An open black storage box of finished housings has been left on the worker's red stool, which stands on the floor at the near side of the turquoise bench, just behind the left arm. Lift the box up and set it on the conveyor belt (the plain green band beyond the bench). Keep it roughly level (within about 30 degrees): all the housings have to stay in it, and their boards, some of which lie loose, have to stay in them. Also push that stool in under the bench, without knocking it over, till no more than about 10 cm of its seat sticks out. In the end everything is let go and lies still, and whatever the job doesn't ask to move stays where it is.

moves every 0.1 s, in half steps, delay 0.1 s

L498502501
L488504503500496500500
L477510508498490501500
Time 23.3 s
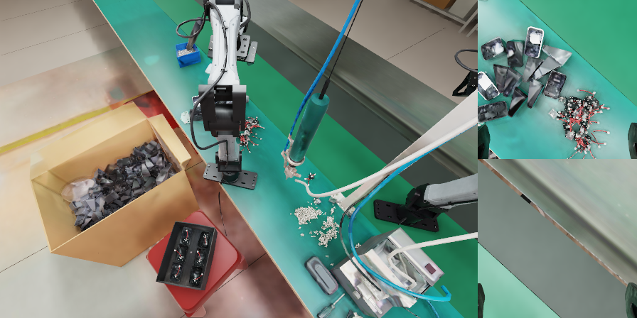C559 R666611374510587548597502476098 L494615415509588547598502479098

L462516512498484499500
L444524517496476499500
L429532521496470499500
L416538520493466498500
L403542517493460498500
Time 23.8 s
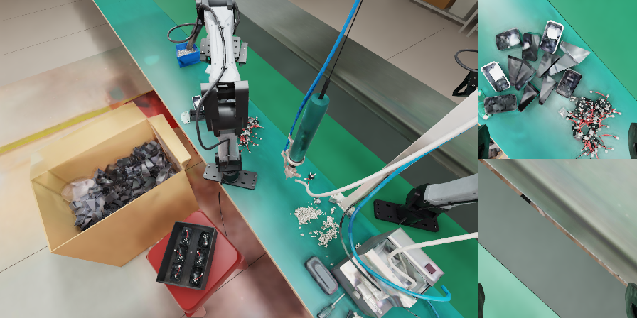C559 R666611374510587548597502476098 L483619416502589546600501494098

L392546512493456498500
L379552503495450497500
L367556492495446497500
L358560480495442495500
L350564465495440495500
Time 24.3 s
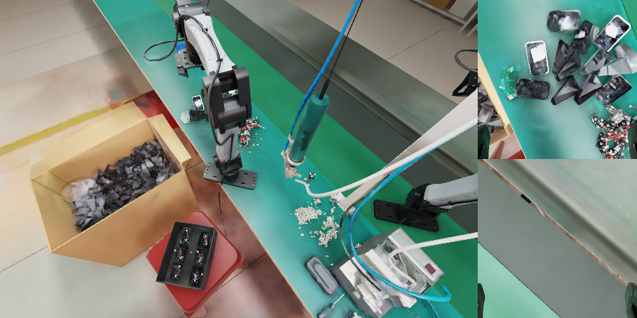C559 R666611374510587548597502476098 L458630414489591539596499529098

L347568447495436495500
L348574426492434494500
L352576409494432493500
L357580389494430493500
L368584367494428493500
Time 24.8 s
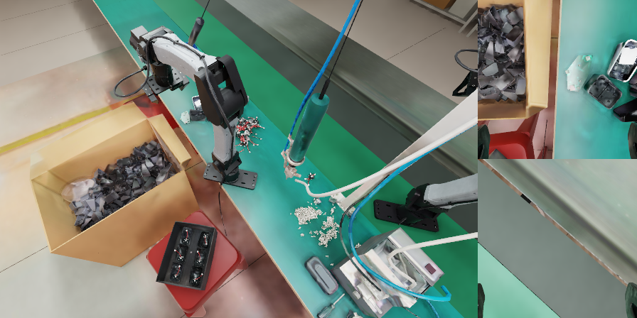C559 R666611374510587548597502476098 L427645397479594526572497569098

L382584349496426493500
L398586335496426491500
L420588323496424491500
L441588315497424490500
L468590308497424490500
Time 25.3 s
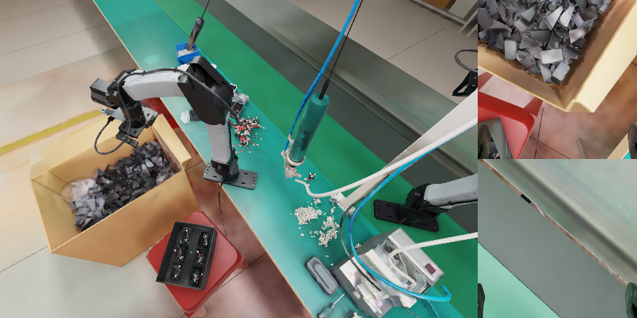C559 R666611374510587548597502476098 L408663361477597509526497596098

L490588304499424490500
L513588308499424490500
L534586315499426490500
L555584326499428490500
L575580337501428489500
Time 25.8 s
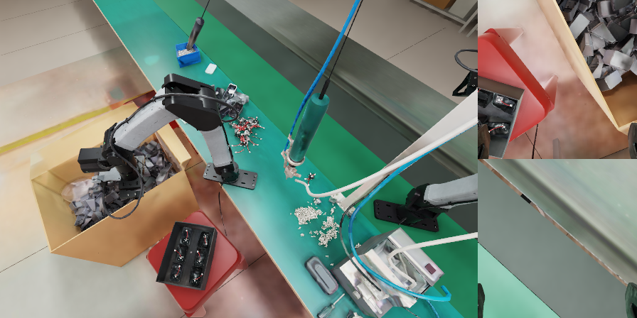C559 R666611374510587548597502476098 L412680320483598498472497596098

L591578352503430489500
L604574369504432491500
L611572388504434491500
L618566407504436491500
L618562423506440490500
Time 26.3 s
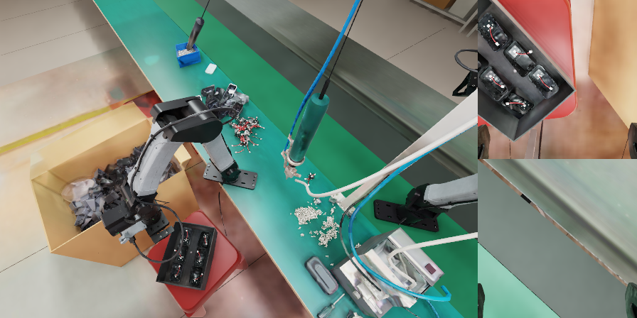C559 R666611374510587548597502476098 L434694293491599494430498572098

L617558440506442490500
L612554456506446492500
L608550471506450492500
L601544482506456492500
L591538491507460494500
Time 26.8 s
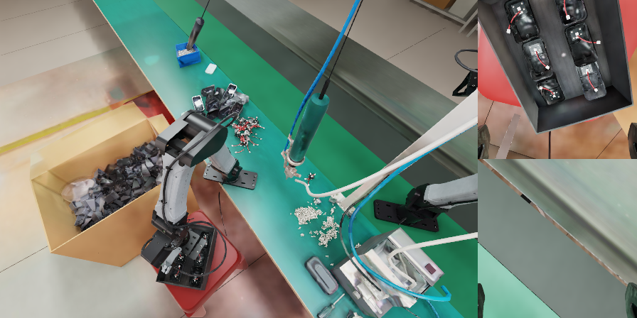C559 R666611374510587548597502476098 L457704282497600494409499541098

L578534498507464494500
L567530503509470494500
L556526508509474494500
L544522511507480496500
L531516515507486496500
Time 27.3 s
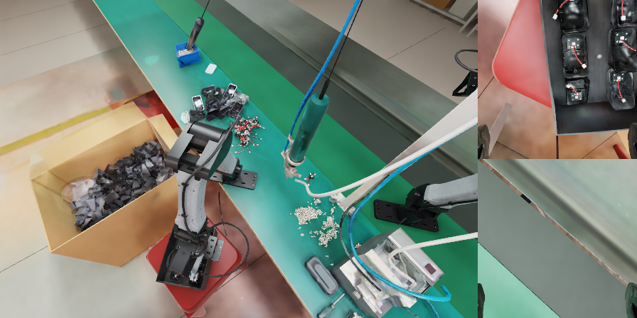C559 R666611374510587548597502476098 L469708280499600495403500523098

L519512516507492496500
L512510515507496496500
L510508516507496496500
L511508518507496496500
L511508518507496496500
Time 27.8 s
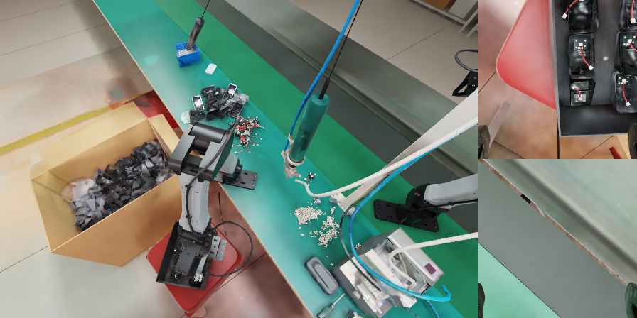C559 R666611374510587548597502476098 L470709280499600495402500521098

L511508518507496496500
L510508516507496496500
L510508516507496496500
L510508516507498496500
L510506516507498496500
L510506514507498496500
L510506514507498496500
L510506514508498498500
L508506514508498498500
L508506514508498498500
L508506514508498498500
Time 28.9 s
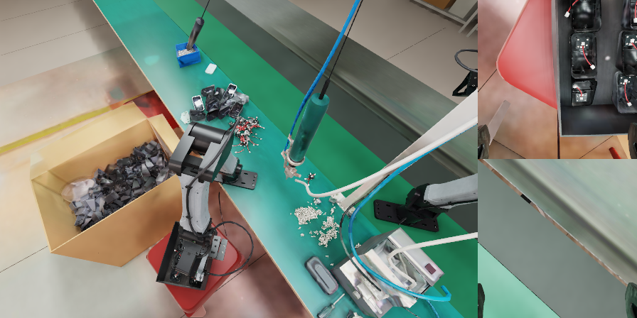C559 R666611374510587548597502476098 L470709280500600495402501520098

L506506515508498498500
L506506515508500498500
L506506515508500498500
L506504515508498498500
L506504515508498498500
L506504515508498498500
L506504515508500498500
L506534507508498498473
L504562499506496498473
L502564493504496499486
L497568482498494501469
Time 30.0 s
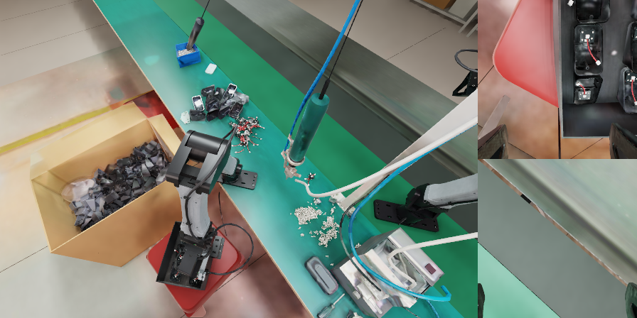C559 R666611374510587548597502476098 L472717283502600502402501519072

L492568471492494502469
L492570469492494502484
L495560474492496502494
L495546474492496502494
L496540476492496502495
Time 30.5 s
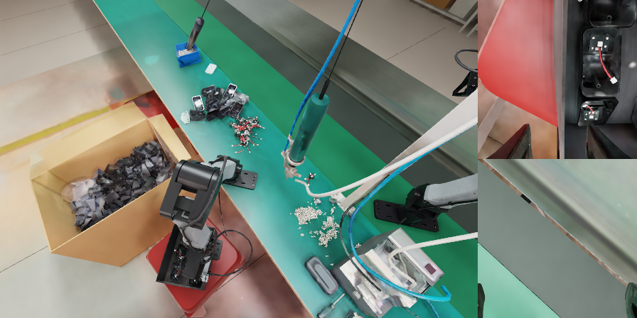C559 R666611374510587548597502476098 L471730282502600501402501517037

L497542480494498502500
L498544486
L499544490
L499542490
L499540490
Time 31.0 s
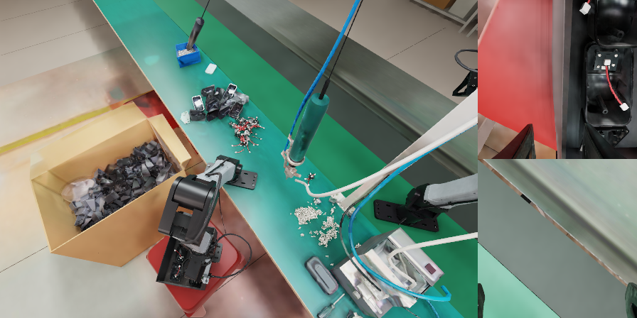C559 R666611374510587548597502476098 L471738281501600500401501517035

L499526490496498501464
L500514492498498501464
L500506494498498501486
L497504495
L497504495
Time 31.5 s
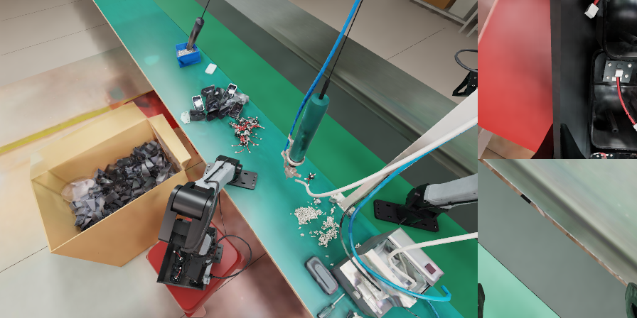C559 R666611374510587548597502476098 L472741280503600499402503517003

L497504495
L494470493
L494438491500498506498
L493400487500498508498
L487368481499498513498
L484360477498500515498
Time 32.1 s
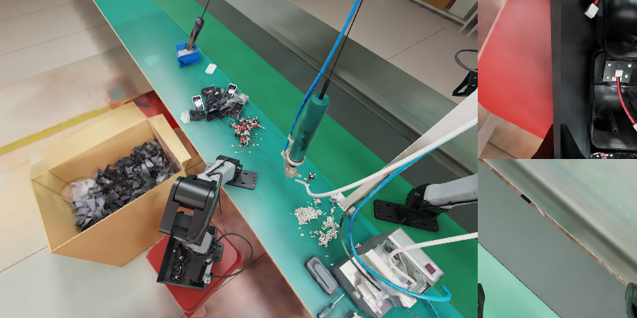C559 R666611374510587548597502476098 L473731279503600499401504515003

L483366490502502514498
L484410508507502513498
L484450517509504512498
L483478515509504512498
L483482507505504511498
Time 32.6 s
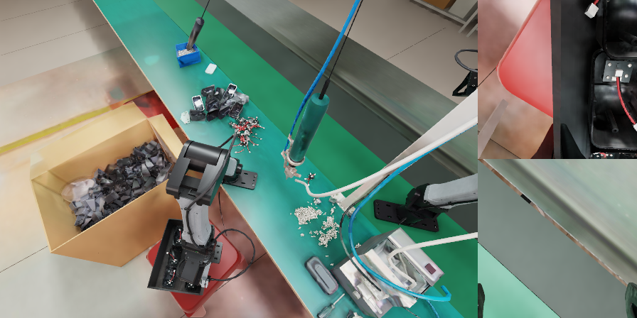C559 R666611374510587548597502476098 L473717278502600499401502514003

L481482497501504512498
L479482491499502513498
L479482489497502513498
L479482489497502513498
L479482489497502513498
L479482489497502513498
L479482489497502513498
L479482489497502513498
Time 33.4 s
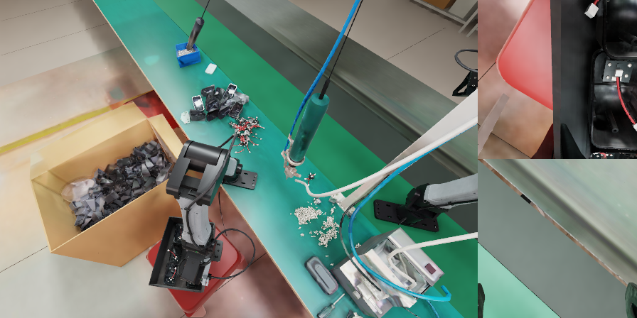C559 R666611374510587548597502476098 L473717279502600501401502514003

L480484489497502511498
L484484488496502509498
L490488486495502505498
L493492489
L496492491
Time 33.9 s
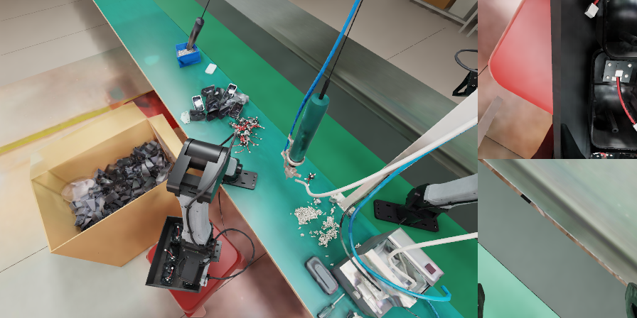C559 R666611374510587548597502476098 L471715279498600500401498515003

L496492491
L496492491
L496492491
L496492491
L496494491
L496496493
L497498497
hold
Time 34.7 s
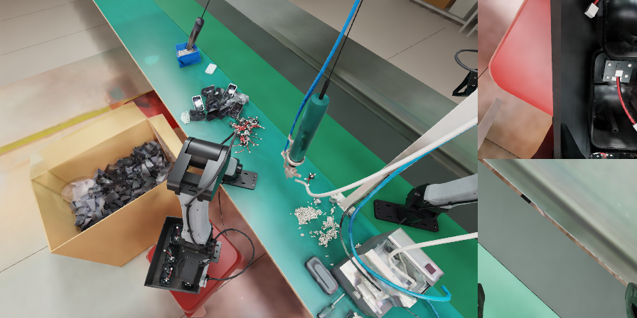C559 R666611374510587548597502476098 L470715278497600499401497515003

hold
L487464499501504502498
L477428500501508502498
L464394505501514502498
L454378512501516502498
L446382531504518501498
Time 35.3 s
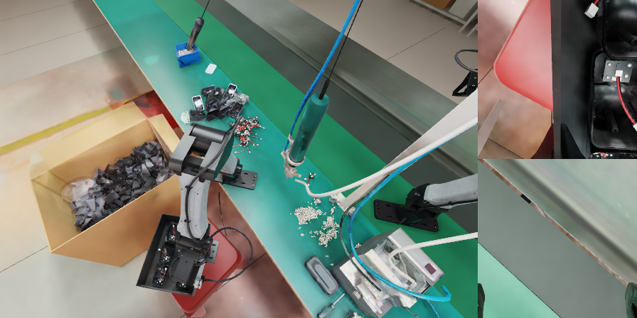C559 R666611374510587548597502476098 L466700275495600495402497520003

L447390549510516499498
L444400560514520496498
L440402563513522494498
L432408565511526495498
L428410565509526496498
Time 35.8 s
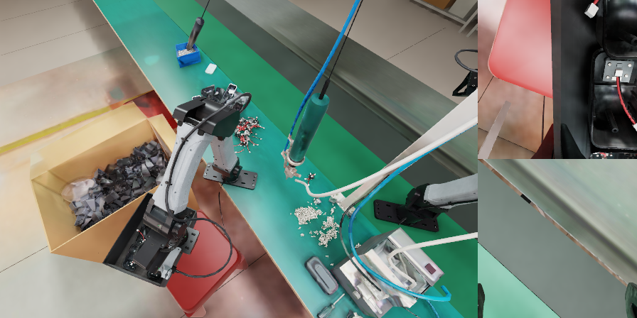C559 R666611374510587548597502476098 L452678282494600497408496538003

L426418571507524496498
L425424578505524497498
L439438580505522497498
L453450579505520497498
L463458570503518495498
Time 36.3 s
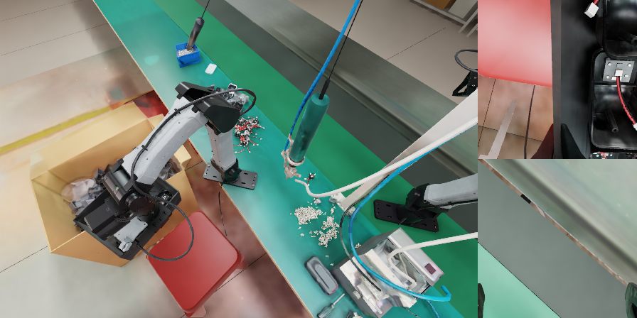C559 R666611374510587548597502476098 L436663297494600500419495558003

L467464571501518498498
L465466571499520498498
L468468573498522501498
L470468574498522501498
L472472576496520501498
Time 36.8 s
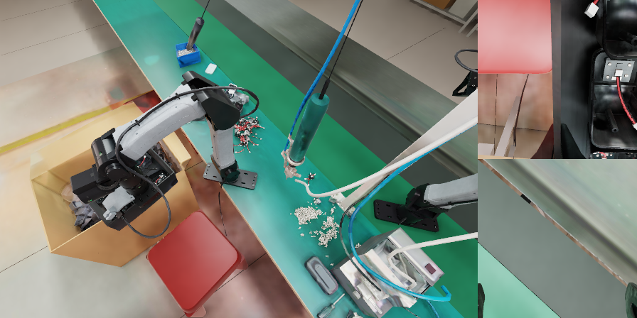C559 R666611374510587548597502476098 L430657312496600502430496572003

L472472576496520501498
L475474577496520501498
L475476577497520503498
L476478575497518503498
L479480578497520503498
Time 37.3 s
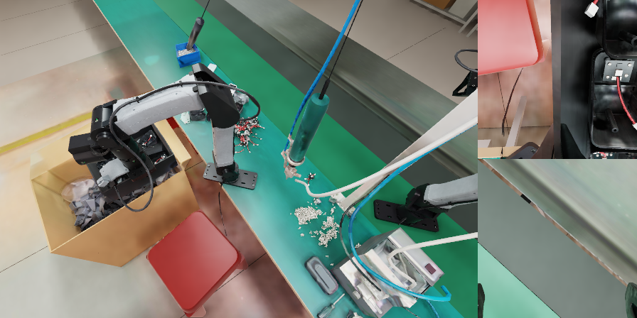C559 R666611374510587548597502476098 L426654330496600503445496584003

L481480577497520503498
L482482579497522503498
L486484580497522505498
L489486582497522505498
L492490581497522503498
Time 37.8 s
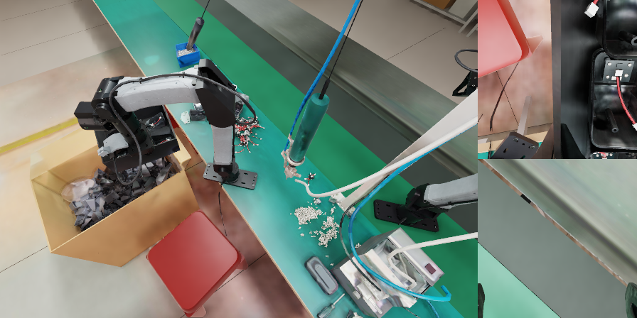C559 R666611374510587548597502476098 L425651347497600504463495593003

L496490580497522505498
L499490581497520505498
L501494581497520505498
L505494581497520505498
L507494581497520505498
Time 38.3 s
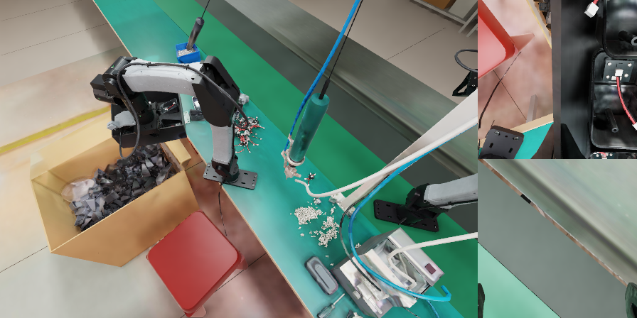C559 R666611374510587548597502476098 L428649365497600505482495598003

L508496578497518503498
L513498579497518503498
L517502578497518503498
L520506577497520503498
L530506573497522503498
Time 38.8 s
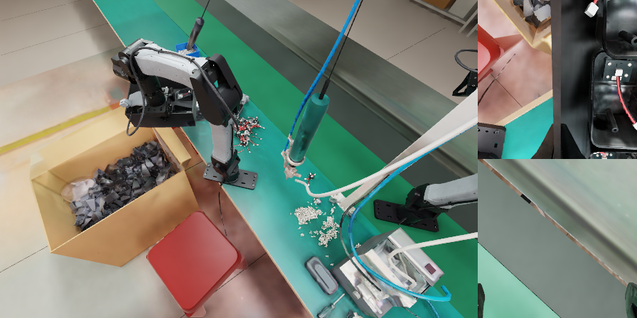C559 R666611374510587548597502476098 L435648381498600506500494600003

L535504571497522505498
L539504568497522505498
L542504565498522507498
L545504562498522507498
L547504560498520507498
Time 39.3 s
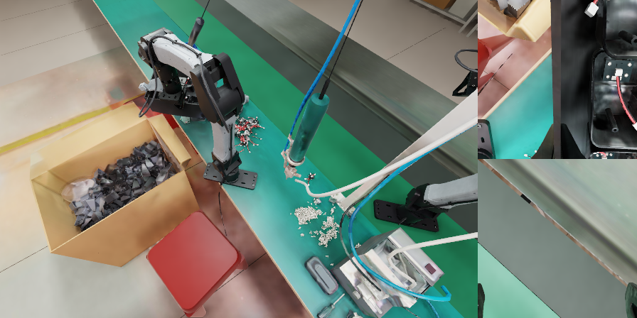C559 R666611374510587548597502476098 L447648394499600506521495598003

L549504559500520506498
L551504559500518508498
L549504559500518508498
L551504561500518508498
L550504563500518508498
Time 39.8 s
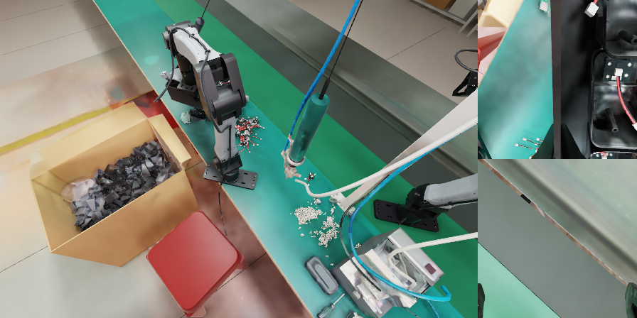C559 R666611374510587548597502476098 L462647403501600506539495592003

L547506566500518508498
L549506568500518508498
L553508567503518510498
L553506567503518510498
L557506566503518510498
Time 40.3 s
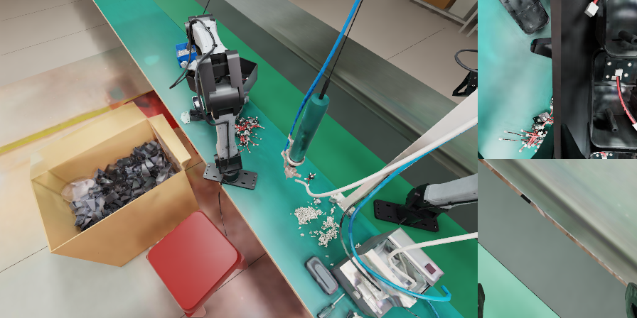C559 R666611374510587548597502476098 L476648413502600505554495584003

L557506566504518509498
L558508561504518509498
L564510553504516509498
L567512549504516509498
L569514544504514509498
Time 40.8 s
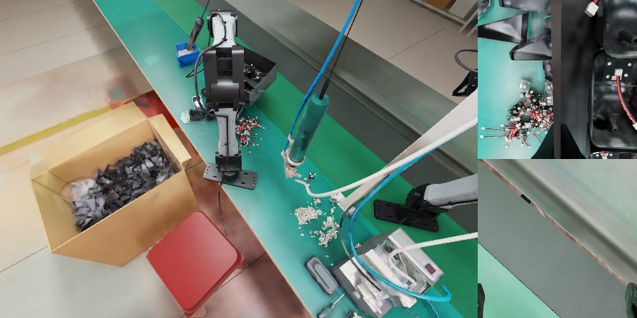C559 R666611374510587548597502476098 L492648420503600505567494574003

L570516539506514509498
L572518539506514509498
L574518536509514510498
L576522538509516510498
L577526540510516508498
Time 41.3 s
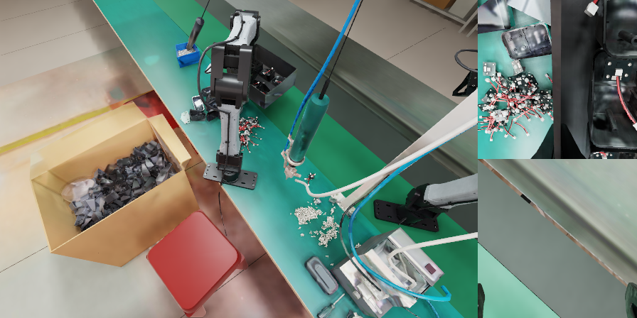C559 R666611374510587548597502476098 L509650421504600503578495563003

L575526540510516508498
L573536543512510507498
L574542545512506507498
L572548547512502507498
L562564546512498507498
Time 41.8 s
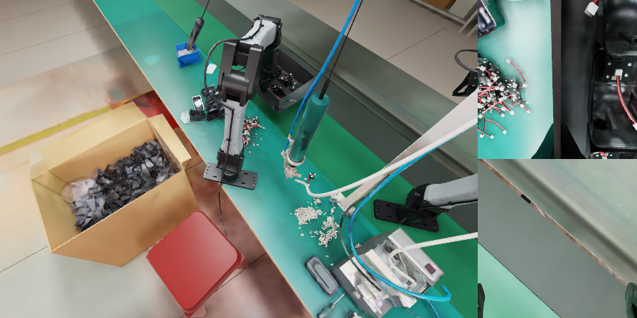C559 R666611374510587548597502476098 L525656422504600502584496554003

L552574546514494507498
L539572546516492506498
L520570538512492507498
L509564535512494507498
L502558532512494507498
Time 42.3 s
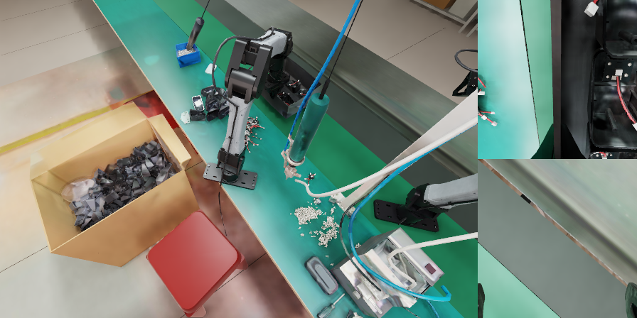C559 R666611374510587548597502476098 L533666424505600503584494554003

L499556529512496507498
L499556529510496508498
L499558529511496510498
L488552518505496517498
L475544507500498525498
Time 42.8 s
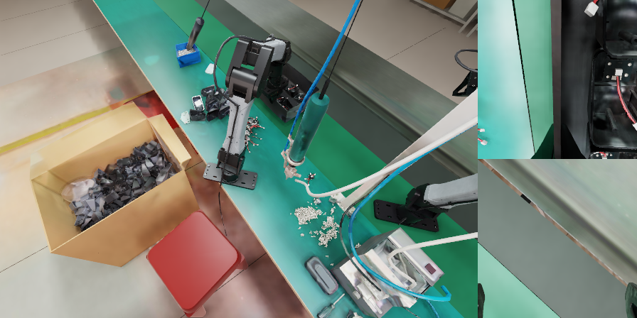C559 R666611374510587548597502476098 L533673425504600503583495555003

L477534506500498523540
L481528505501498520540
L483524507503498518538
L481526505501498518513
L480526503501498518507
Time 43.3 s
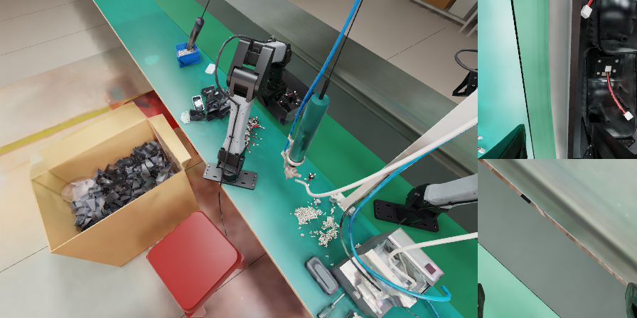C559 R666611374510587548597502476098 L533674425503600504584496555053

L480526503501498518500
L480526503501498518500
L480526503499498519500
L480488501499498519507
L480452501498498517507
L479414499502498514515
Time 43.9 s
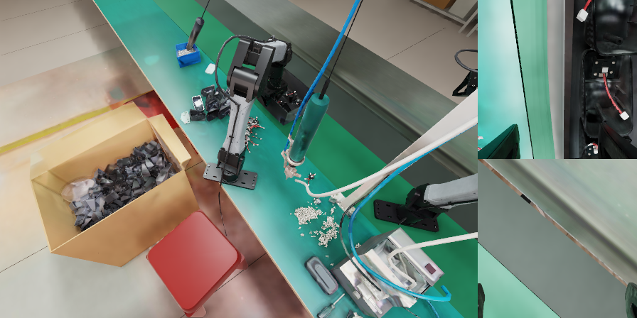C559 R666611374510587548597502476098 L533670427502600506584495555059

L473396493503498512511
L460386488508498508518
L450380490512498505513
L442396493512498505515
L440414499510498506509
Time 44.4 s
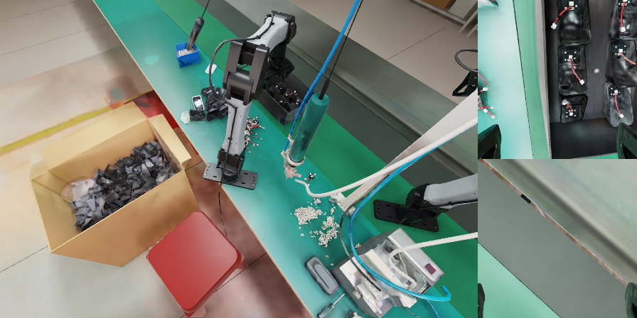C559 R666611374510587548597502476098 L531645429507598517583485554086

L442436501506500507512
L449444501505502505508
L461468500502502506500
L474488496500502508500
L484504494496502509500
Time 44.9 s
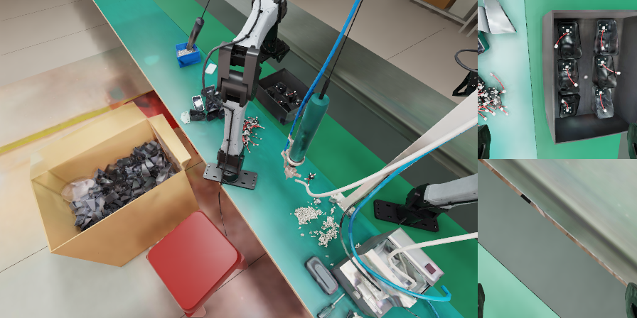C559 R666611374510587548597502476098 L524633430508597523582480554097

L487510497496502509500
L487510499498500509500
L490510503498500509500
L488510503498500509500
L488510503498500509500
L488508503498500509500
L491508504500500508500
L489508505500500508500
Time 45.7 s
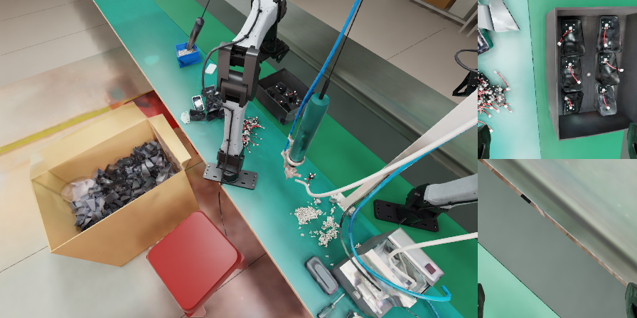C559 R666611374510587548597502476098 L523633429508597522582481554097

L489510505500500508500
L491510504498500509500
L487512506498500509500
L478514512498498509500
L464518522498494509500
L447524533496490509500
L429532544497486511500
L414542552495484512500
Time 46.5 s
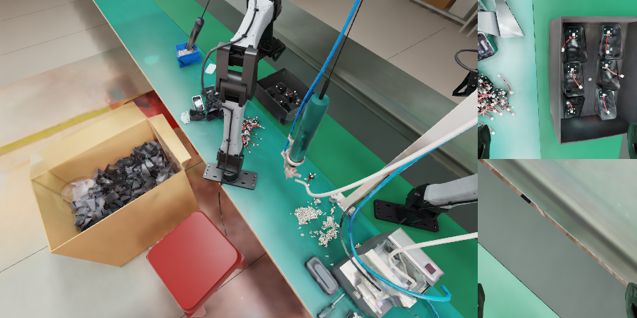C559 R666611374510587548597502476098 L518632431507597522580481557097

L399552558493482512500
L382558562493480512500
L366560562493478512500
L347564557493476512500
L331568549491474513500
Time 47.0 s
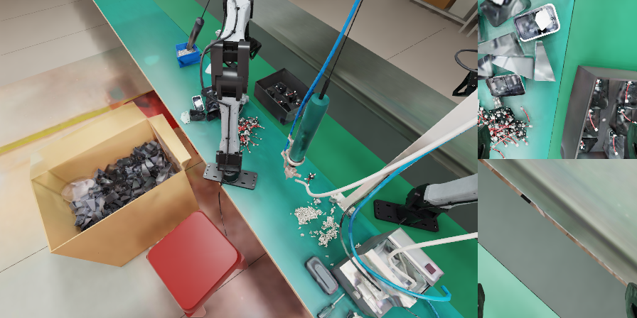C559 R666611374510587548597502476098 L494639441501598520569485571097

L315572536489472511500
L301578522489472511500
L288582502488472509500
L277588478486470508500
L269590458486468508500
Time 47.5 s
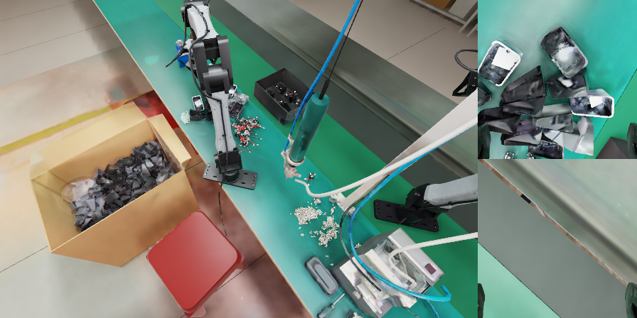C559 R666611374510587548597502476098 L454650442496599515549489587097

L269596431485468506500
L270600404485468504500
L275602376484468502500
L283606351484468500500
L301610325485468498500
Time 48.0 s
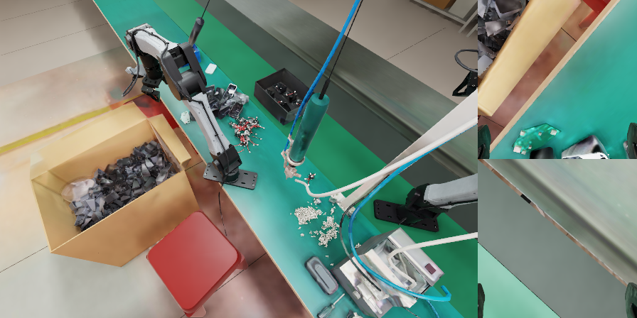C559 R666611374510587548597502476098 L407665421493599508521493598097

L319612302485468498500
L342614279484468496500
L365614265486468493500
L416588340488482495500
L437590331488482493500
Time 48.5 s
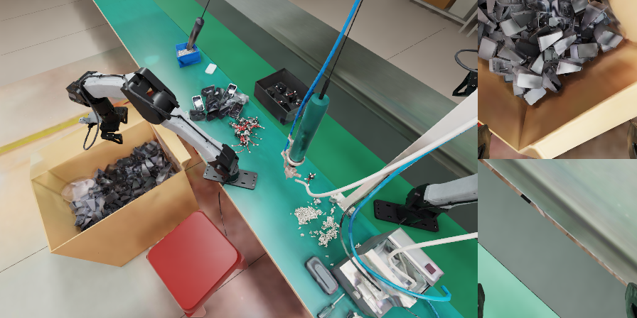C559 R666611374510587548597502476098 L375681376494600503490496599097

L452594312490482492500
L457610267489474490500
L477596310489478490500
L495598303491478488500
L513596308493480487500
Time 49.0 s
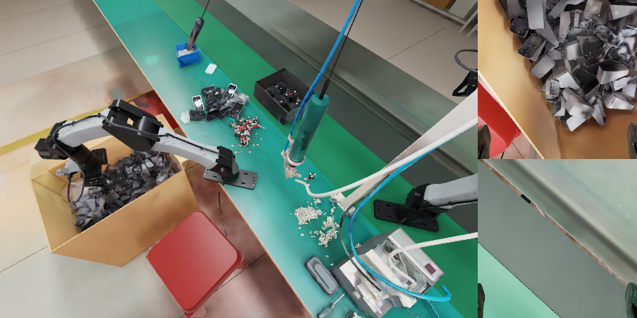C559 R666611374510587548597502476098 L368693337497600501471498596097

L529606290494478487500
L554618264494472485500
L579616266496470485500
L588608293496474486500
L592602325499480488500
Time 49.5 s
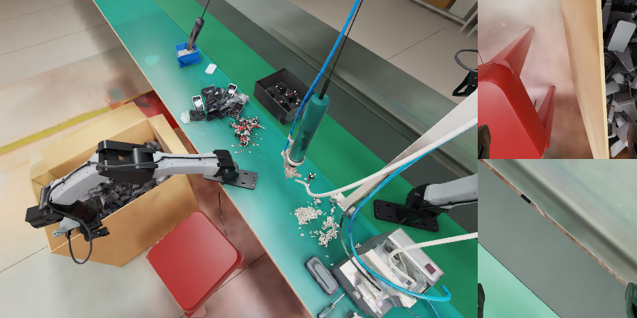C559 R666611374510587548597502476098 L377708293500600502449499586097

L594598349499484488500
L598594369499486488500
L599588389501488487500
L595582405501488487500
L587574421501490487500
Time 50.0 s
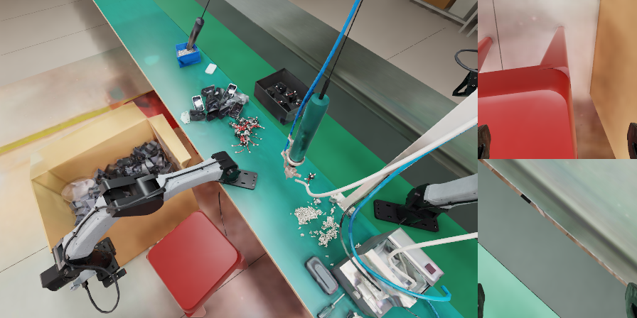C559 R666611374510587548597502476098 L394719265501600503437498578097

L576568443501492487500
L563562465501496487500
L549554483501500487500
L536548495501502487500
L528548505503502487500
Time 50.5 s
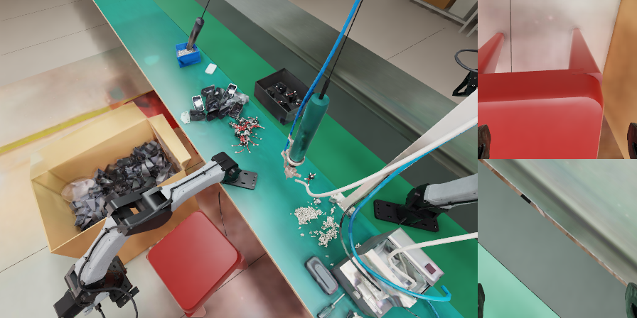C559 R666611374510587548597502476098 L402722256501600503433498574097

L527546509503502487500
L527546509503502487500
L529544509503502487500
L530544511502502485500
L530544511502502485500
L530544511503502487500
L530544511503502487500
L530544511502502485500
L530544511502502485500
L530544511502502485500
L530544511502502485500
L530544511502502485500
L500500500500500500500
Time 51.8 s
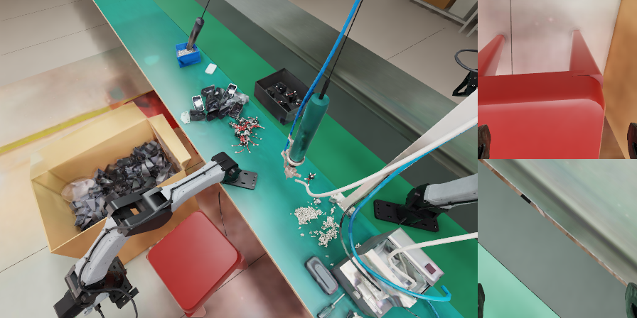C559 R666611374510587548597502476098 L402723256501600503433498574097

L500500500
L497492497
L497492497
L499492498
L499492498
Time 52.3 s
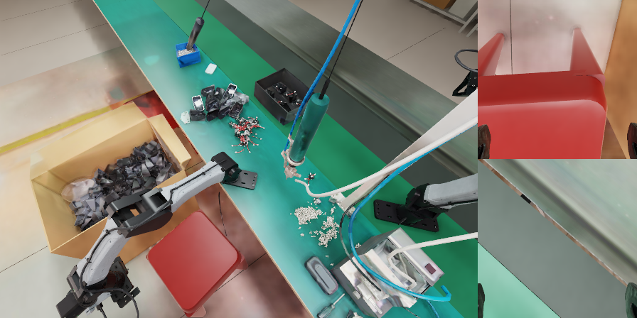C559 R666611374510587548597502476098 L402725256501600503433498575097

L499492498
L500522500498502499500
L501552502
L502562501496502499500
L508586506495504497500
L510596508495504497500
L508600506493504498500
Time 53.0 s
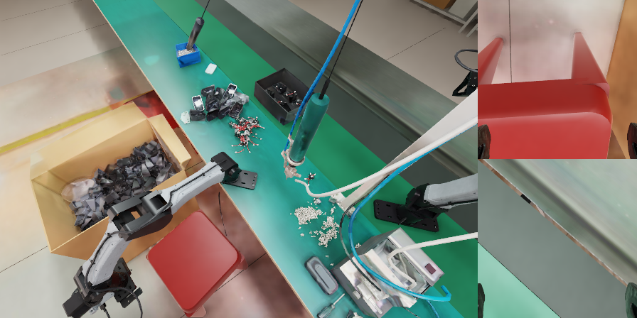C559 R666611374510587548597502476098 L402734255500600502434499575097

L508606508493504498500
L509606510493506498500
L509600510493506498500
L509600510493506498500
L506596507491506498500
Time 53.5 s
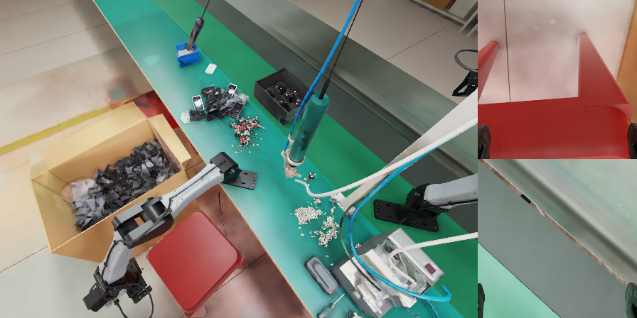C559 R666611374510587548597502476098 L404753258501600501436500576097

L500580500490504501500
L502572499492504500500
L501562498494502500500
L501556498
L505546503
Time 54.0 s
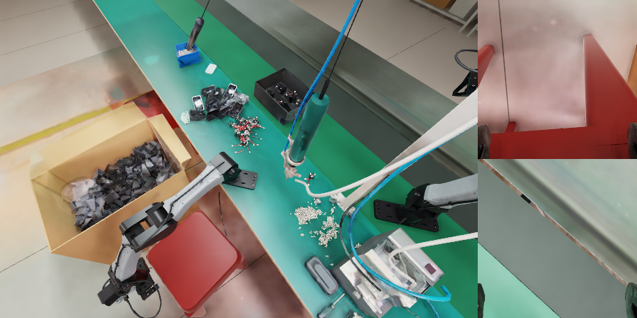C559 R666611374510587548597502476098 L404767259500600498437502577097

L513538509498502494500
L516530512500502494500
L516526512500502494500
L516522514500500494500
L517514516502500493500
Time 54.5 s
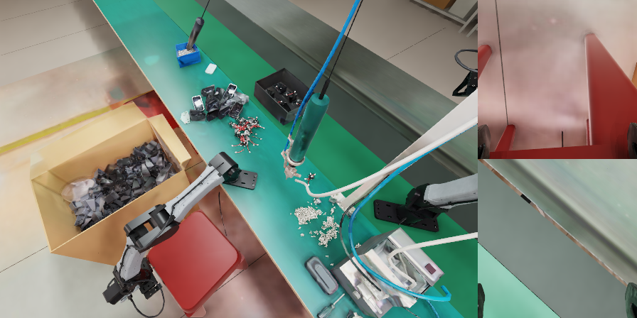C559 R666611374510587548597502476098 L405771260501600498437502577097

L522510519504502491500
L525508522505502488500
L528506528507502488500
L528506526507502488500
L528506528507502488500
L530504527507502488500
L530506527507502488500
L530504527507502488500
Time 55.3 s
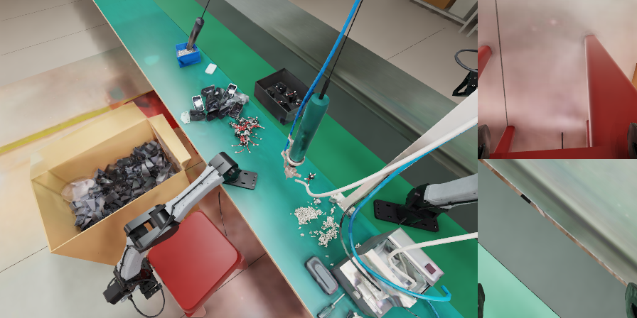C559 R666611374510587548597502476098 L405772260500600498437502577097

L530504527507502486500
L530504527509502485500
L530504527509502485500
L530504527509502485500
L530506527509502485500
L530506527509502485500
L530504527509502485500
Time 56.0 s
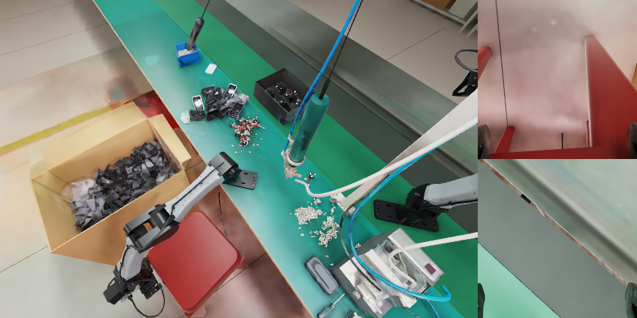C559 R666611374510587548597502476098 L405771260500600498437502577097

L530506527507502486500
L529506525507502488500
L527504524508502490500
L522502521508502492500
L525502522508502490500
L525502522508502490500
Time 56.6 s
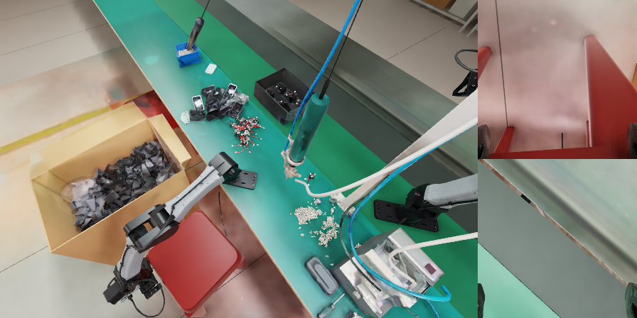C559 R666611374510587548597502476098 L405771260500600498437502577097

L524502521508502490500
L525502522508502490500
L525502522508502490500
L524502521508502490500
L524502521508502490500
L526502520508502490500
L524502521508502490500
L524502521508502490500
L524502521508502490500
L524502521508502490500
L524502521508502490500
L524502521508502490500
L524502521508502490500
L522502521508502490500
L522502521508502490500
L522502521508502490500
L532506527509502487500
L540508533510502485500
L550512539514504482500
L557516543515504477500
L562520548514504476500
L570522552518506473500
L569524558518508473500
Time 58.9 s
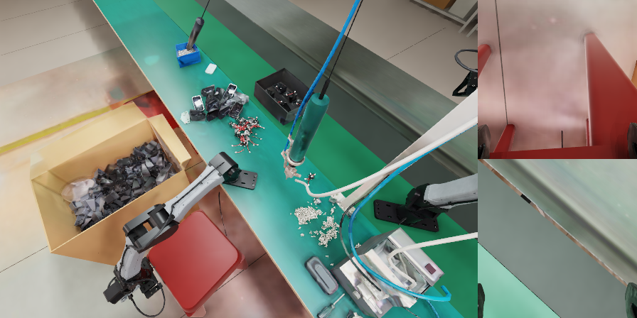C559 R666611374510587548597502476098 L406771260501600499437502577097

L566524563517510471500
L563524574518514468500
L561524581520516466500
L559524592522518465500
L558526603526520466500
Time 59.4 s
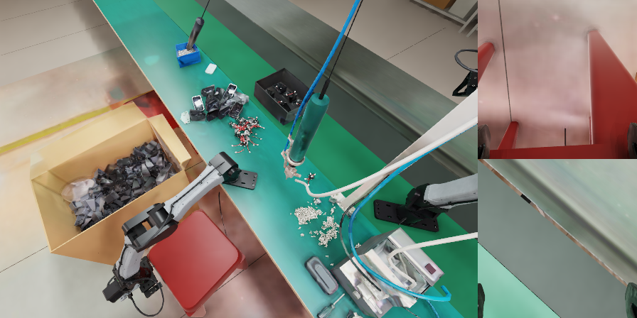C559 R666611374510587548597502476098 L406770261504600497439505579097

L559528606526520466500
L564530609528518466500
L568530610528518464500
L575528602528516464500
L580528601527516462500
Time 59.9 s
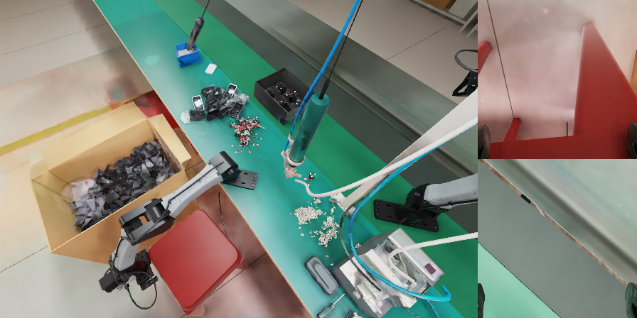C559 R666611374510587548597502476098 L402770269507600499446505584097

L586526597527516460500
L585526604529518459500
L584526612530520457500
L586526622532520456500
L588528620534516458500
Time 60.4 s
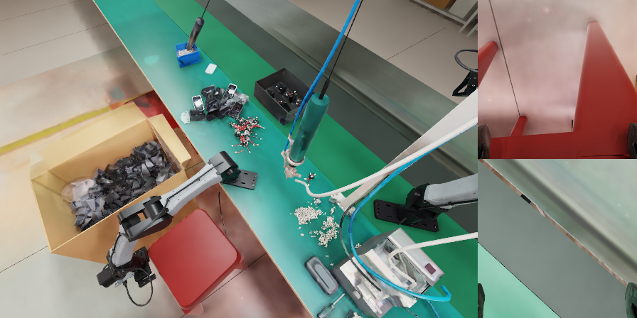C559 R666611374510587548597502476098 L401769271511599495451509586097

L591530608533512460500
L596530603533512460500
L599532600530512459500
L594530597527512460500
L591530592525512460500
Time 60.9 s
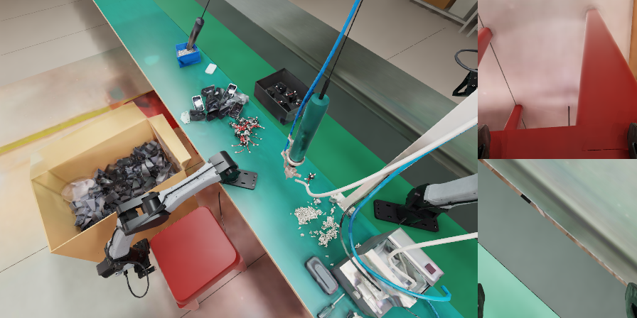C559 R666611374510587548597502476098 L401769279516599500457506590097

L591528592525512460500
L574524567520508472500
L555520543516504481500
L547518531515504488500
L529514509511500495500
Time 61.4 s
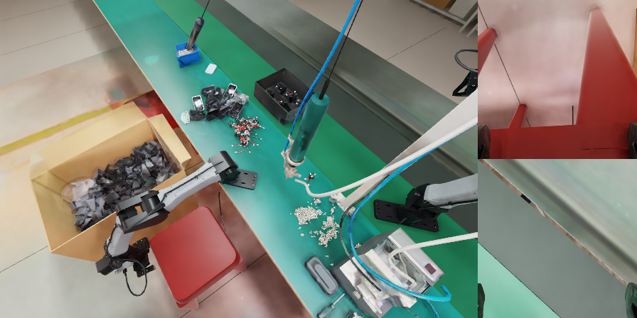C559 R666611374510587548597502476098 L401769279516599498458509590097

L513510488505498505500
L504508482504498507500
L485504460496496516500
L463496439490494523500
L452494436486492526500
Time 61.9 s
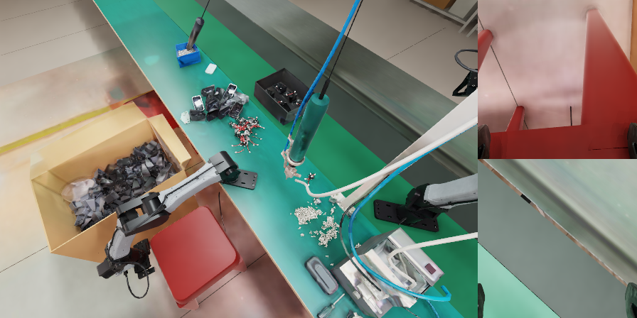C559 R666611374510587548597502476098 L402769277514599501458505590097

L465496416484490527500
L485500405482488525500
L487502421485490521500
L496502416485488521500
L499500411485488521500
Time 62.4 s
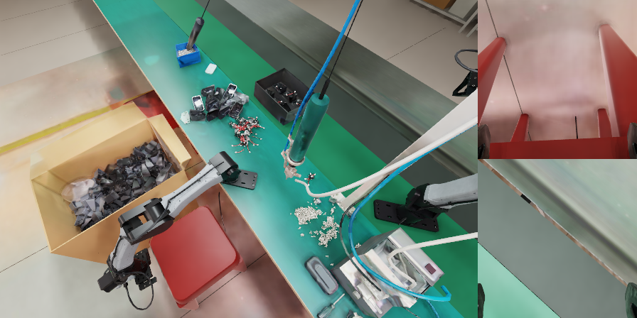C559 R666611374510587548597502476098 L405768266509600499452505587097

L489500426484492519500
L503502425486490516500
L512506427488490516500
L520508426490490515500
L515508432489490513500
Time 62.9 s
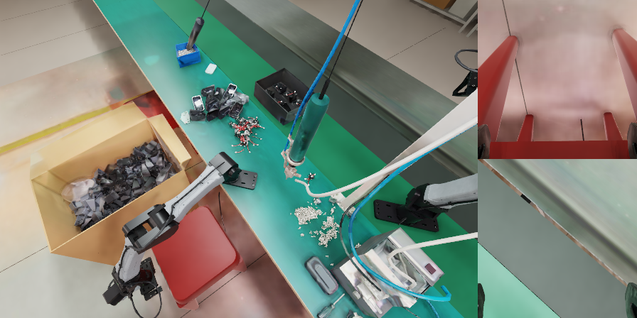C559 R666611374510587548597502476098 L412769257507600498447505585097

L506512459492494510500
L493516487496498507500
L484516496496500507500
L486518504500500506500
L489520505500500506500
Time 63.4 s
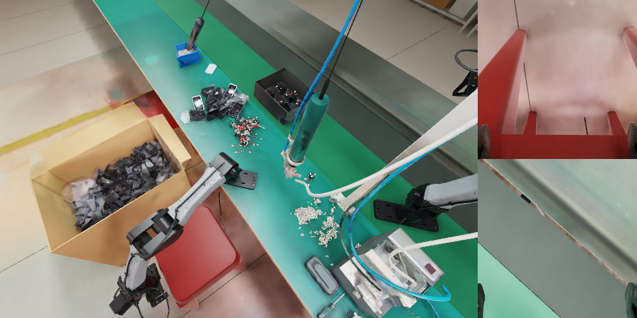C559 R666611374510587548597502476098 L417769254508600500445505583097

L491520506500500506500
L486516502498500507500
L486516502498498507500
L489516505500498506500
L492518510501500504500
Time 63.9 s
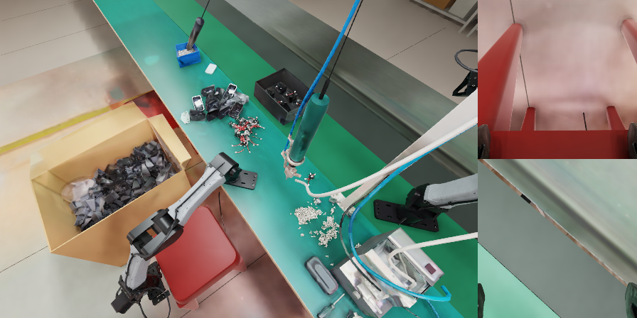C559 R666611374510587548597502476098 L418770256509600502446503584097

L495520514503500503500
L495520514
L495520514
L495518512
L495518512
L495518512
L495520512
L495520512
L495518512
L495520512
L495520512
L495518512
L495518512
L495520512
L510510516505498497500
L524498521508498492500
L524500521508498492500
L524500521508498492500
L520502522508500492500
L520502522508500492500
L520502522508500492500
L520502522508500492500
L503494497500500500500
L488486472491498506500
L474480449483498513500
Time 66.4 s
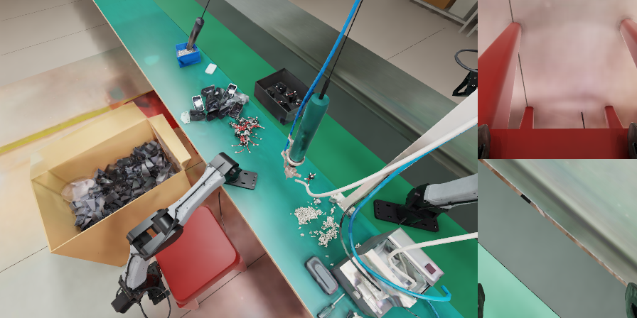C559 R666611374510587548597502476098 L418769256509600502445503583097

L457472424475498521500
L440464400466498528500
L428458378459498534500
L435460370458492536500
L444464366460486537500
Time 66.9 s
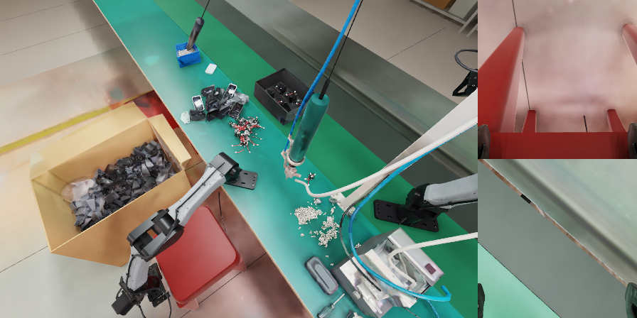C559 R666611374510587548597502476098 L417769252505600498445505583097

L476482393470482527500
L499498419480478518500
L498502438483482515500
L496508460487486512500
L493514475489488507500
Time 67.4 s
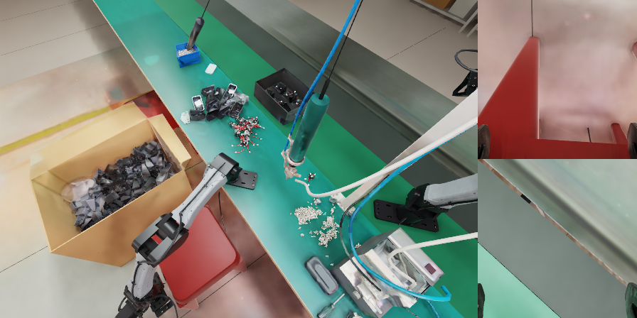C559 R666611374510587548597502476098 L421769245503600495438506578097

L501518487493490504500
L507522494496490501500
L510524497496490501500
L517526502499488498500
L526530514503488495500
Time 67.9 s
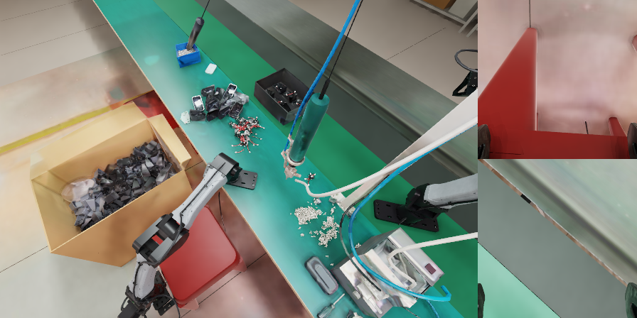C559 R666611374510587548597502476098 L423769247505600498437505578097

L537534523506486492500
L546538533509486487500
L557542545514484484500
L565540541514482484500
L572540539514480482500
L582540536516476481500
L593540531516474481500
L603540531517470479500
L611540529519468478500
L616540533521468478500
L612540539521468478500
L606540549523470477500
L607540552525470477500
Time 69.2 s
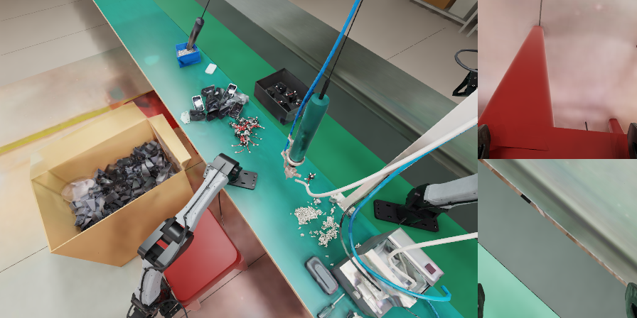C559 R666611374510587548597502476098 L429769242505600499432504573097

L615540552524470475500
L625538552526468474500
L634540553526466472500
L629540557528466472500
L616538562528470474500
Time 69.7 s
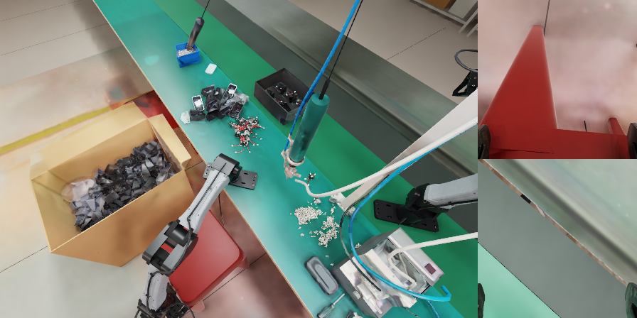C559 R666611374510587548597502476098 L436769240505600501427503569097

L500500500500500500500
L500500500500500500500
L504502501
L506502500
L504502501
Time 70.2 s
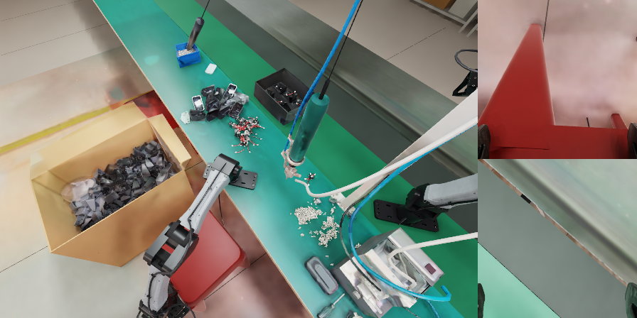C559 R666611374510587548597502476098 L436769240506600501429503571097

L504502499499494498500
L493492473490494503500
L480482447482494509500
L471476429474494511500
L461466407467494515500
L449454385458494520500
L438470400460494521500
L433490427466494521500
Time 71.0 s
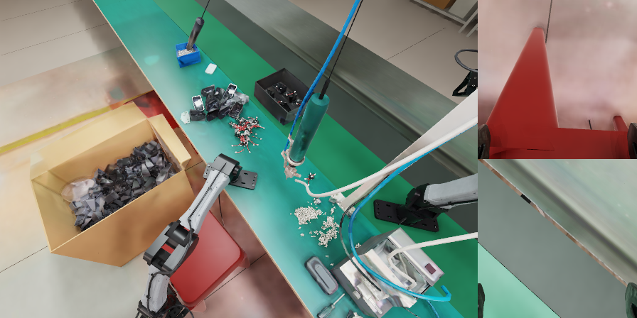C559 R666611374510587548597502476098 L435768238505600498430505571097

L428504449473494522500
L429520465478494520500
L452530490487494514500
L477534506496492509500
L495528512500490506500
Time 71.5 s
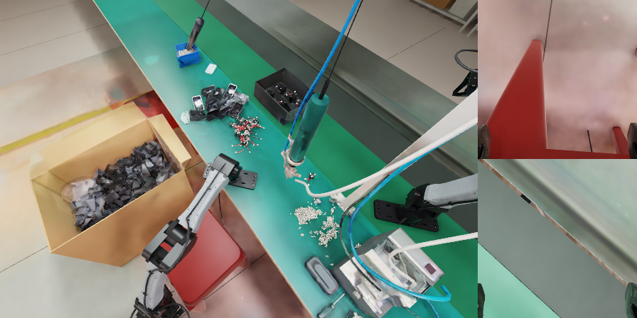C559 R666611374510587548597502476098 L431771240504600497430505571097

L489520497496492507500
L490520494496492507500
L494520500497492505500
L498522507499492504500
L501524510501492504500
L504524515502492501500
L508526521504490501500
L509528527506490500500
L513530532508490500500
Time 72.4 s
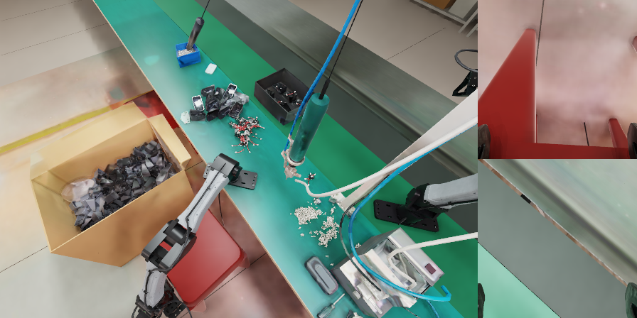C559 R666611374510587548597502476098 L432772242505600500430504571097

L515530533510490497500
L515528533510490497500
L515528533510490497500
L515528533510490497500
L515528533510490497500
L515528533510490497500
L515528533510490497500
L515528533510490497500
L515528533510490497500
L515528533510492497500
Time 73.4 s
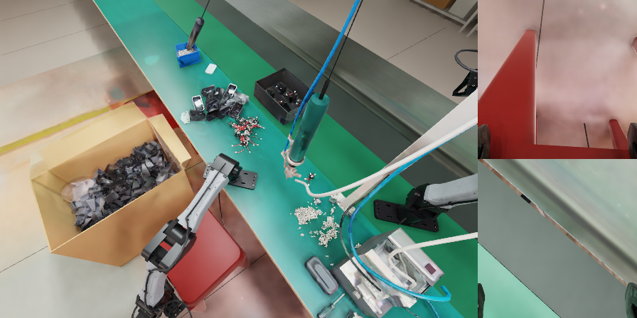C559 R666611374510587548597502476098 L431772242505600499430504571097

L515528533510492497500
L515528533510492497500
L515528533510492497500
L515528533510492497500
L500500500500500500500
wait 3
L512506513505498497500
L522510527511498493500
L522510527511498493500
L521510525511498493500
L521510525511496493500
L521510525511496493500
L521510525509496494500
L521510525509496494500
L521510525511496493500
L521510523509496494500
L521510525511496493500
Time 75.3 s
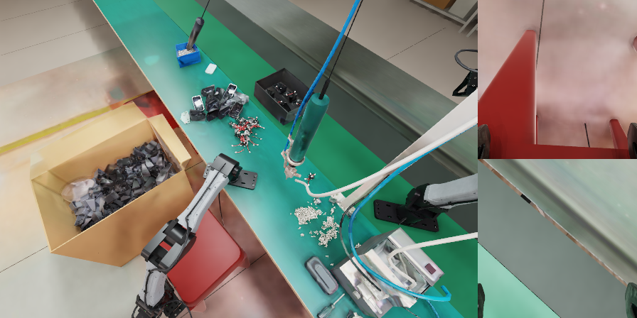C559 R666611374510587548597502476098 L432772242505600499430504571097

L521510525511496493500
L521510525511496493500
L521510525511496493500
L521510525511496493500
L521510525511496493500
L521510523509496494500
L519512524509496494500
L519512524509496494500
L521512523509496494500
L521512523509496494500
L519512524509496494500
L519512524509496494500
L519512524509496494500
L521512523509496494500
L521512523509496494500
L529514530513492493500
L539518537516490490500
L547520544520486489500
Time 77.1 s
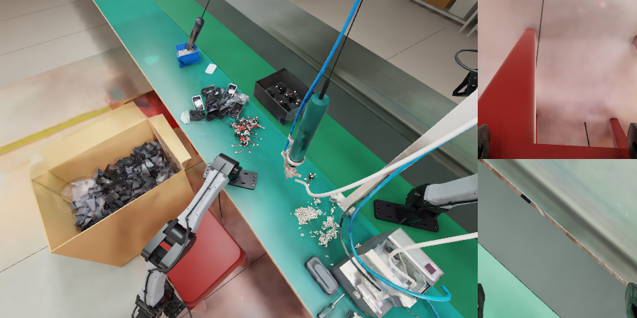C559 R666611374510587548597502476098 L432772242506600500430504571097

L556524549522484488500
L562526546522482488500
L568526544522480488500
L575524542521478486500
L585524542521476486500
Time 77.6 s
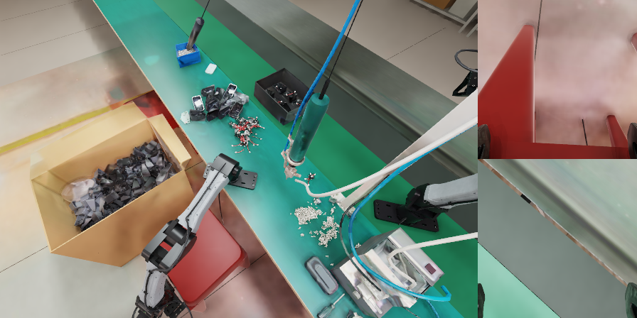C559 R666611374510587548597502476098 L432771243505600502428502570097

L591524540523476484500
L595524539523474484500
L592524542523476484500
L584528550523478484500
L566524555524482488500
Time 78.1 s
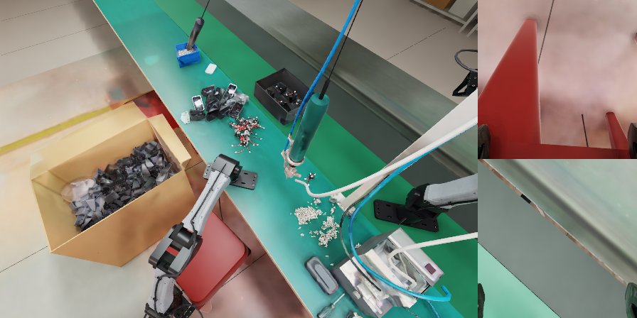C559 R666611374510587548597502476098 L445772240508599505420503561098

L551522559524484489500
L541520560525486491500
L537518563525486493500
L544516563525482493500
L550514563527480493500
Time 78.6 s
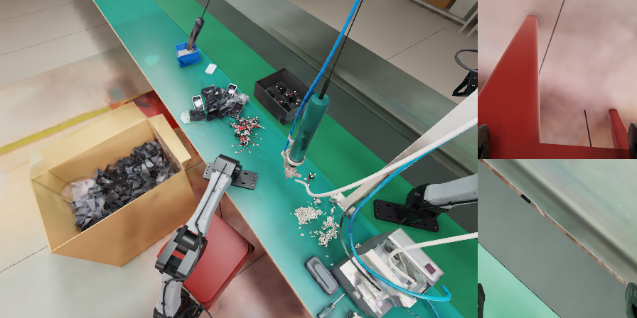C559 R666611374510587548597502476098 L449772240510599506418504558098

L557514559527478493500
L568514561528476490500
L577516564530474488500
L574518567530476488500
L554518571528482490500
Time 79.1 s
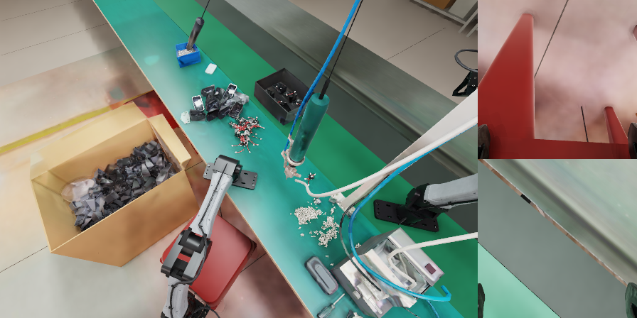C559 R666611374510587548597502476098 L457772240510599512413503550098

L539518562523486492500
L506512538512490499500
L481504513501494504500
L469500500496494507500
L450494482488498509500
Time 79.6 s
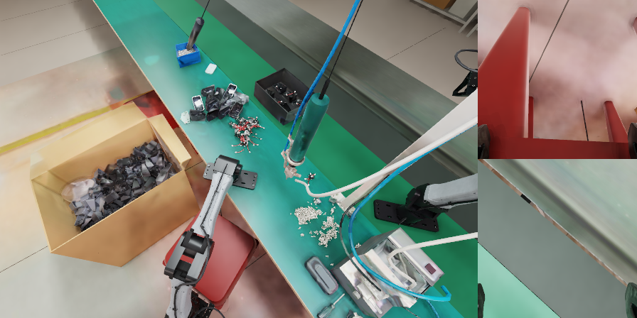C559 R666611374510587548597502476098 L459772240510599512413503548098

L433488464483498513500
L425484458479500516500
L416478431470504518500
L411472399461506523500
L410468379452506523500
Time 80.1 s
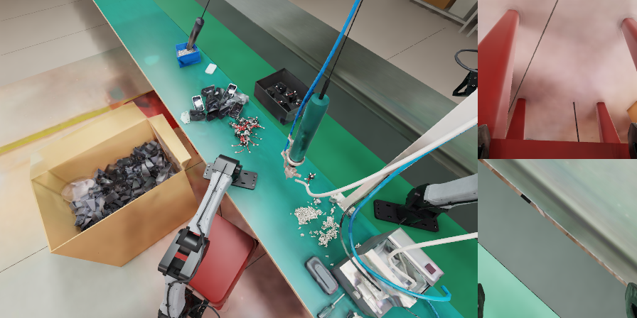C559 R666611374510587548597502476098 L451772243508599513413501549098

L423468380454506522500
L412474411460508521500
L399478438466512519500
L403480439465512517500
L394480450468514519500
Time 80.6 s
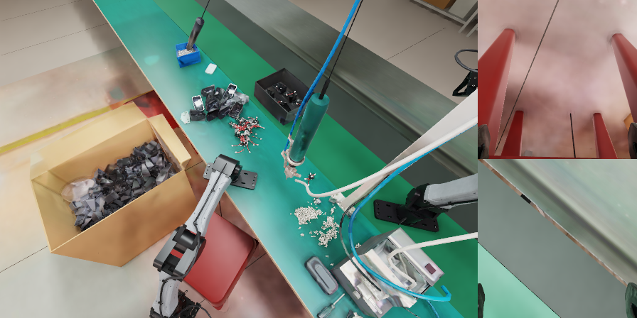C559 R666611374510587548597502476098 L442771241506600507415501552098

L390482453470512518500
L405480445470508520500
L414484455474508517500
L417486468477508516500
L414488481479510514500
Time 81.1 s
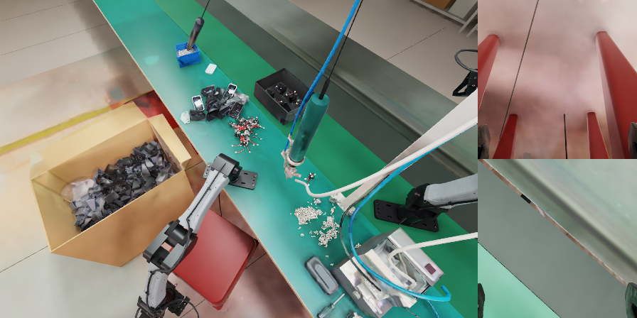C559 R666611374510587548597502476098 L433772247506600507418501557098

L413492492483512513500
L424490479481510515500
L446492469483504513500
L466494464485502512500
L472492456483500513500
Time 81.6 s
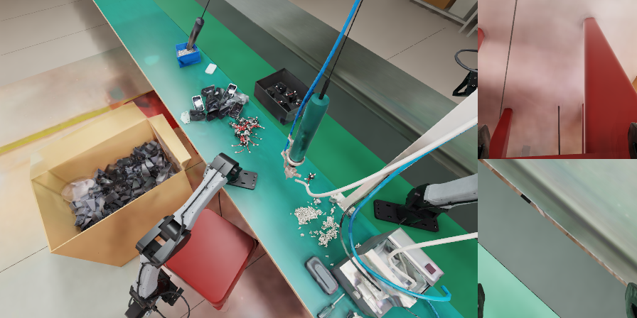C559 R666611374510587548597502476098 L428773256510599512421501561098

L477496459484500510500
L476494457484500510500
L473494453482502511500
L470492450481502513500
L474494455482502511500
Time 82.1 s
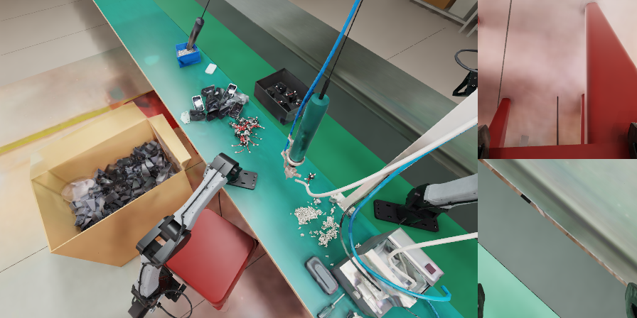C559 R666611374510587548597502476098 L430774259513598515420501560098

L479494458484504510500
L482494463487504507500
L485494467489506507500
L488494472491506506500
L488494472491506504500
L488496472491506504500
L488496472491506504500
L488496472491506506500
L487496473491506506500
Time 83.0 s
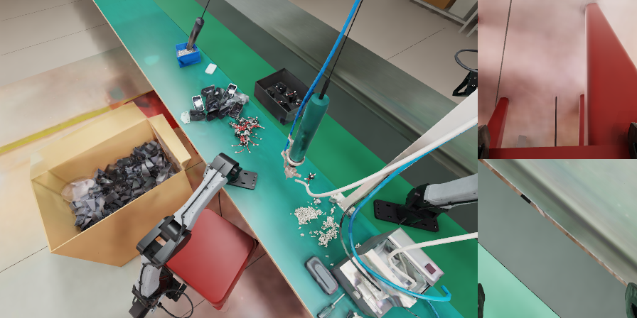C559 R666611374510587548597502476098 L430774259512598516419501558098

L487496473491506506500
L488496472489506505500
L488496472489506507500
L488496472491506506500
L487494473491508506500
L487494473491508504500
L485494473491508504500
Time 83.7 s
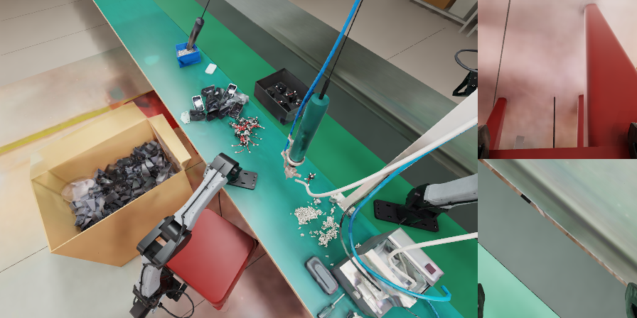C559 R666611374510587548597502476098 L430774259511598516418500557098

L485494473491508504500
L487494473489508505500
L485496473489508505500
L487496473489508505500
L484494471489510505500
L484494471489510505500
L491498482493510504500
L496502493496512501500
L501504504500512500500
L508506514503514497500
L514510523507514496500
L521512534511516493500
L526514543514516492500
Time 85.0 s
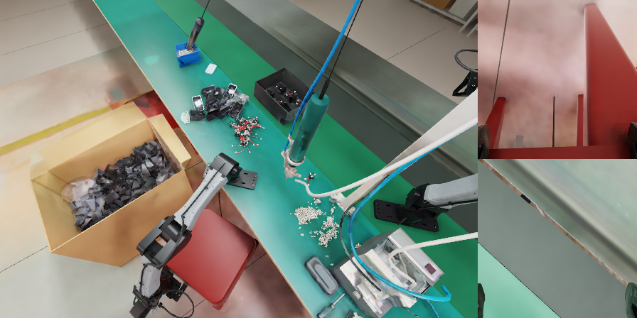C559 R666611374510587548597502476098 L430774259511598516418500557098

L532514551518518489500
L536516559522520488500
L541518570525520485500
L541518578526522483500
L541518586528526482500
L538518597530528480500
L537518608532530479500
L535516615533532477500
L536514613531532477500
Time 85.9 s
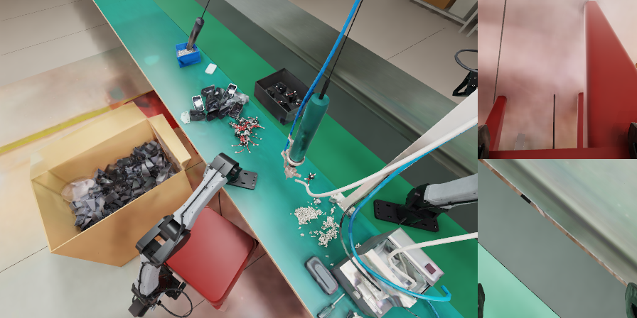C559 R666611374510587548597502476098 L429775265514597519421499561098

L539512593527530478500
L542510580523524477500
L542508574521522478500
L547506575522522475500
L546506579522522475500
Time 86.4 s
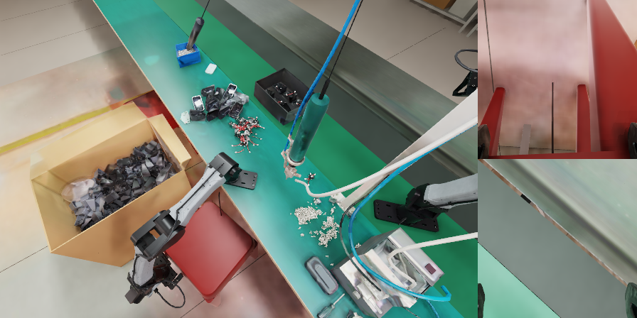C559 R666611374510587548597502476098 L427775271518596521427499568098

L544504588524526473500
L545504593526526472500
L548504589526526472500
L551502582524524473500
L554502579524522473500
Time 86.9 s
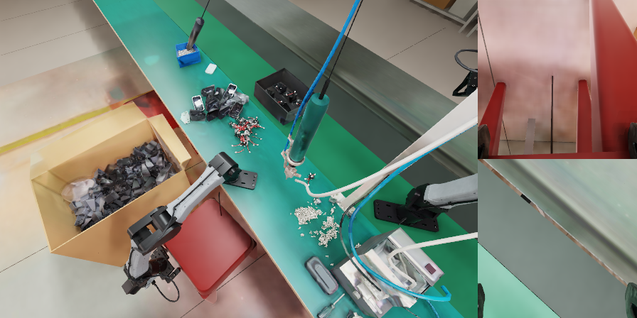C559 R666611374510587548597502476098 L424776279524594523432499574098

L556500578524522473500
L554500579524524473500
L554500581524524473500
L554500581524524473500
L556500580521524472500
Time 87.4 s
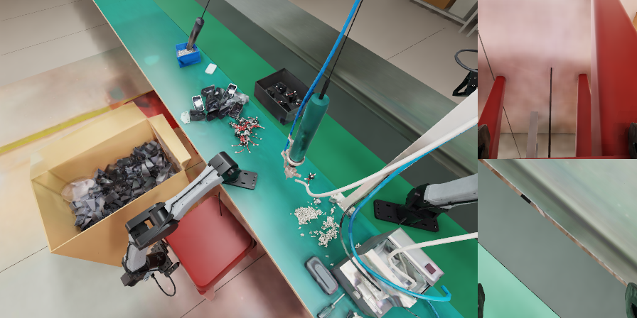C559 R666611374510587548597502476098 L423776285528593524437499578098

L558498578521524472500
L560498577521524472500
L561498573521522470500
L563498572521522470500
L565496572521522470500
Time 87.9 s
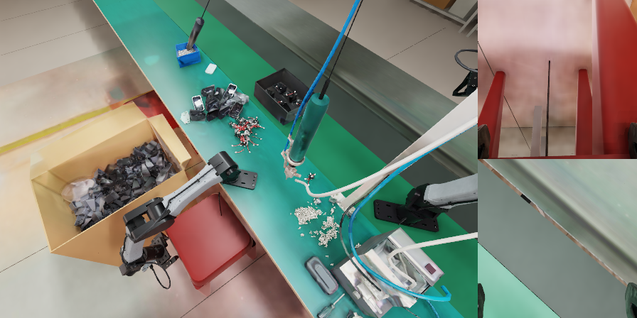C559 R666611374510587548597502476098 L421776292533591524443499582098

L566494571521522470500
L567494573521524470500
L567494573518524468500
L568494571518524468500
L568494569518524468500
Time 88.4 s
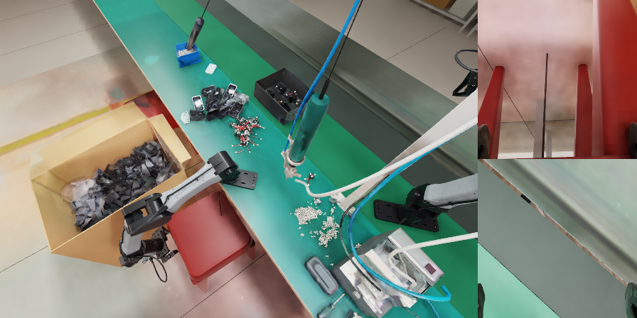C559 R666611374510587548597502476098 L421776299538589524449499586098

L569494565518522468500
L568494563517522469500
L570494562517522469500
L571492564517524469500
L572492562517522469500
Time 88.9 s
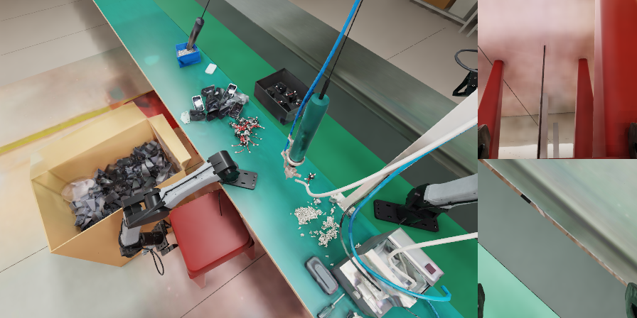C559 R666611374510587548597502476098 L421776306543587523455499589098

L571492558515522469500
L570492552515522469500
L548494518509516481500
L528496488504512493500
L520496474501508498500
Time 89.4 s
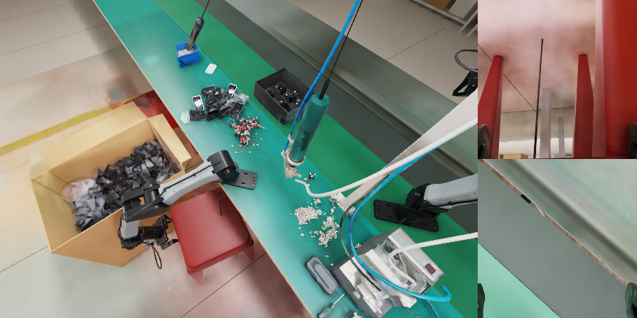C559 R666611374510587548597502476098 L421776311546586522459499591098

L498496455495508505500
L479496435491506513500
L472494435490504515500
L452496422483500523500
L427498412478500533500
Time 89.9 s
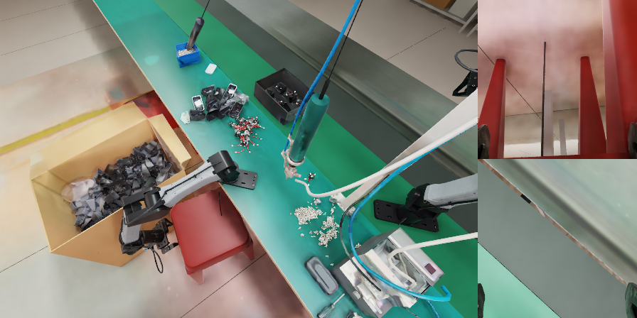C559 R666611374510587548597502476098 L422776306544587523458497591098

L416498410476500535500
L426496393476498533500
L439494378474496534500
L446496390477500531500
L460496387477500529500
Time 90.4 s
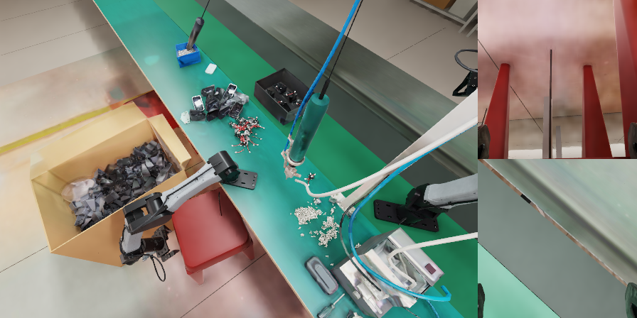C559 R666611374510587548597502476098 L424776296540589523452499587098

L458494379475502529500
L449492392475504529500
L459492391476502527500
L472488394477502523500
L485486390478500520500
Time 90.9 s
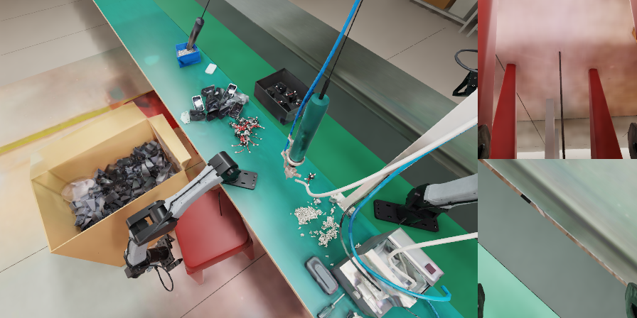C559 R666611374510587548597502476098 L428777288537590524449498586098

L496482391479498516500
L493480405480500511500
L500480430485504504500
L504480453487506499500
L506482469491508496500
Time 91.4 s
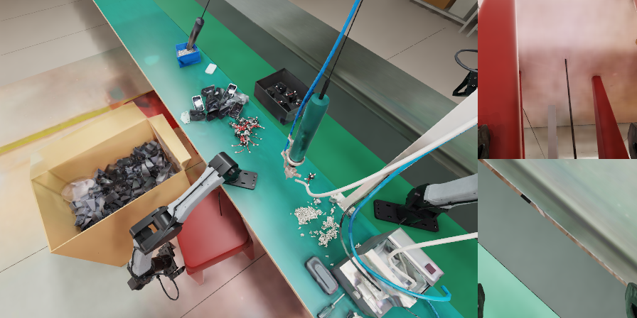C559 R666611374510587548597502476098 L431777281533591524446497584098

L506482469491506496500
L512480474492506494500
L517480477494504491500
L520480482495504489500
L525480485496504486500
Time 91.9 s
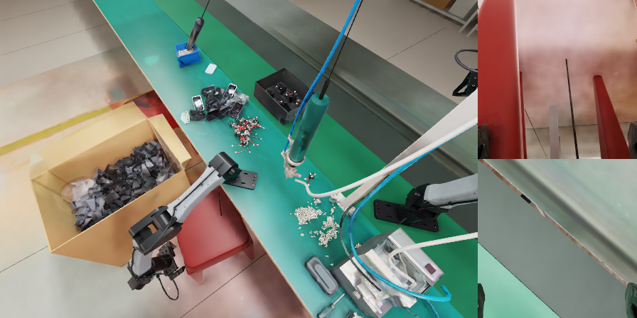C559 R666611374510587548597502476098 L431777281533591524447497585098

L528478488498504486500
L533478493500504484500
L533478493500504484500
L531478492500504484500
L531478492500504484500
L533478493500504484500
L531478494500504484500
L530480494500504485500
L529480492500504485500
L530480494500504485500
L530480494500504485500
L530480494500502485500
L530480494500502485500
L530480494500502485500
L530480494500502485500
L530480494500504485500
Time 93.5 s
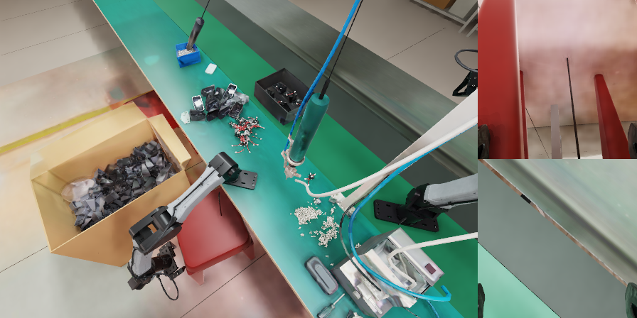C559 R666611374510587548597502476098 L432777281534591523448497586098

L528480495500502485500
L517484495500500492500
L510488497
L505488495
L500490494
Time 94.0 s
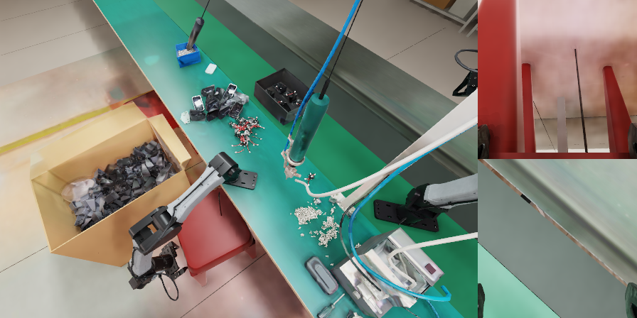C559 R666611374510587548597502476098 L435775281540589522450501587098

L497492495
L495494497
L495494497
L495492495
L495494497
L495494497
L495492495
L495494497
L495492495
L495492495
L503496503504494499500
L510498508505492497500
L521502517507490494500
L529506523508488492500
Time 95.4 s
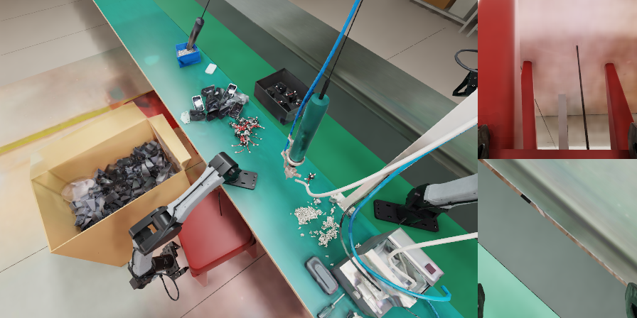C559 R666611374510587548597502476098 L436775281541589522450501587098

L535510530510488489500
L539512537511486489500
L545514546513486486500
L549516553515486486500
L552516548517484487500
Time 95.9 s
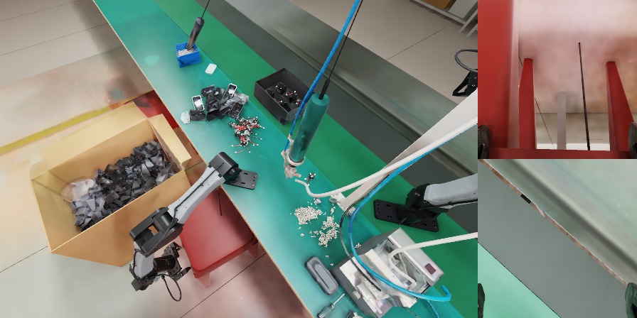C559 R666611374510587548597502476098 L439775280543587522448504585098

L557518543517484487500
L560518538518480489500
L564516537518480489500
L556512533516480492500
L551510530517482493500
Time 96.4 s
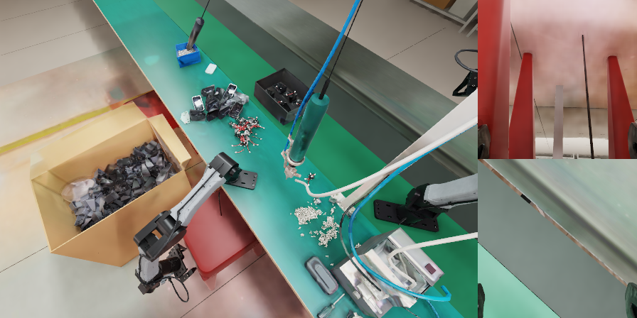C559 R666611374510587548597502476098 L446775280545585527442504581098

L548510525515482496500
L543512522514482496500
L537510521512484499500
L534512520510484499500
L531510517510484499500
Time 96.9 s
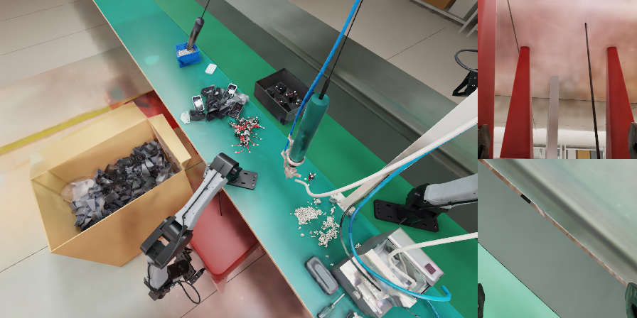C559 R666611374510587548597502476098 L455776279545583534436504577098

L530510513509484502500
L528510511509484502500
L525510510507486504500
L525510508507486504500
L527510507507486504500
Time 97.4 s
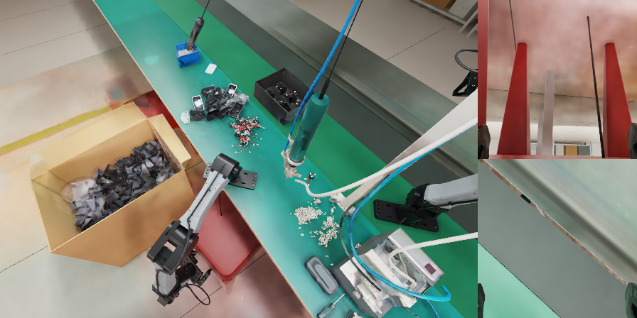C559 R666611374510587548597502476098 L461775277543582539430504571098

L527510507507486502500
L525510510507486502500
L528510511507488502500
L528512513507488502500
L527512509505488505500
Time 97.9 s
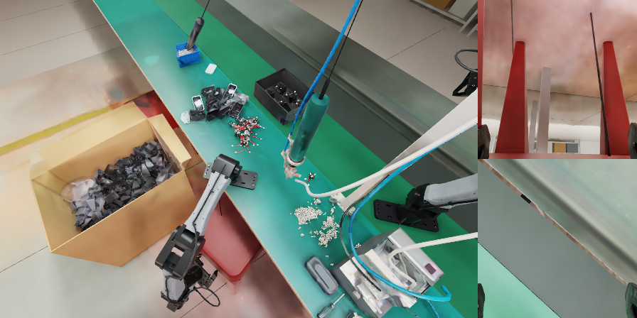C559 R666611374510587548597502476098 L467775276540581543425503566098

L529510507505486505500
L528510505503486505500
L525510502503486505500
L522510505503488505500
L522510505503488505500
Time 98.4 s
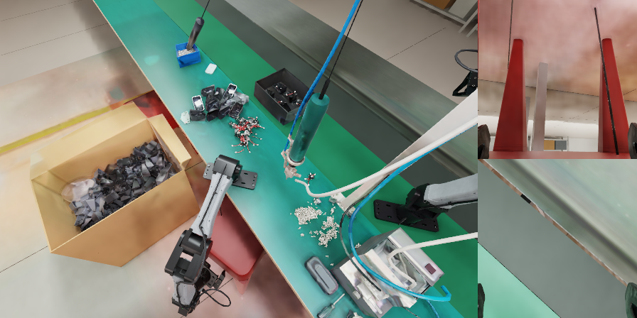C559 R666611374510587548597502476098 L475775275537580547419503559098

L519512508503490505500
L516512504502490506500
L484512486492494510500
L452514467485500514500
L443514465483502515500
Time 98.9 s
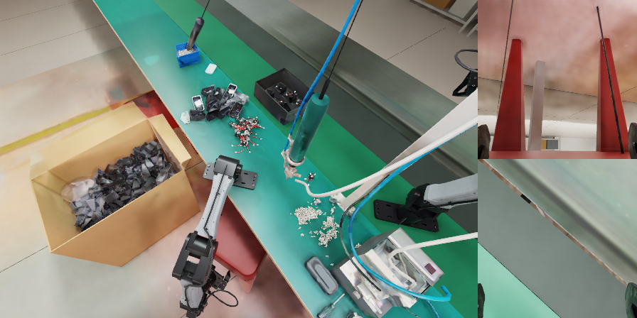C559 R666611374510587548597502476098 L478776274535580549417502556098

L427512451476504519500
L413510436473506522500
L417506437475506521500
L405506414465508526500
L392510390456508530500
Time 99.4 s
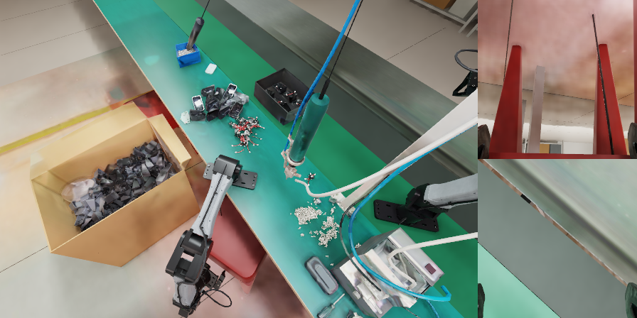C559 R666611374510587548597502476098 L472776274536581546419503558098

L402512387454504531500
L407512384454504531500
L398512413462504529500
L381510432464508528500
L385510433466508528500
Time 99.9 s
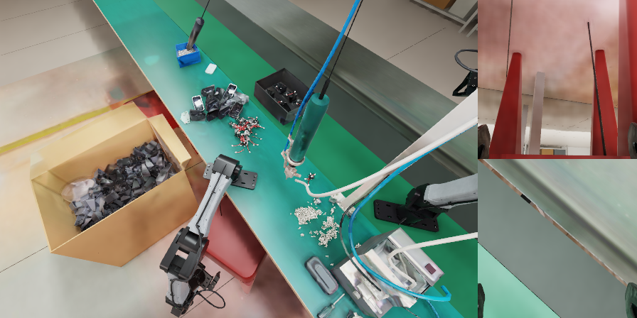C559 R666611374510587548597502476098 L466776273536583542421504561098

L377510448470510527500
L374510455472508526500
L387510449472504526500
L396510466476506525500
L402512482481506524500
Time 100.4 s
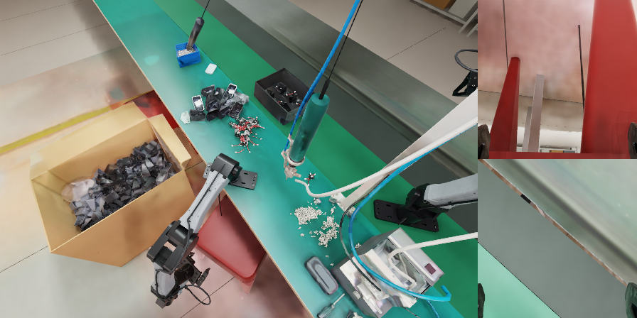C559 R666611374510587548597502476098 L455775278539583539425504566098

L406510496485508521500
L401510495485508521500
L410512487485506523500
L431512481487502522500
L446514475489498521500
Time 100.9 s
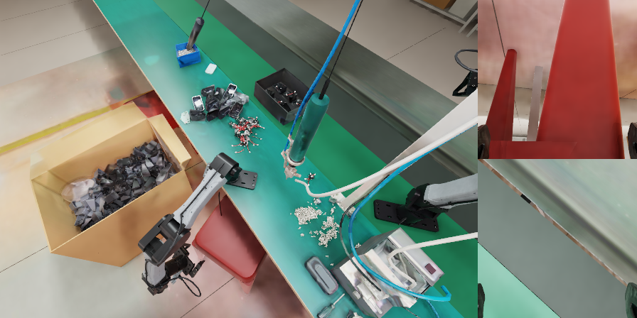C559 R666611374510587548597502476098 L450774287545579541430504571098

L457516472489498520500
L454518469487498522500
L456520468487498522500
L456522468487498522500
L456522468487498522500
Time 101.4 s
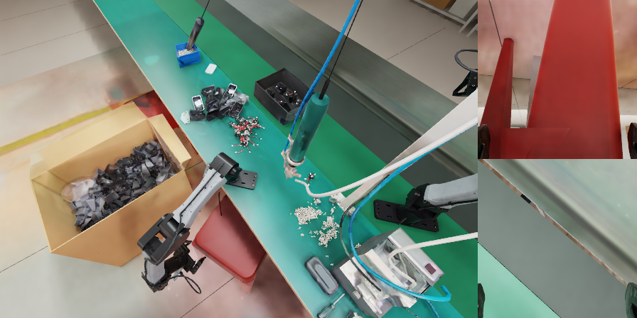C559 R666611374510587548597502476098 L453772289548576544429503571098

L457524470487500520500
L459524471487500520500
L459526471487500520500
L457528470485500523500
L457528470485500523500
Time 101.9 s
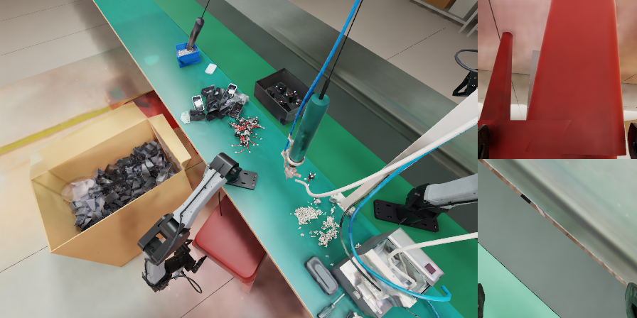C559 R666611374510587548597502476098 L453771290549574546429503571098

L457528470485500523500
L457526470485500523500
L457526470487500522500
L457524470487498520500
L457524470487498520500
L457524470487498520500
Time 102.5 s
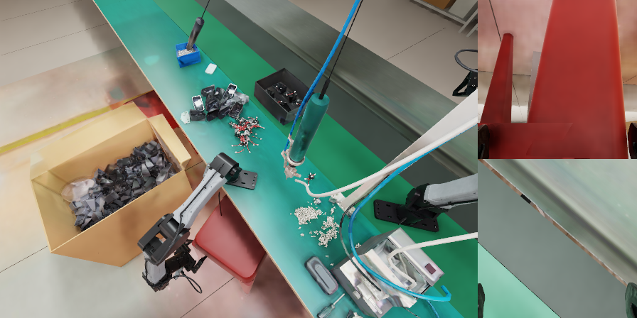C559 R666611374510587548597502476098 L453771290549575545430503571098

L457524470487498520500
L457524470487498520500
L457524470487498520500
L461522471487500520500
L468522473488502516500
L475520476489502513500
L477516477489502511500
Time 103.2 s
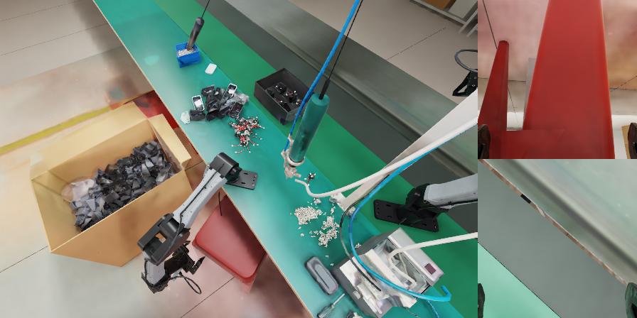C559 R666611374510587548597502476098 L450772289544577545428501569098

L480516480490502509500
L483516482490502509500
L485516481490502509500
L485516481490502509500
L485516481490502509500
L485516483490502509500
L485514483490504509500
L485514483490504509500
L483514482490502509500
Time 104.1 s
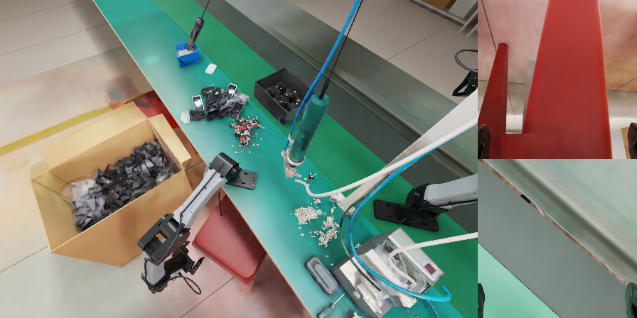C559 R666611374510587548597502476098 L451773289544578545428501569098

L482512478490502509500
L482512478490502509500
L465516462483498515500
L448520445477494521500
L436524424468492527500
L430526409463492531500
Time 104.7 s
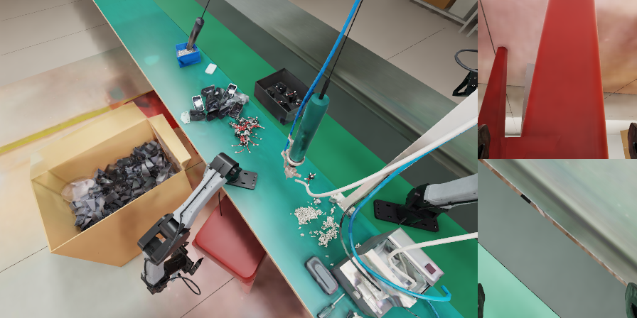C559 R666611374510587548597502476098 L447774286540581543427500568098

L465520414469490523500
L496512416475488517500
L521506424482488511500
L533504431485490506500
L546502455492494502500
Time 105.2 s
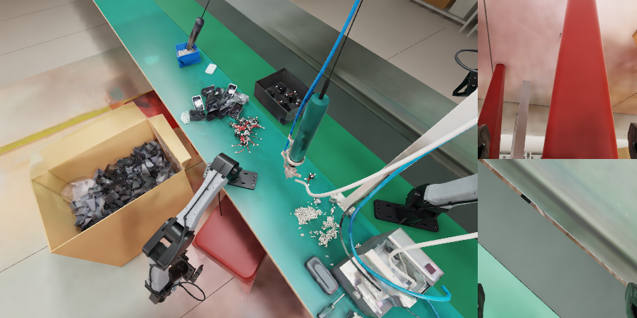C559 R666611374510587548597502476098 L451776279531585542420500560098

L556502477499498496500
L543502484
L532500496501506496500
L525502510504510493500
L526500522508510492500
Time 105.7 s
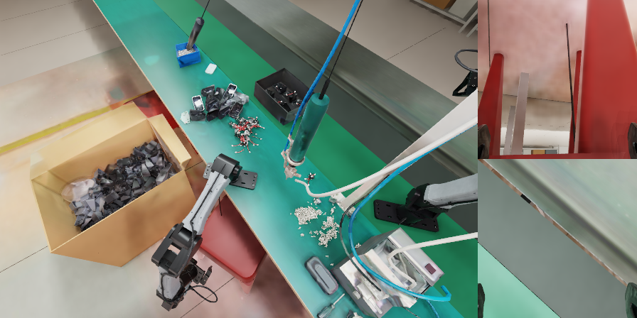C559 R666611374510587548597502476098 L459775279532582547418499557098

L529500530510510491500
L532500533512510491500
L532500535512510491500
L539496547517512487500
L547492560523512484500
L544492565525514483500
L540492572526516483500
L538492581528520480500
L535492592530522480500
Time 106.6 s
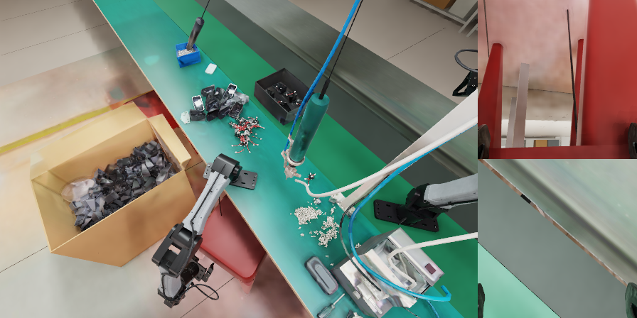C559 R666611374510587548597502476098 L460775282535580549419500559098

L531492601532522479500
L533492603531522477500
L537490600531520477500
L539490593529520476500
L542488590529520476500
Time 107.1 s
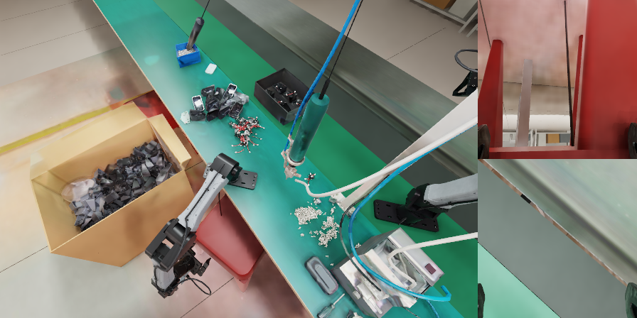C559 R666611374510587548597502476098 L456776289541577548424499566098

L545486592531520475500
L546486597530520473500
L549484599532520473500
L551484598530520471500
L555482597532518471500
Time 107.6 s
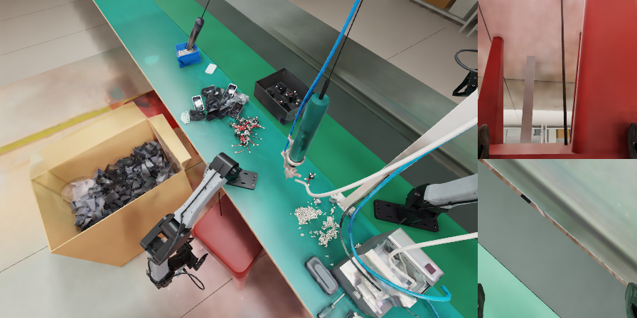C559 R666611374510587548597502476098 L453776295547575547430500571098

L550482588528518472500
L545480575522520475500
L543480567517520479500
L540480564516520481500
L542480563514520482500
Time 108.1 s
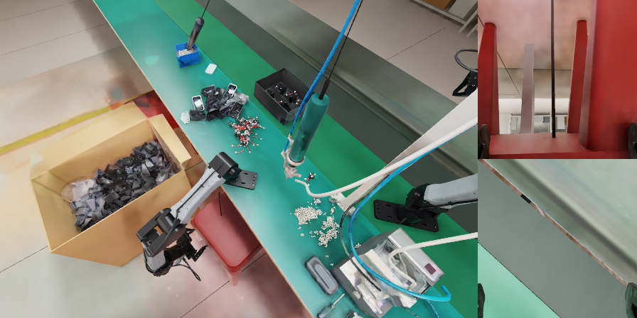C559 R666611374510587548597502476098 L453776305553570548434499575098

L541480560512520482500
L541480560510522483500
L540480558510522483500
L542480557510522483500
L543480555510520483500
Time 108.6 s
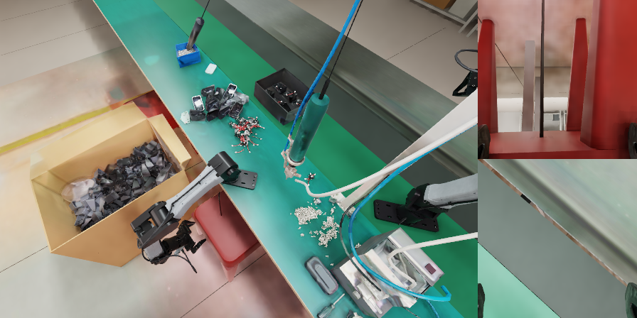C559 R666611374510587548597502476098 L452776312558569544441499580098

L545480554510520483500
L545480554510520483500
L548478558509520481500
L548478558509520481500
L550478557509518481500
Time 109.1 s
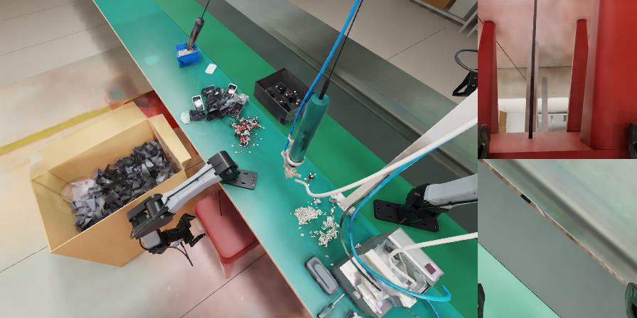C559 R666611374510587548597502476098 L451776319561569539447499585098

L551478553508518481500
L553476550508518481500
L553476552508518481500
L555474552507518480500
L556476554509518479500
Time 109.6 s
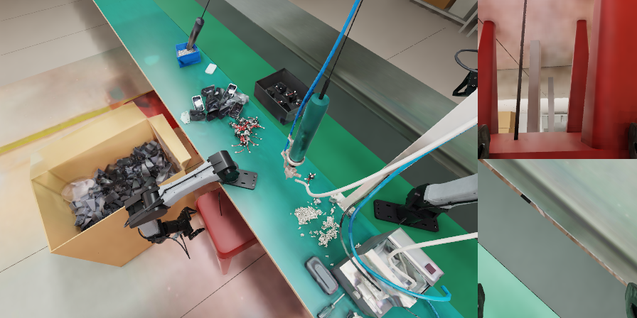C559 R666611374510587548597502476098 L451776326563570534453499588098

L557476551509518479500
L560474546509516479500
L541484514503510489500
L520492480499504496500
L518492473497504497500
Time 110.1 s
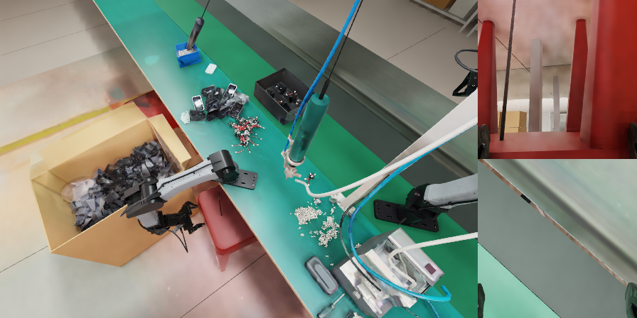C559 R666611374510587548597502476098 L451776330565570531458498591098

L498500453493504506500
L476508440489502513500
L471510446487502514500
L452516434485502521500
L434522424483502529500
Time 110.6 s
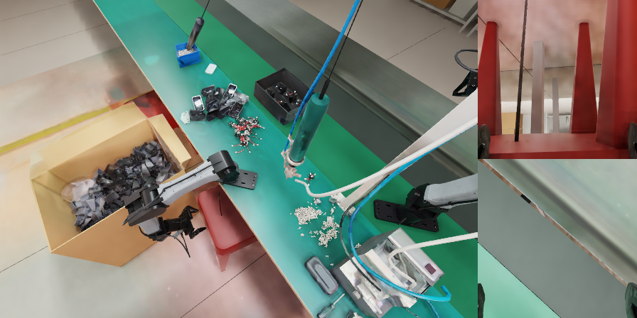C559 R666611374510587548597502476098 L452776324563571532455500589098

L436520430482502527500
L464516420483500523500
L489508410486498516500
L491506418487500514500
L496504408485500512500
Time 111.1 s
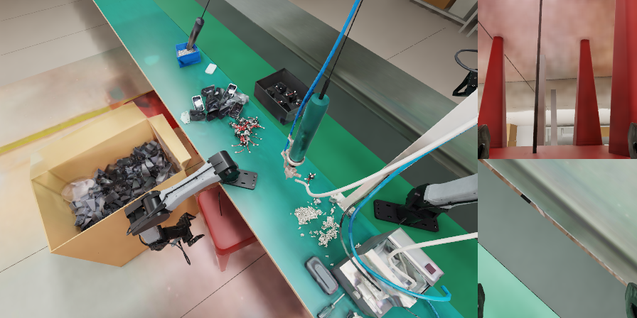C559 R666611374510587548597502476098 L451778314556575534449499586098

L499504403484500510500
L495502419486502510500
L511498423489502505500
L528494435492502500500
L541492437495502497500
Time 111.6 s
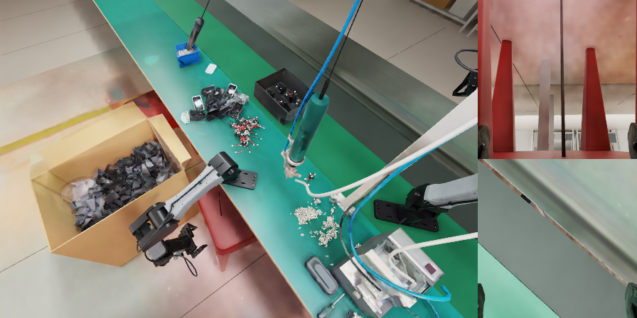C559 R666611374510587548597502476098 L455778304554577535445501584098

L543492437495502497500
L533494446494504500500
L523494471497508497500
L518492489501510496500
L515490500502510493500
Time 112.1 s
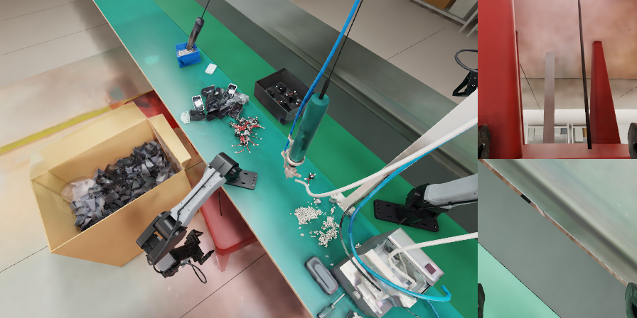C559 R666611374510587548597502476098 L462777298554575538442501582098

L515490500502508493500
L518488506502508491500
L521486509504506491500
L526484512505506488500
L526482514507506488500
L530480519509508485500
L530480521509506485500
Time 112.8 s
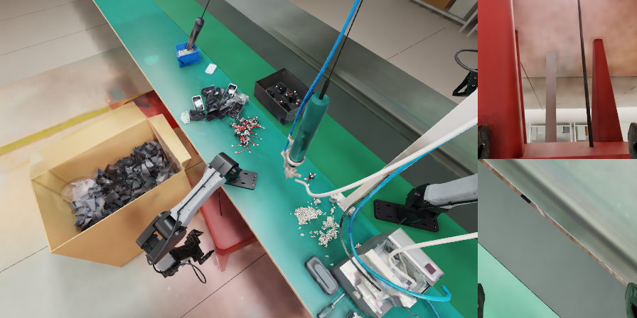C559 R666611374510587548597502476098 L462777299555575538443500582098

L530480521509506485500
L530482519509504485500
L530482519507504488500
L530482519507504488500
L530482519507504488500
L529482517507504486500
L530482519507504486500
L527482518507502488500
L527482518507502488500
L527482518507502488500
L527482518507502488500
L527482518507502488500
L527484518507502488500
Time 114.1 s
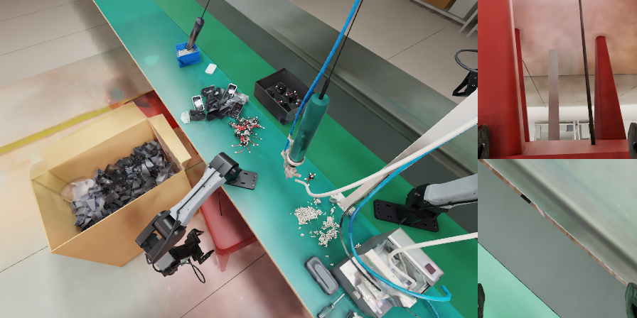C559 R666611374510587548597502476098 L463776299557574537446500584098

L523486517508500490500
L519488516506498490500
L517488516506498490500
L517488516506498492500
L517488516506498492500
L517488516506498492500
L517488516506498490500
L517488516506498490500
L517490516506498492500
L517490516506498492500
L517490516506498492500
L520496520508500490500
L523504523508500490500
L526510526509502487500
L529516530509502487500
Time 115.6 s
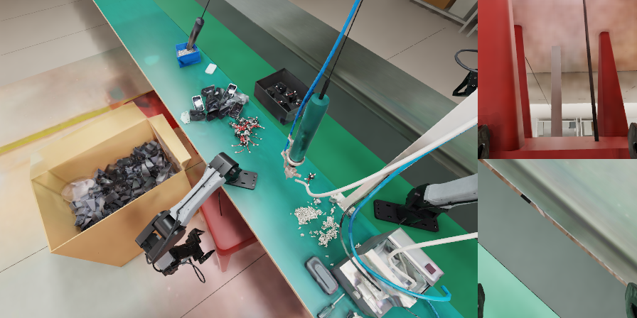C559 R666611374510587548597502476098 L464776299559572536447500585098

L533516524508498490500
L538516519506494492500
L547516512506490492500
L554514508507488494500
L554514508507486494500
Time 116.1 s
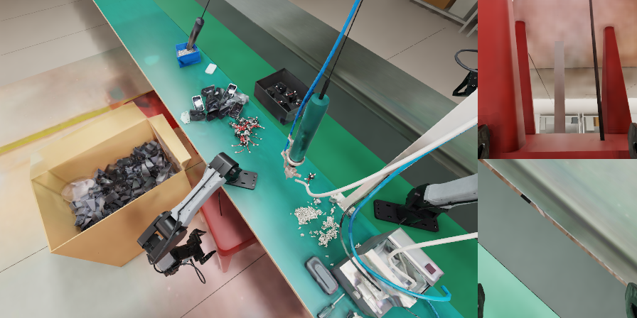C559 R666611374510587548597502476098 L467776298561570537447502585098

L550512510505486497500
L544514511506488498500
L544514509506488498500
L541514508506486498500
L541516508504486501500
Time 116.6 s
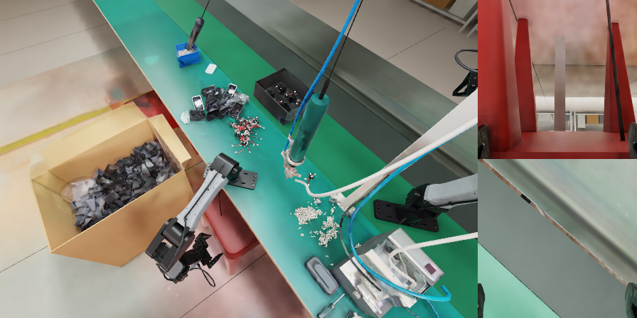C559 R666611374510587548597502476098 L474776295559569541441502581098

L541516506504486501500
L541516506504486501500
L539516506504486501500
L539518506504488501500
L539516508504488501500
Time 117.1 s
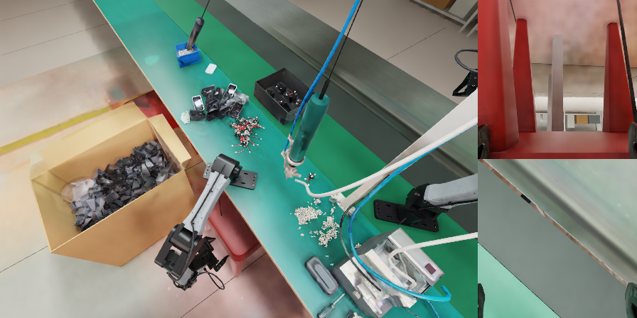C559 R666611374510587548597502476098 L480776292556569546435502576098

L539516508504488501500
L542516510504488499500
L544516509504486499500
L539516508502488499500
L535518501500490500500
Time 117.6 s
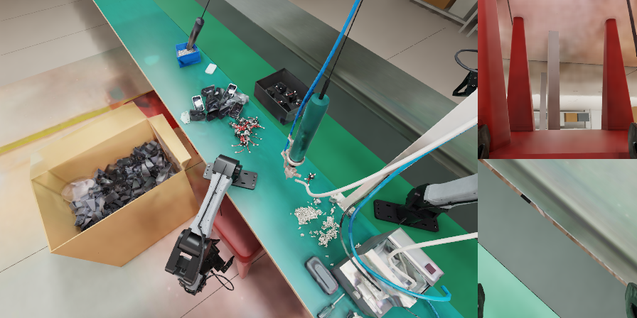C559 R666611374510587548597502476098 L487776292552568551430500571098

L492518486491496504500
L457524472482502511500
L439526464476506512500
L418528456470506518500
L402532435462506522500
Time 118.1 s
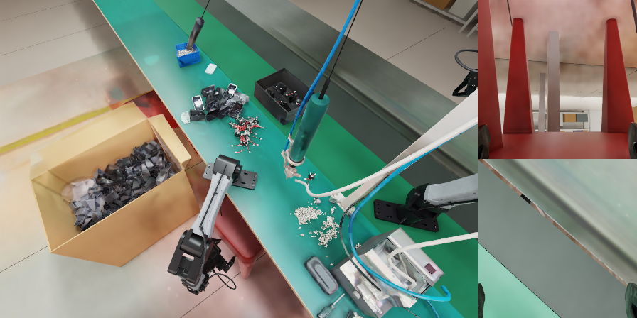C559 R666611374510587548597502476098 L486777294554568550431501573098

L395534414456502528500
L387532426458504530500
L382530444461506531500
L390528444462504529500
L384530454465504530500
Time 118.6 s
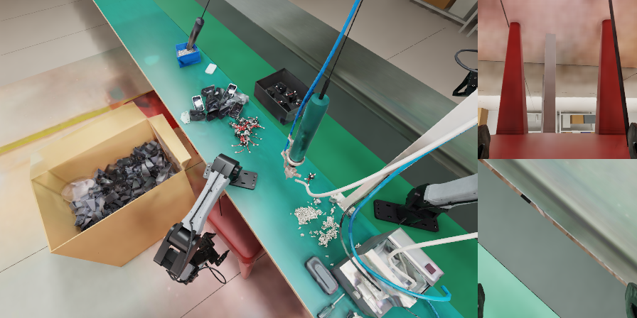C559 R666611374510587548597502476098 L477777300556569546436501577098

L378532460465504532500
L386530454467504533500
L391526465471504532500
L400524473473504532500
L402520491479504528500
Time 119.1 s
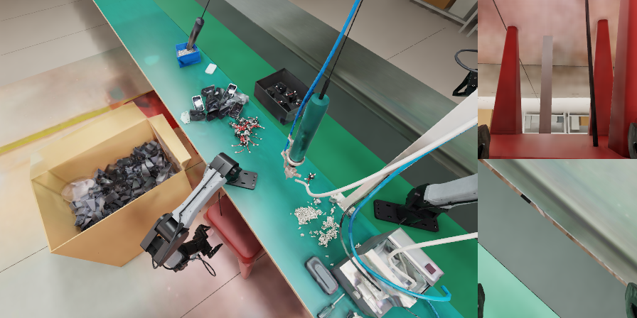C559 R666611374510587548597502476098 L471777306558571541440503580098

L408518506484504527500
L418522503486504524500
L444516498491500519500
L464512495496498516500
L474510496499498513500
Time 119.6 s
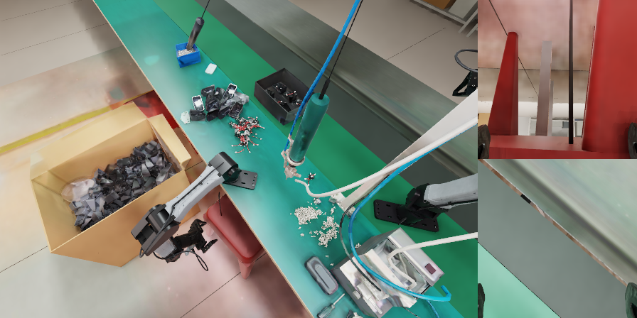C559 R666611374510587548597502476098 L466776310558572537443505582098

L474510496499498513500
L480506501503500510500
L485504504504500509500
L487502507506500507500
L492498510508500506500
L497496513509500504500
L500494516511500501500
L500494516511502501500
L500494516511502501500
L500494516511502501500
L500494516511502501500
L500494516511502501500
L500494515509502502500
L500494515509502502500
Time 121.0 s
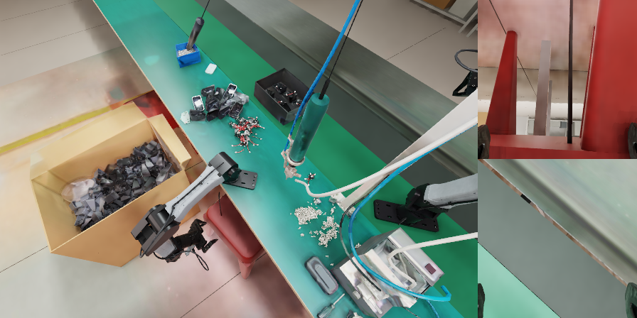C559 R666611374510587548597502476098 L466775311558572538442504581098

L501494512509502502500
L501498504
hold
L498504494
L498504494
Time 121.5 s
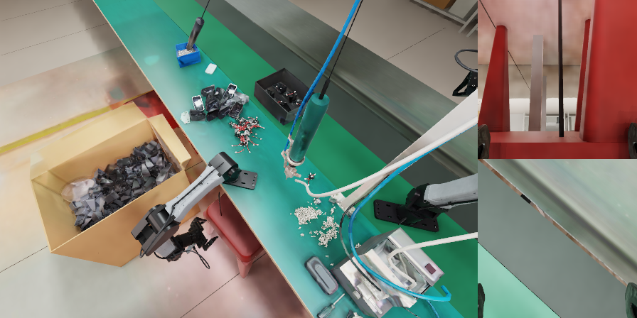C559 R666611374510587548597502476098 L466774313557571542441500580098

L498504492
L498502492
L500504492
L500504492
L500502492
L498504492
L505504503502504499500
L512506513503502497500
L517508525507502496500
L523510533511500493500
L522508538509504494500
L520506536504508493500
L518504537502514493500
L518504539500516494500
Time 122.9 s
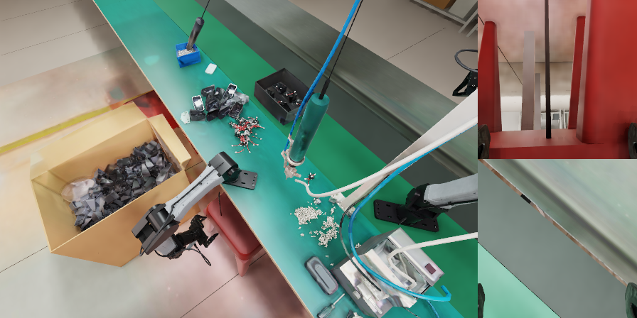C559 R666611374510587548597502476098 L466775319557568546440497580098

L520506536501516496500
L519508532499516496500
L515508527495516497500
L513510527496516499500
L513512527494516500500
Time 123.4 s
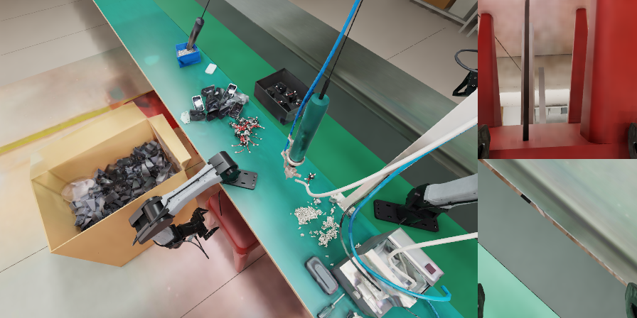C559 R666611374510587548597502476098 L467774327561566543445496583098

L512512524494516500500
L511514520494516502500
L511516518492516502500
L511516510492512502500
L513514501492510502500
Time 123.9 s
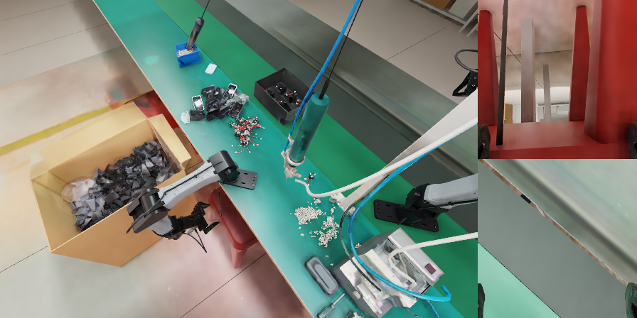C559 R666611374510587548597502476098 L468773332564565540450496587098

L486514477486504510500
L462514458482502517500
L444512446479500522500
L422506432473498530500
L404502420468496537500
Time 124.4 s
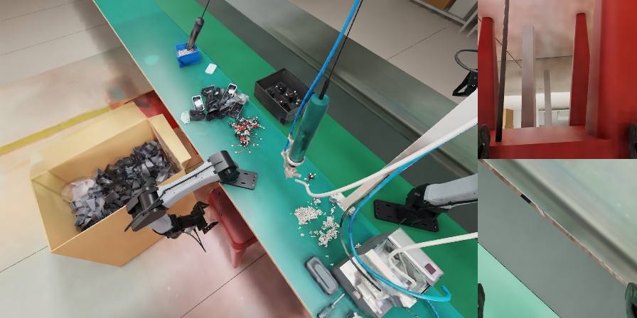C559 R666611374510587548597502476098 L466773331562569539450496587098

L403508422467494538500
L377508410458492551500
L378520414458494551500
L363508404454494560500
L368524407457496557500
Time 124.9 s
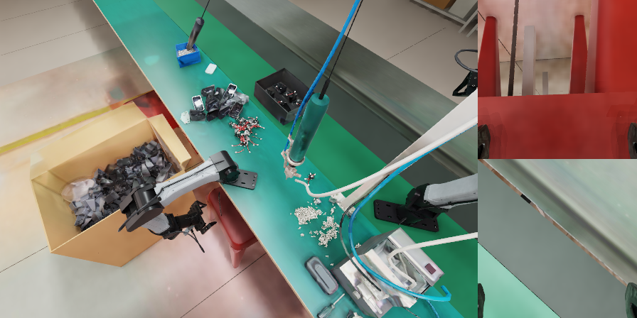C559 R666611374510587548597502476098 L463765328557573537448497585098

L380532416461496550500
L380502416458498552500
L380464416454498560500
L380466416457498555500
L369500411459498554500
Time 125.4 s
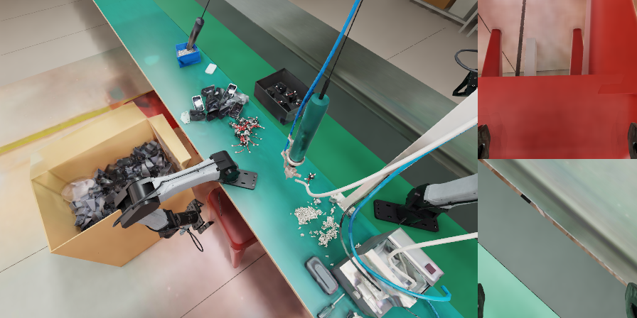C559 R666611374510587548597502476098 L462754327550580533447497585098

L374538413461498548500
L396512426466498542500
L405478432467498540500
L406454434466498542500
L399446430464498545500
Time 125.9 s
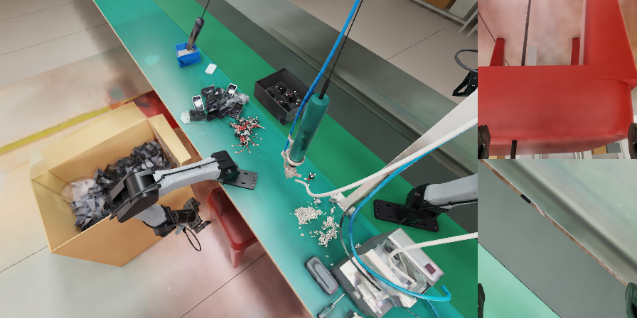C559 R666611374510587548597502476098 L459748325545584530447498585098

L398474428464498545500
L403500431467498540500
L408520433470498535500
L406526434470498535500
L406526434470498535500
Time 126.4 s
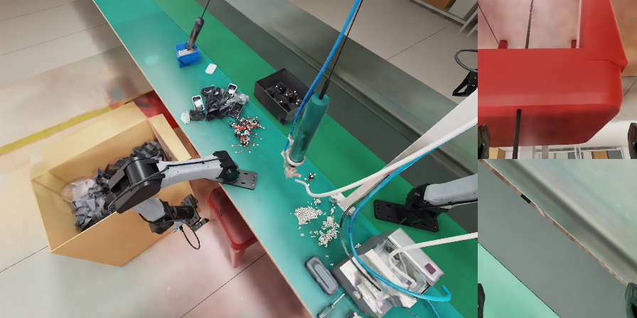C559 R666611374510587548597502476098 L458742325542586528447498585098

L408526433470498535500
L406526434470498535500
L406526434470498535500
L406526434470498535500
L408526433470498535500
L406526434470498535500
L411524439474498534500
L414522442474498534500
L417522443476498533500
L417522443476498533500
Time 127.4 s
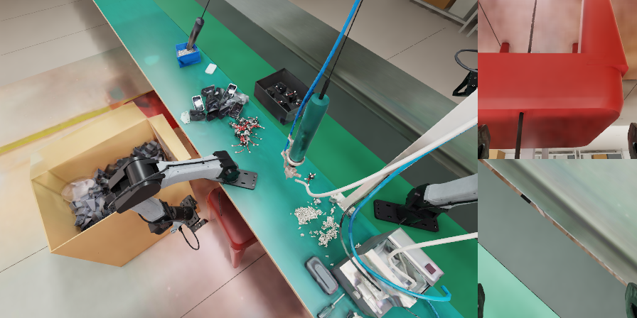C559 R666611374510587548597502476098 L457742324541587527447499585098

L417522443476498533500
L417522443476498533500
L417522443476498533500
L417522443476498533500
L417522443476498533500
L422520448477498531500
L437518457480500526500
L457516470486500518500
L467514478490500515500
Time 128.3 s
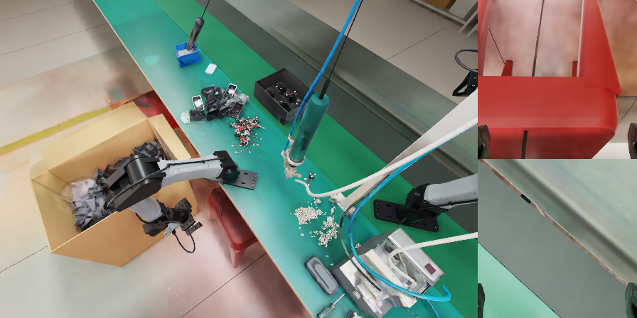C559 R666611374510587548597502476098 L451743319534592521447500585098

L470514479490500515500
L470514481490500515500
L470514481491500515500
L470514481491500513500
L472512480491500513500
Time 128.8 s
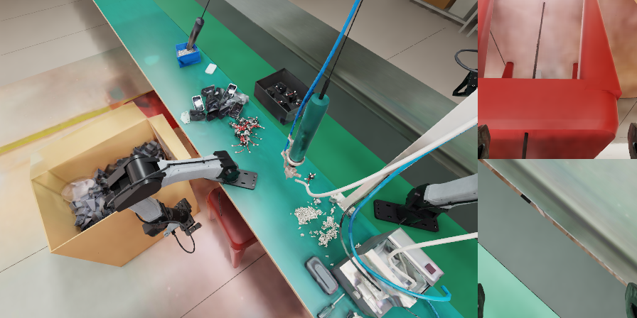C559 R666611374510587548597502476098 L450744319534592521447501585098

L473512482491500513500
L473512482491500513500
L473512482491500513500
L473512482491500513500
L473512482491500513500
L473512482491500513500
L475512484493500512500
L478510487494500510500
L485506491496500507500
L488504493497500505500
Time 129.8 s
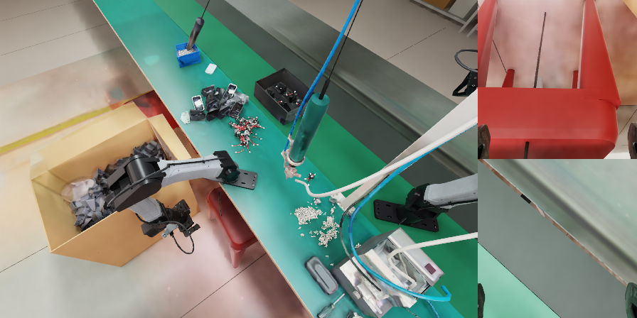C559 R666611374510587548597502476098 L448745317530594518447501585098

L490504494
L493504496
L491504496
L491504496
L493504496
L493504496
L493504496
L493502496
L493502496
L493502496
L493502498
L493502498
L493502498
L493502496
L493502498
L495502497
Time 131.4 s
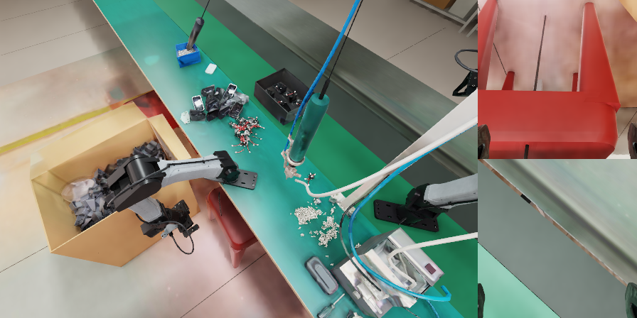C559 R666611374510587548597502476098 L447745317529594518446501584098

L495502497
L496502499
L498502499
L498502499
L496502499
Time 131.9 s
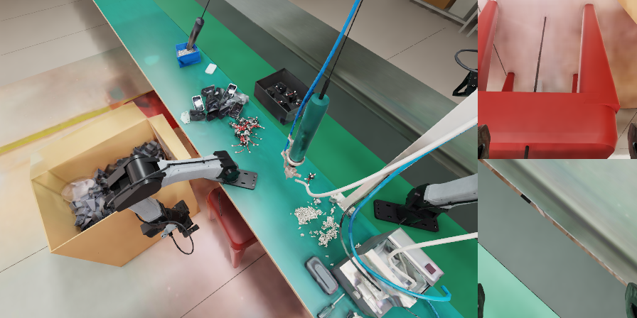C559 R666611374510587548597502476098 L447745317529594517446501584098

done
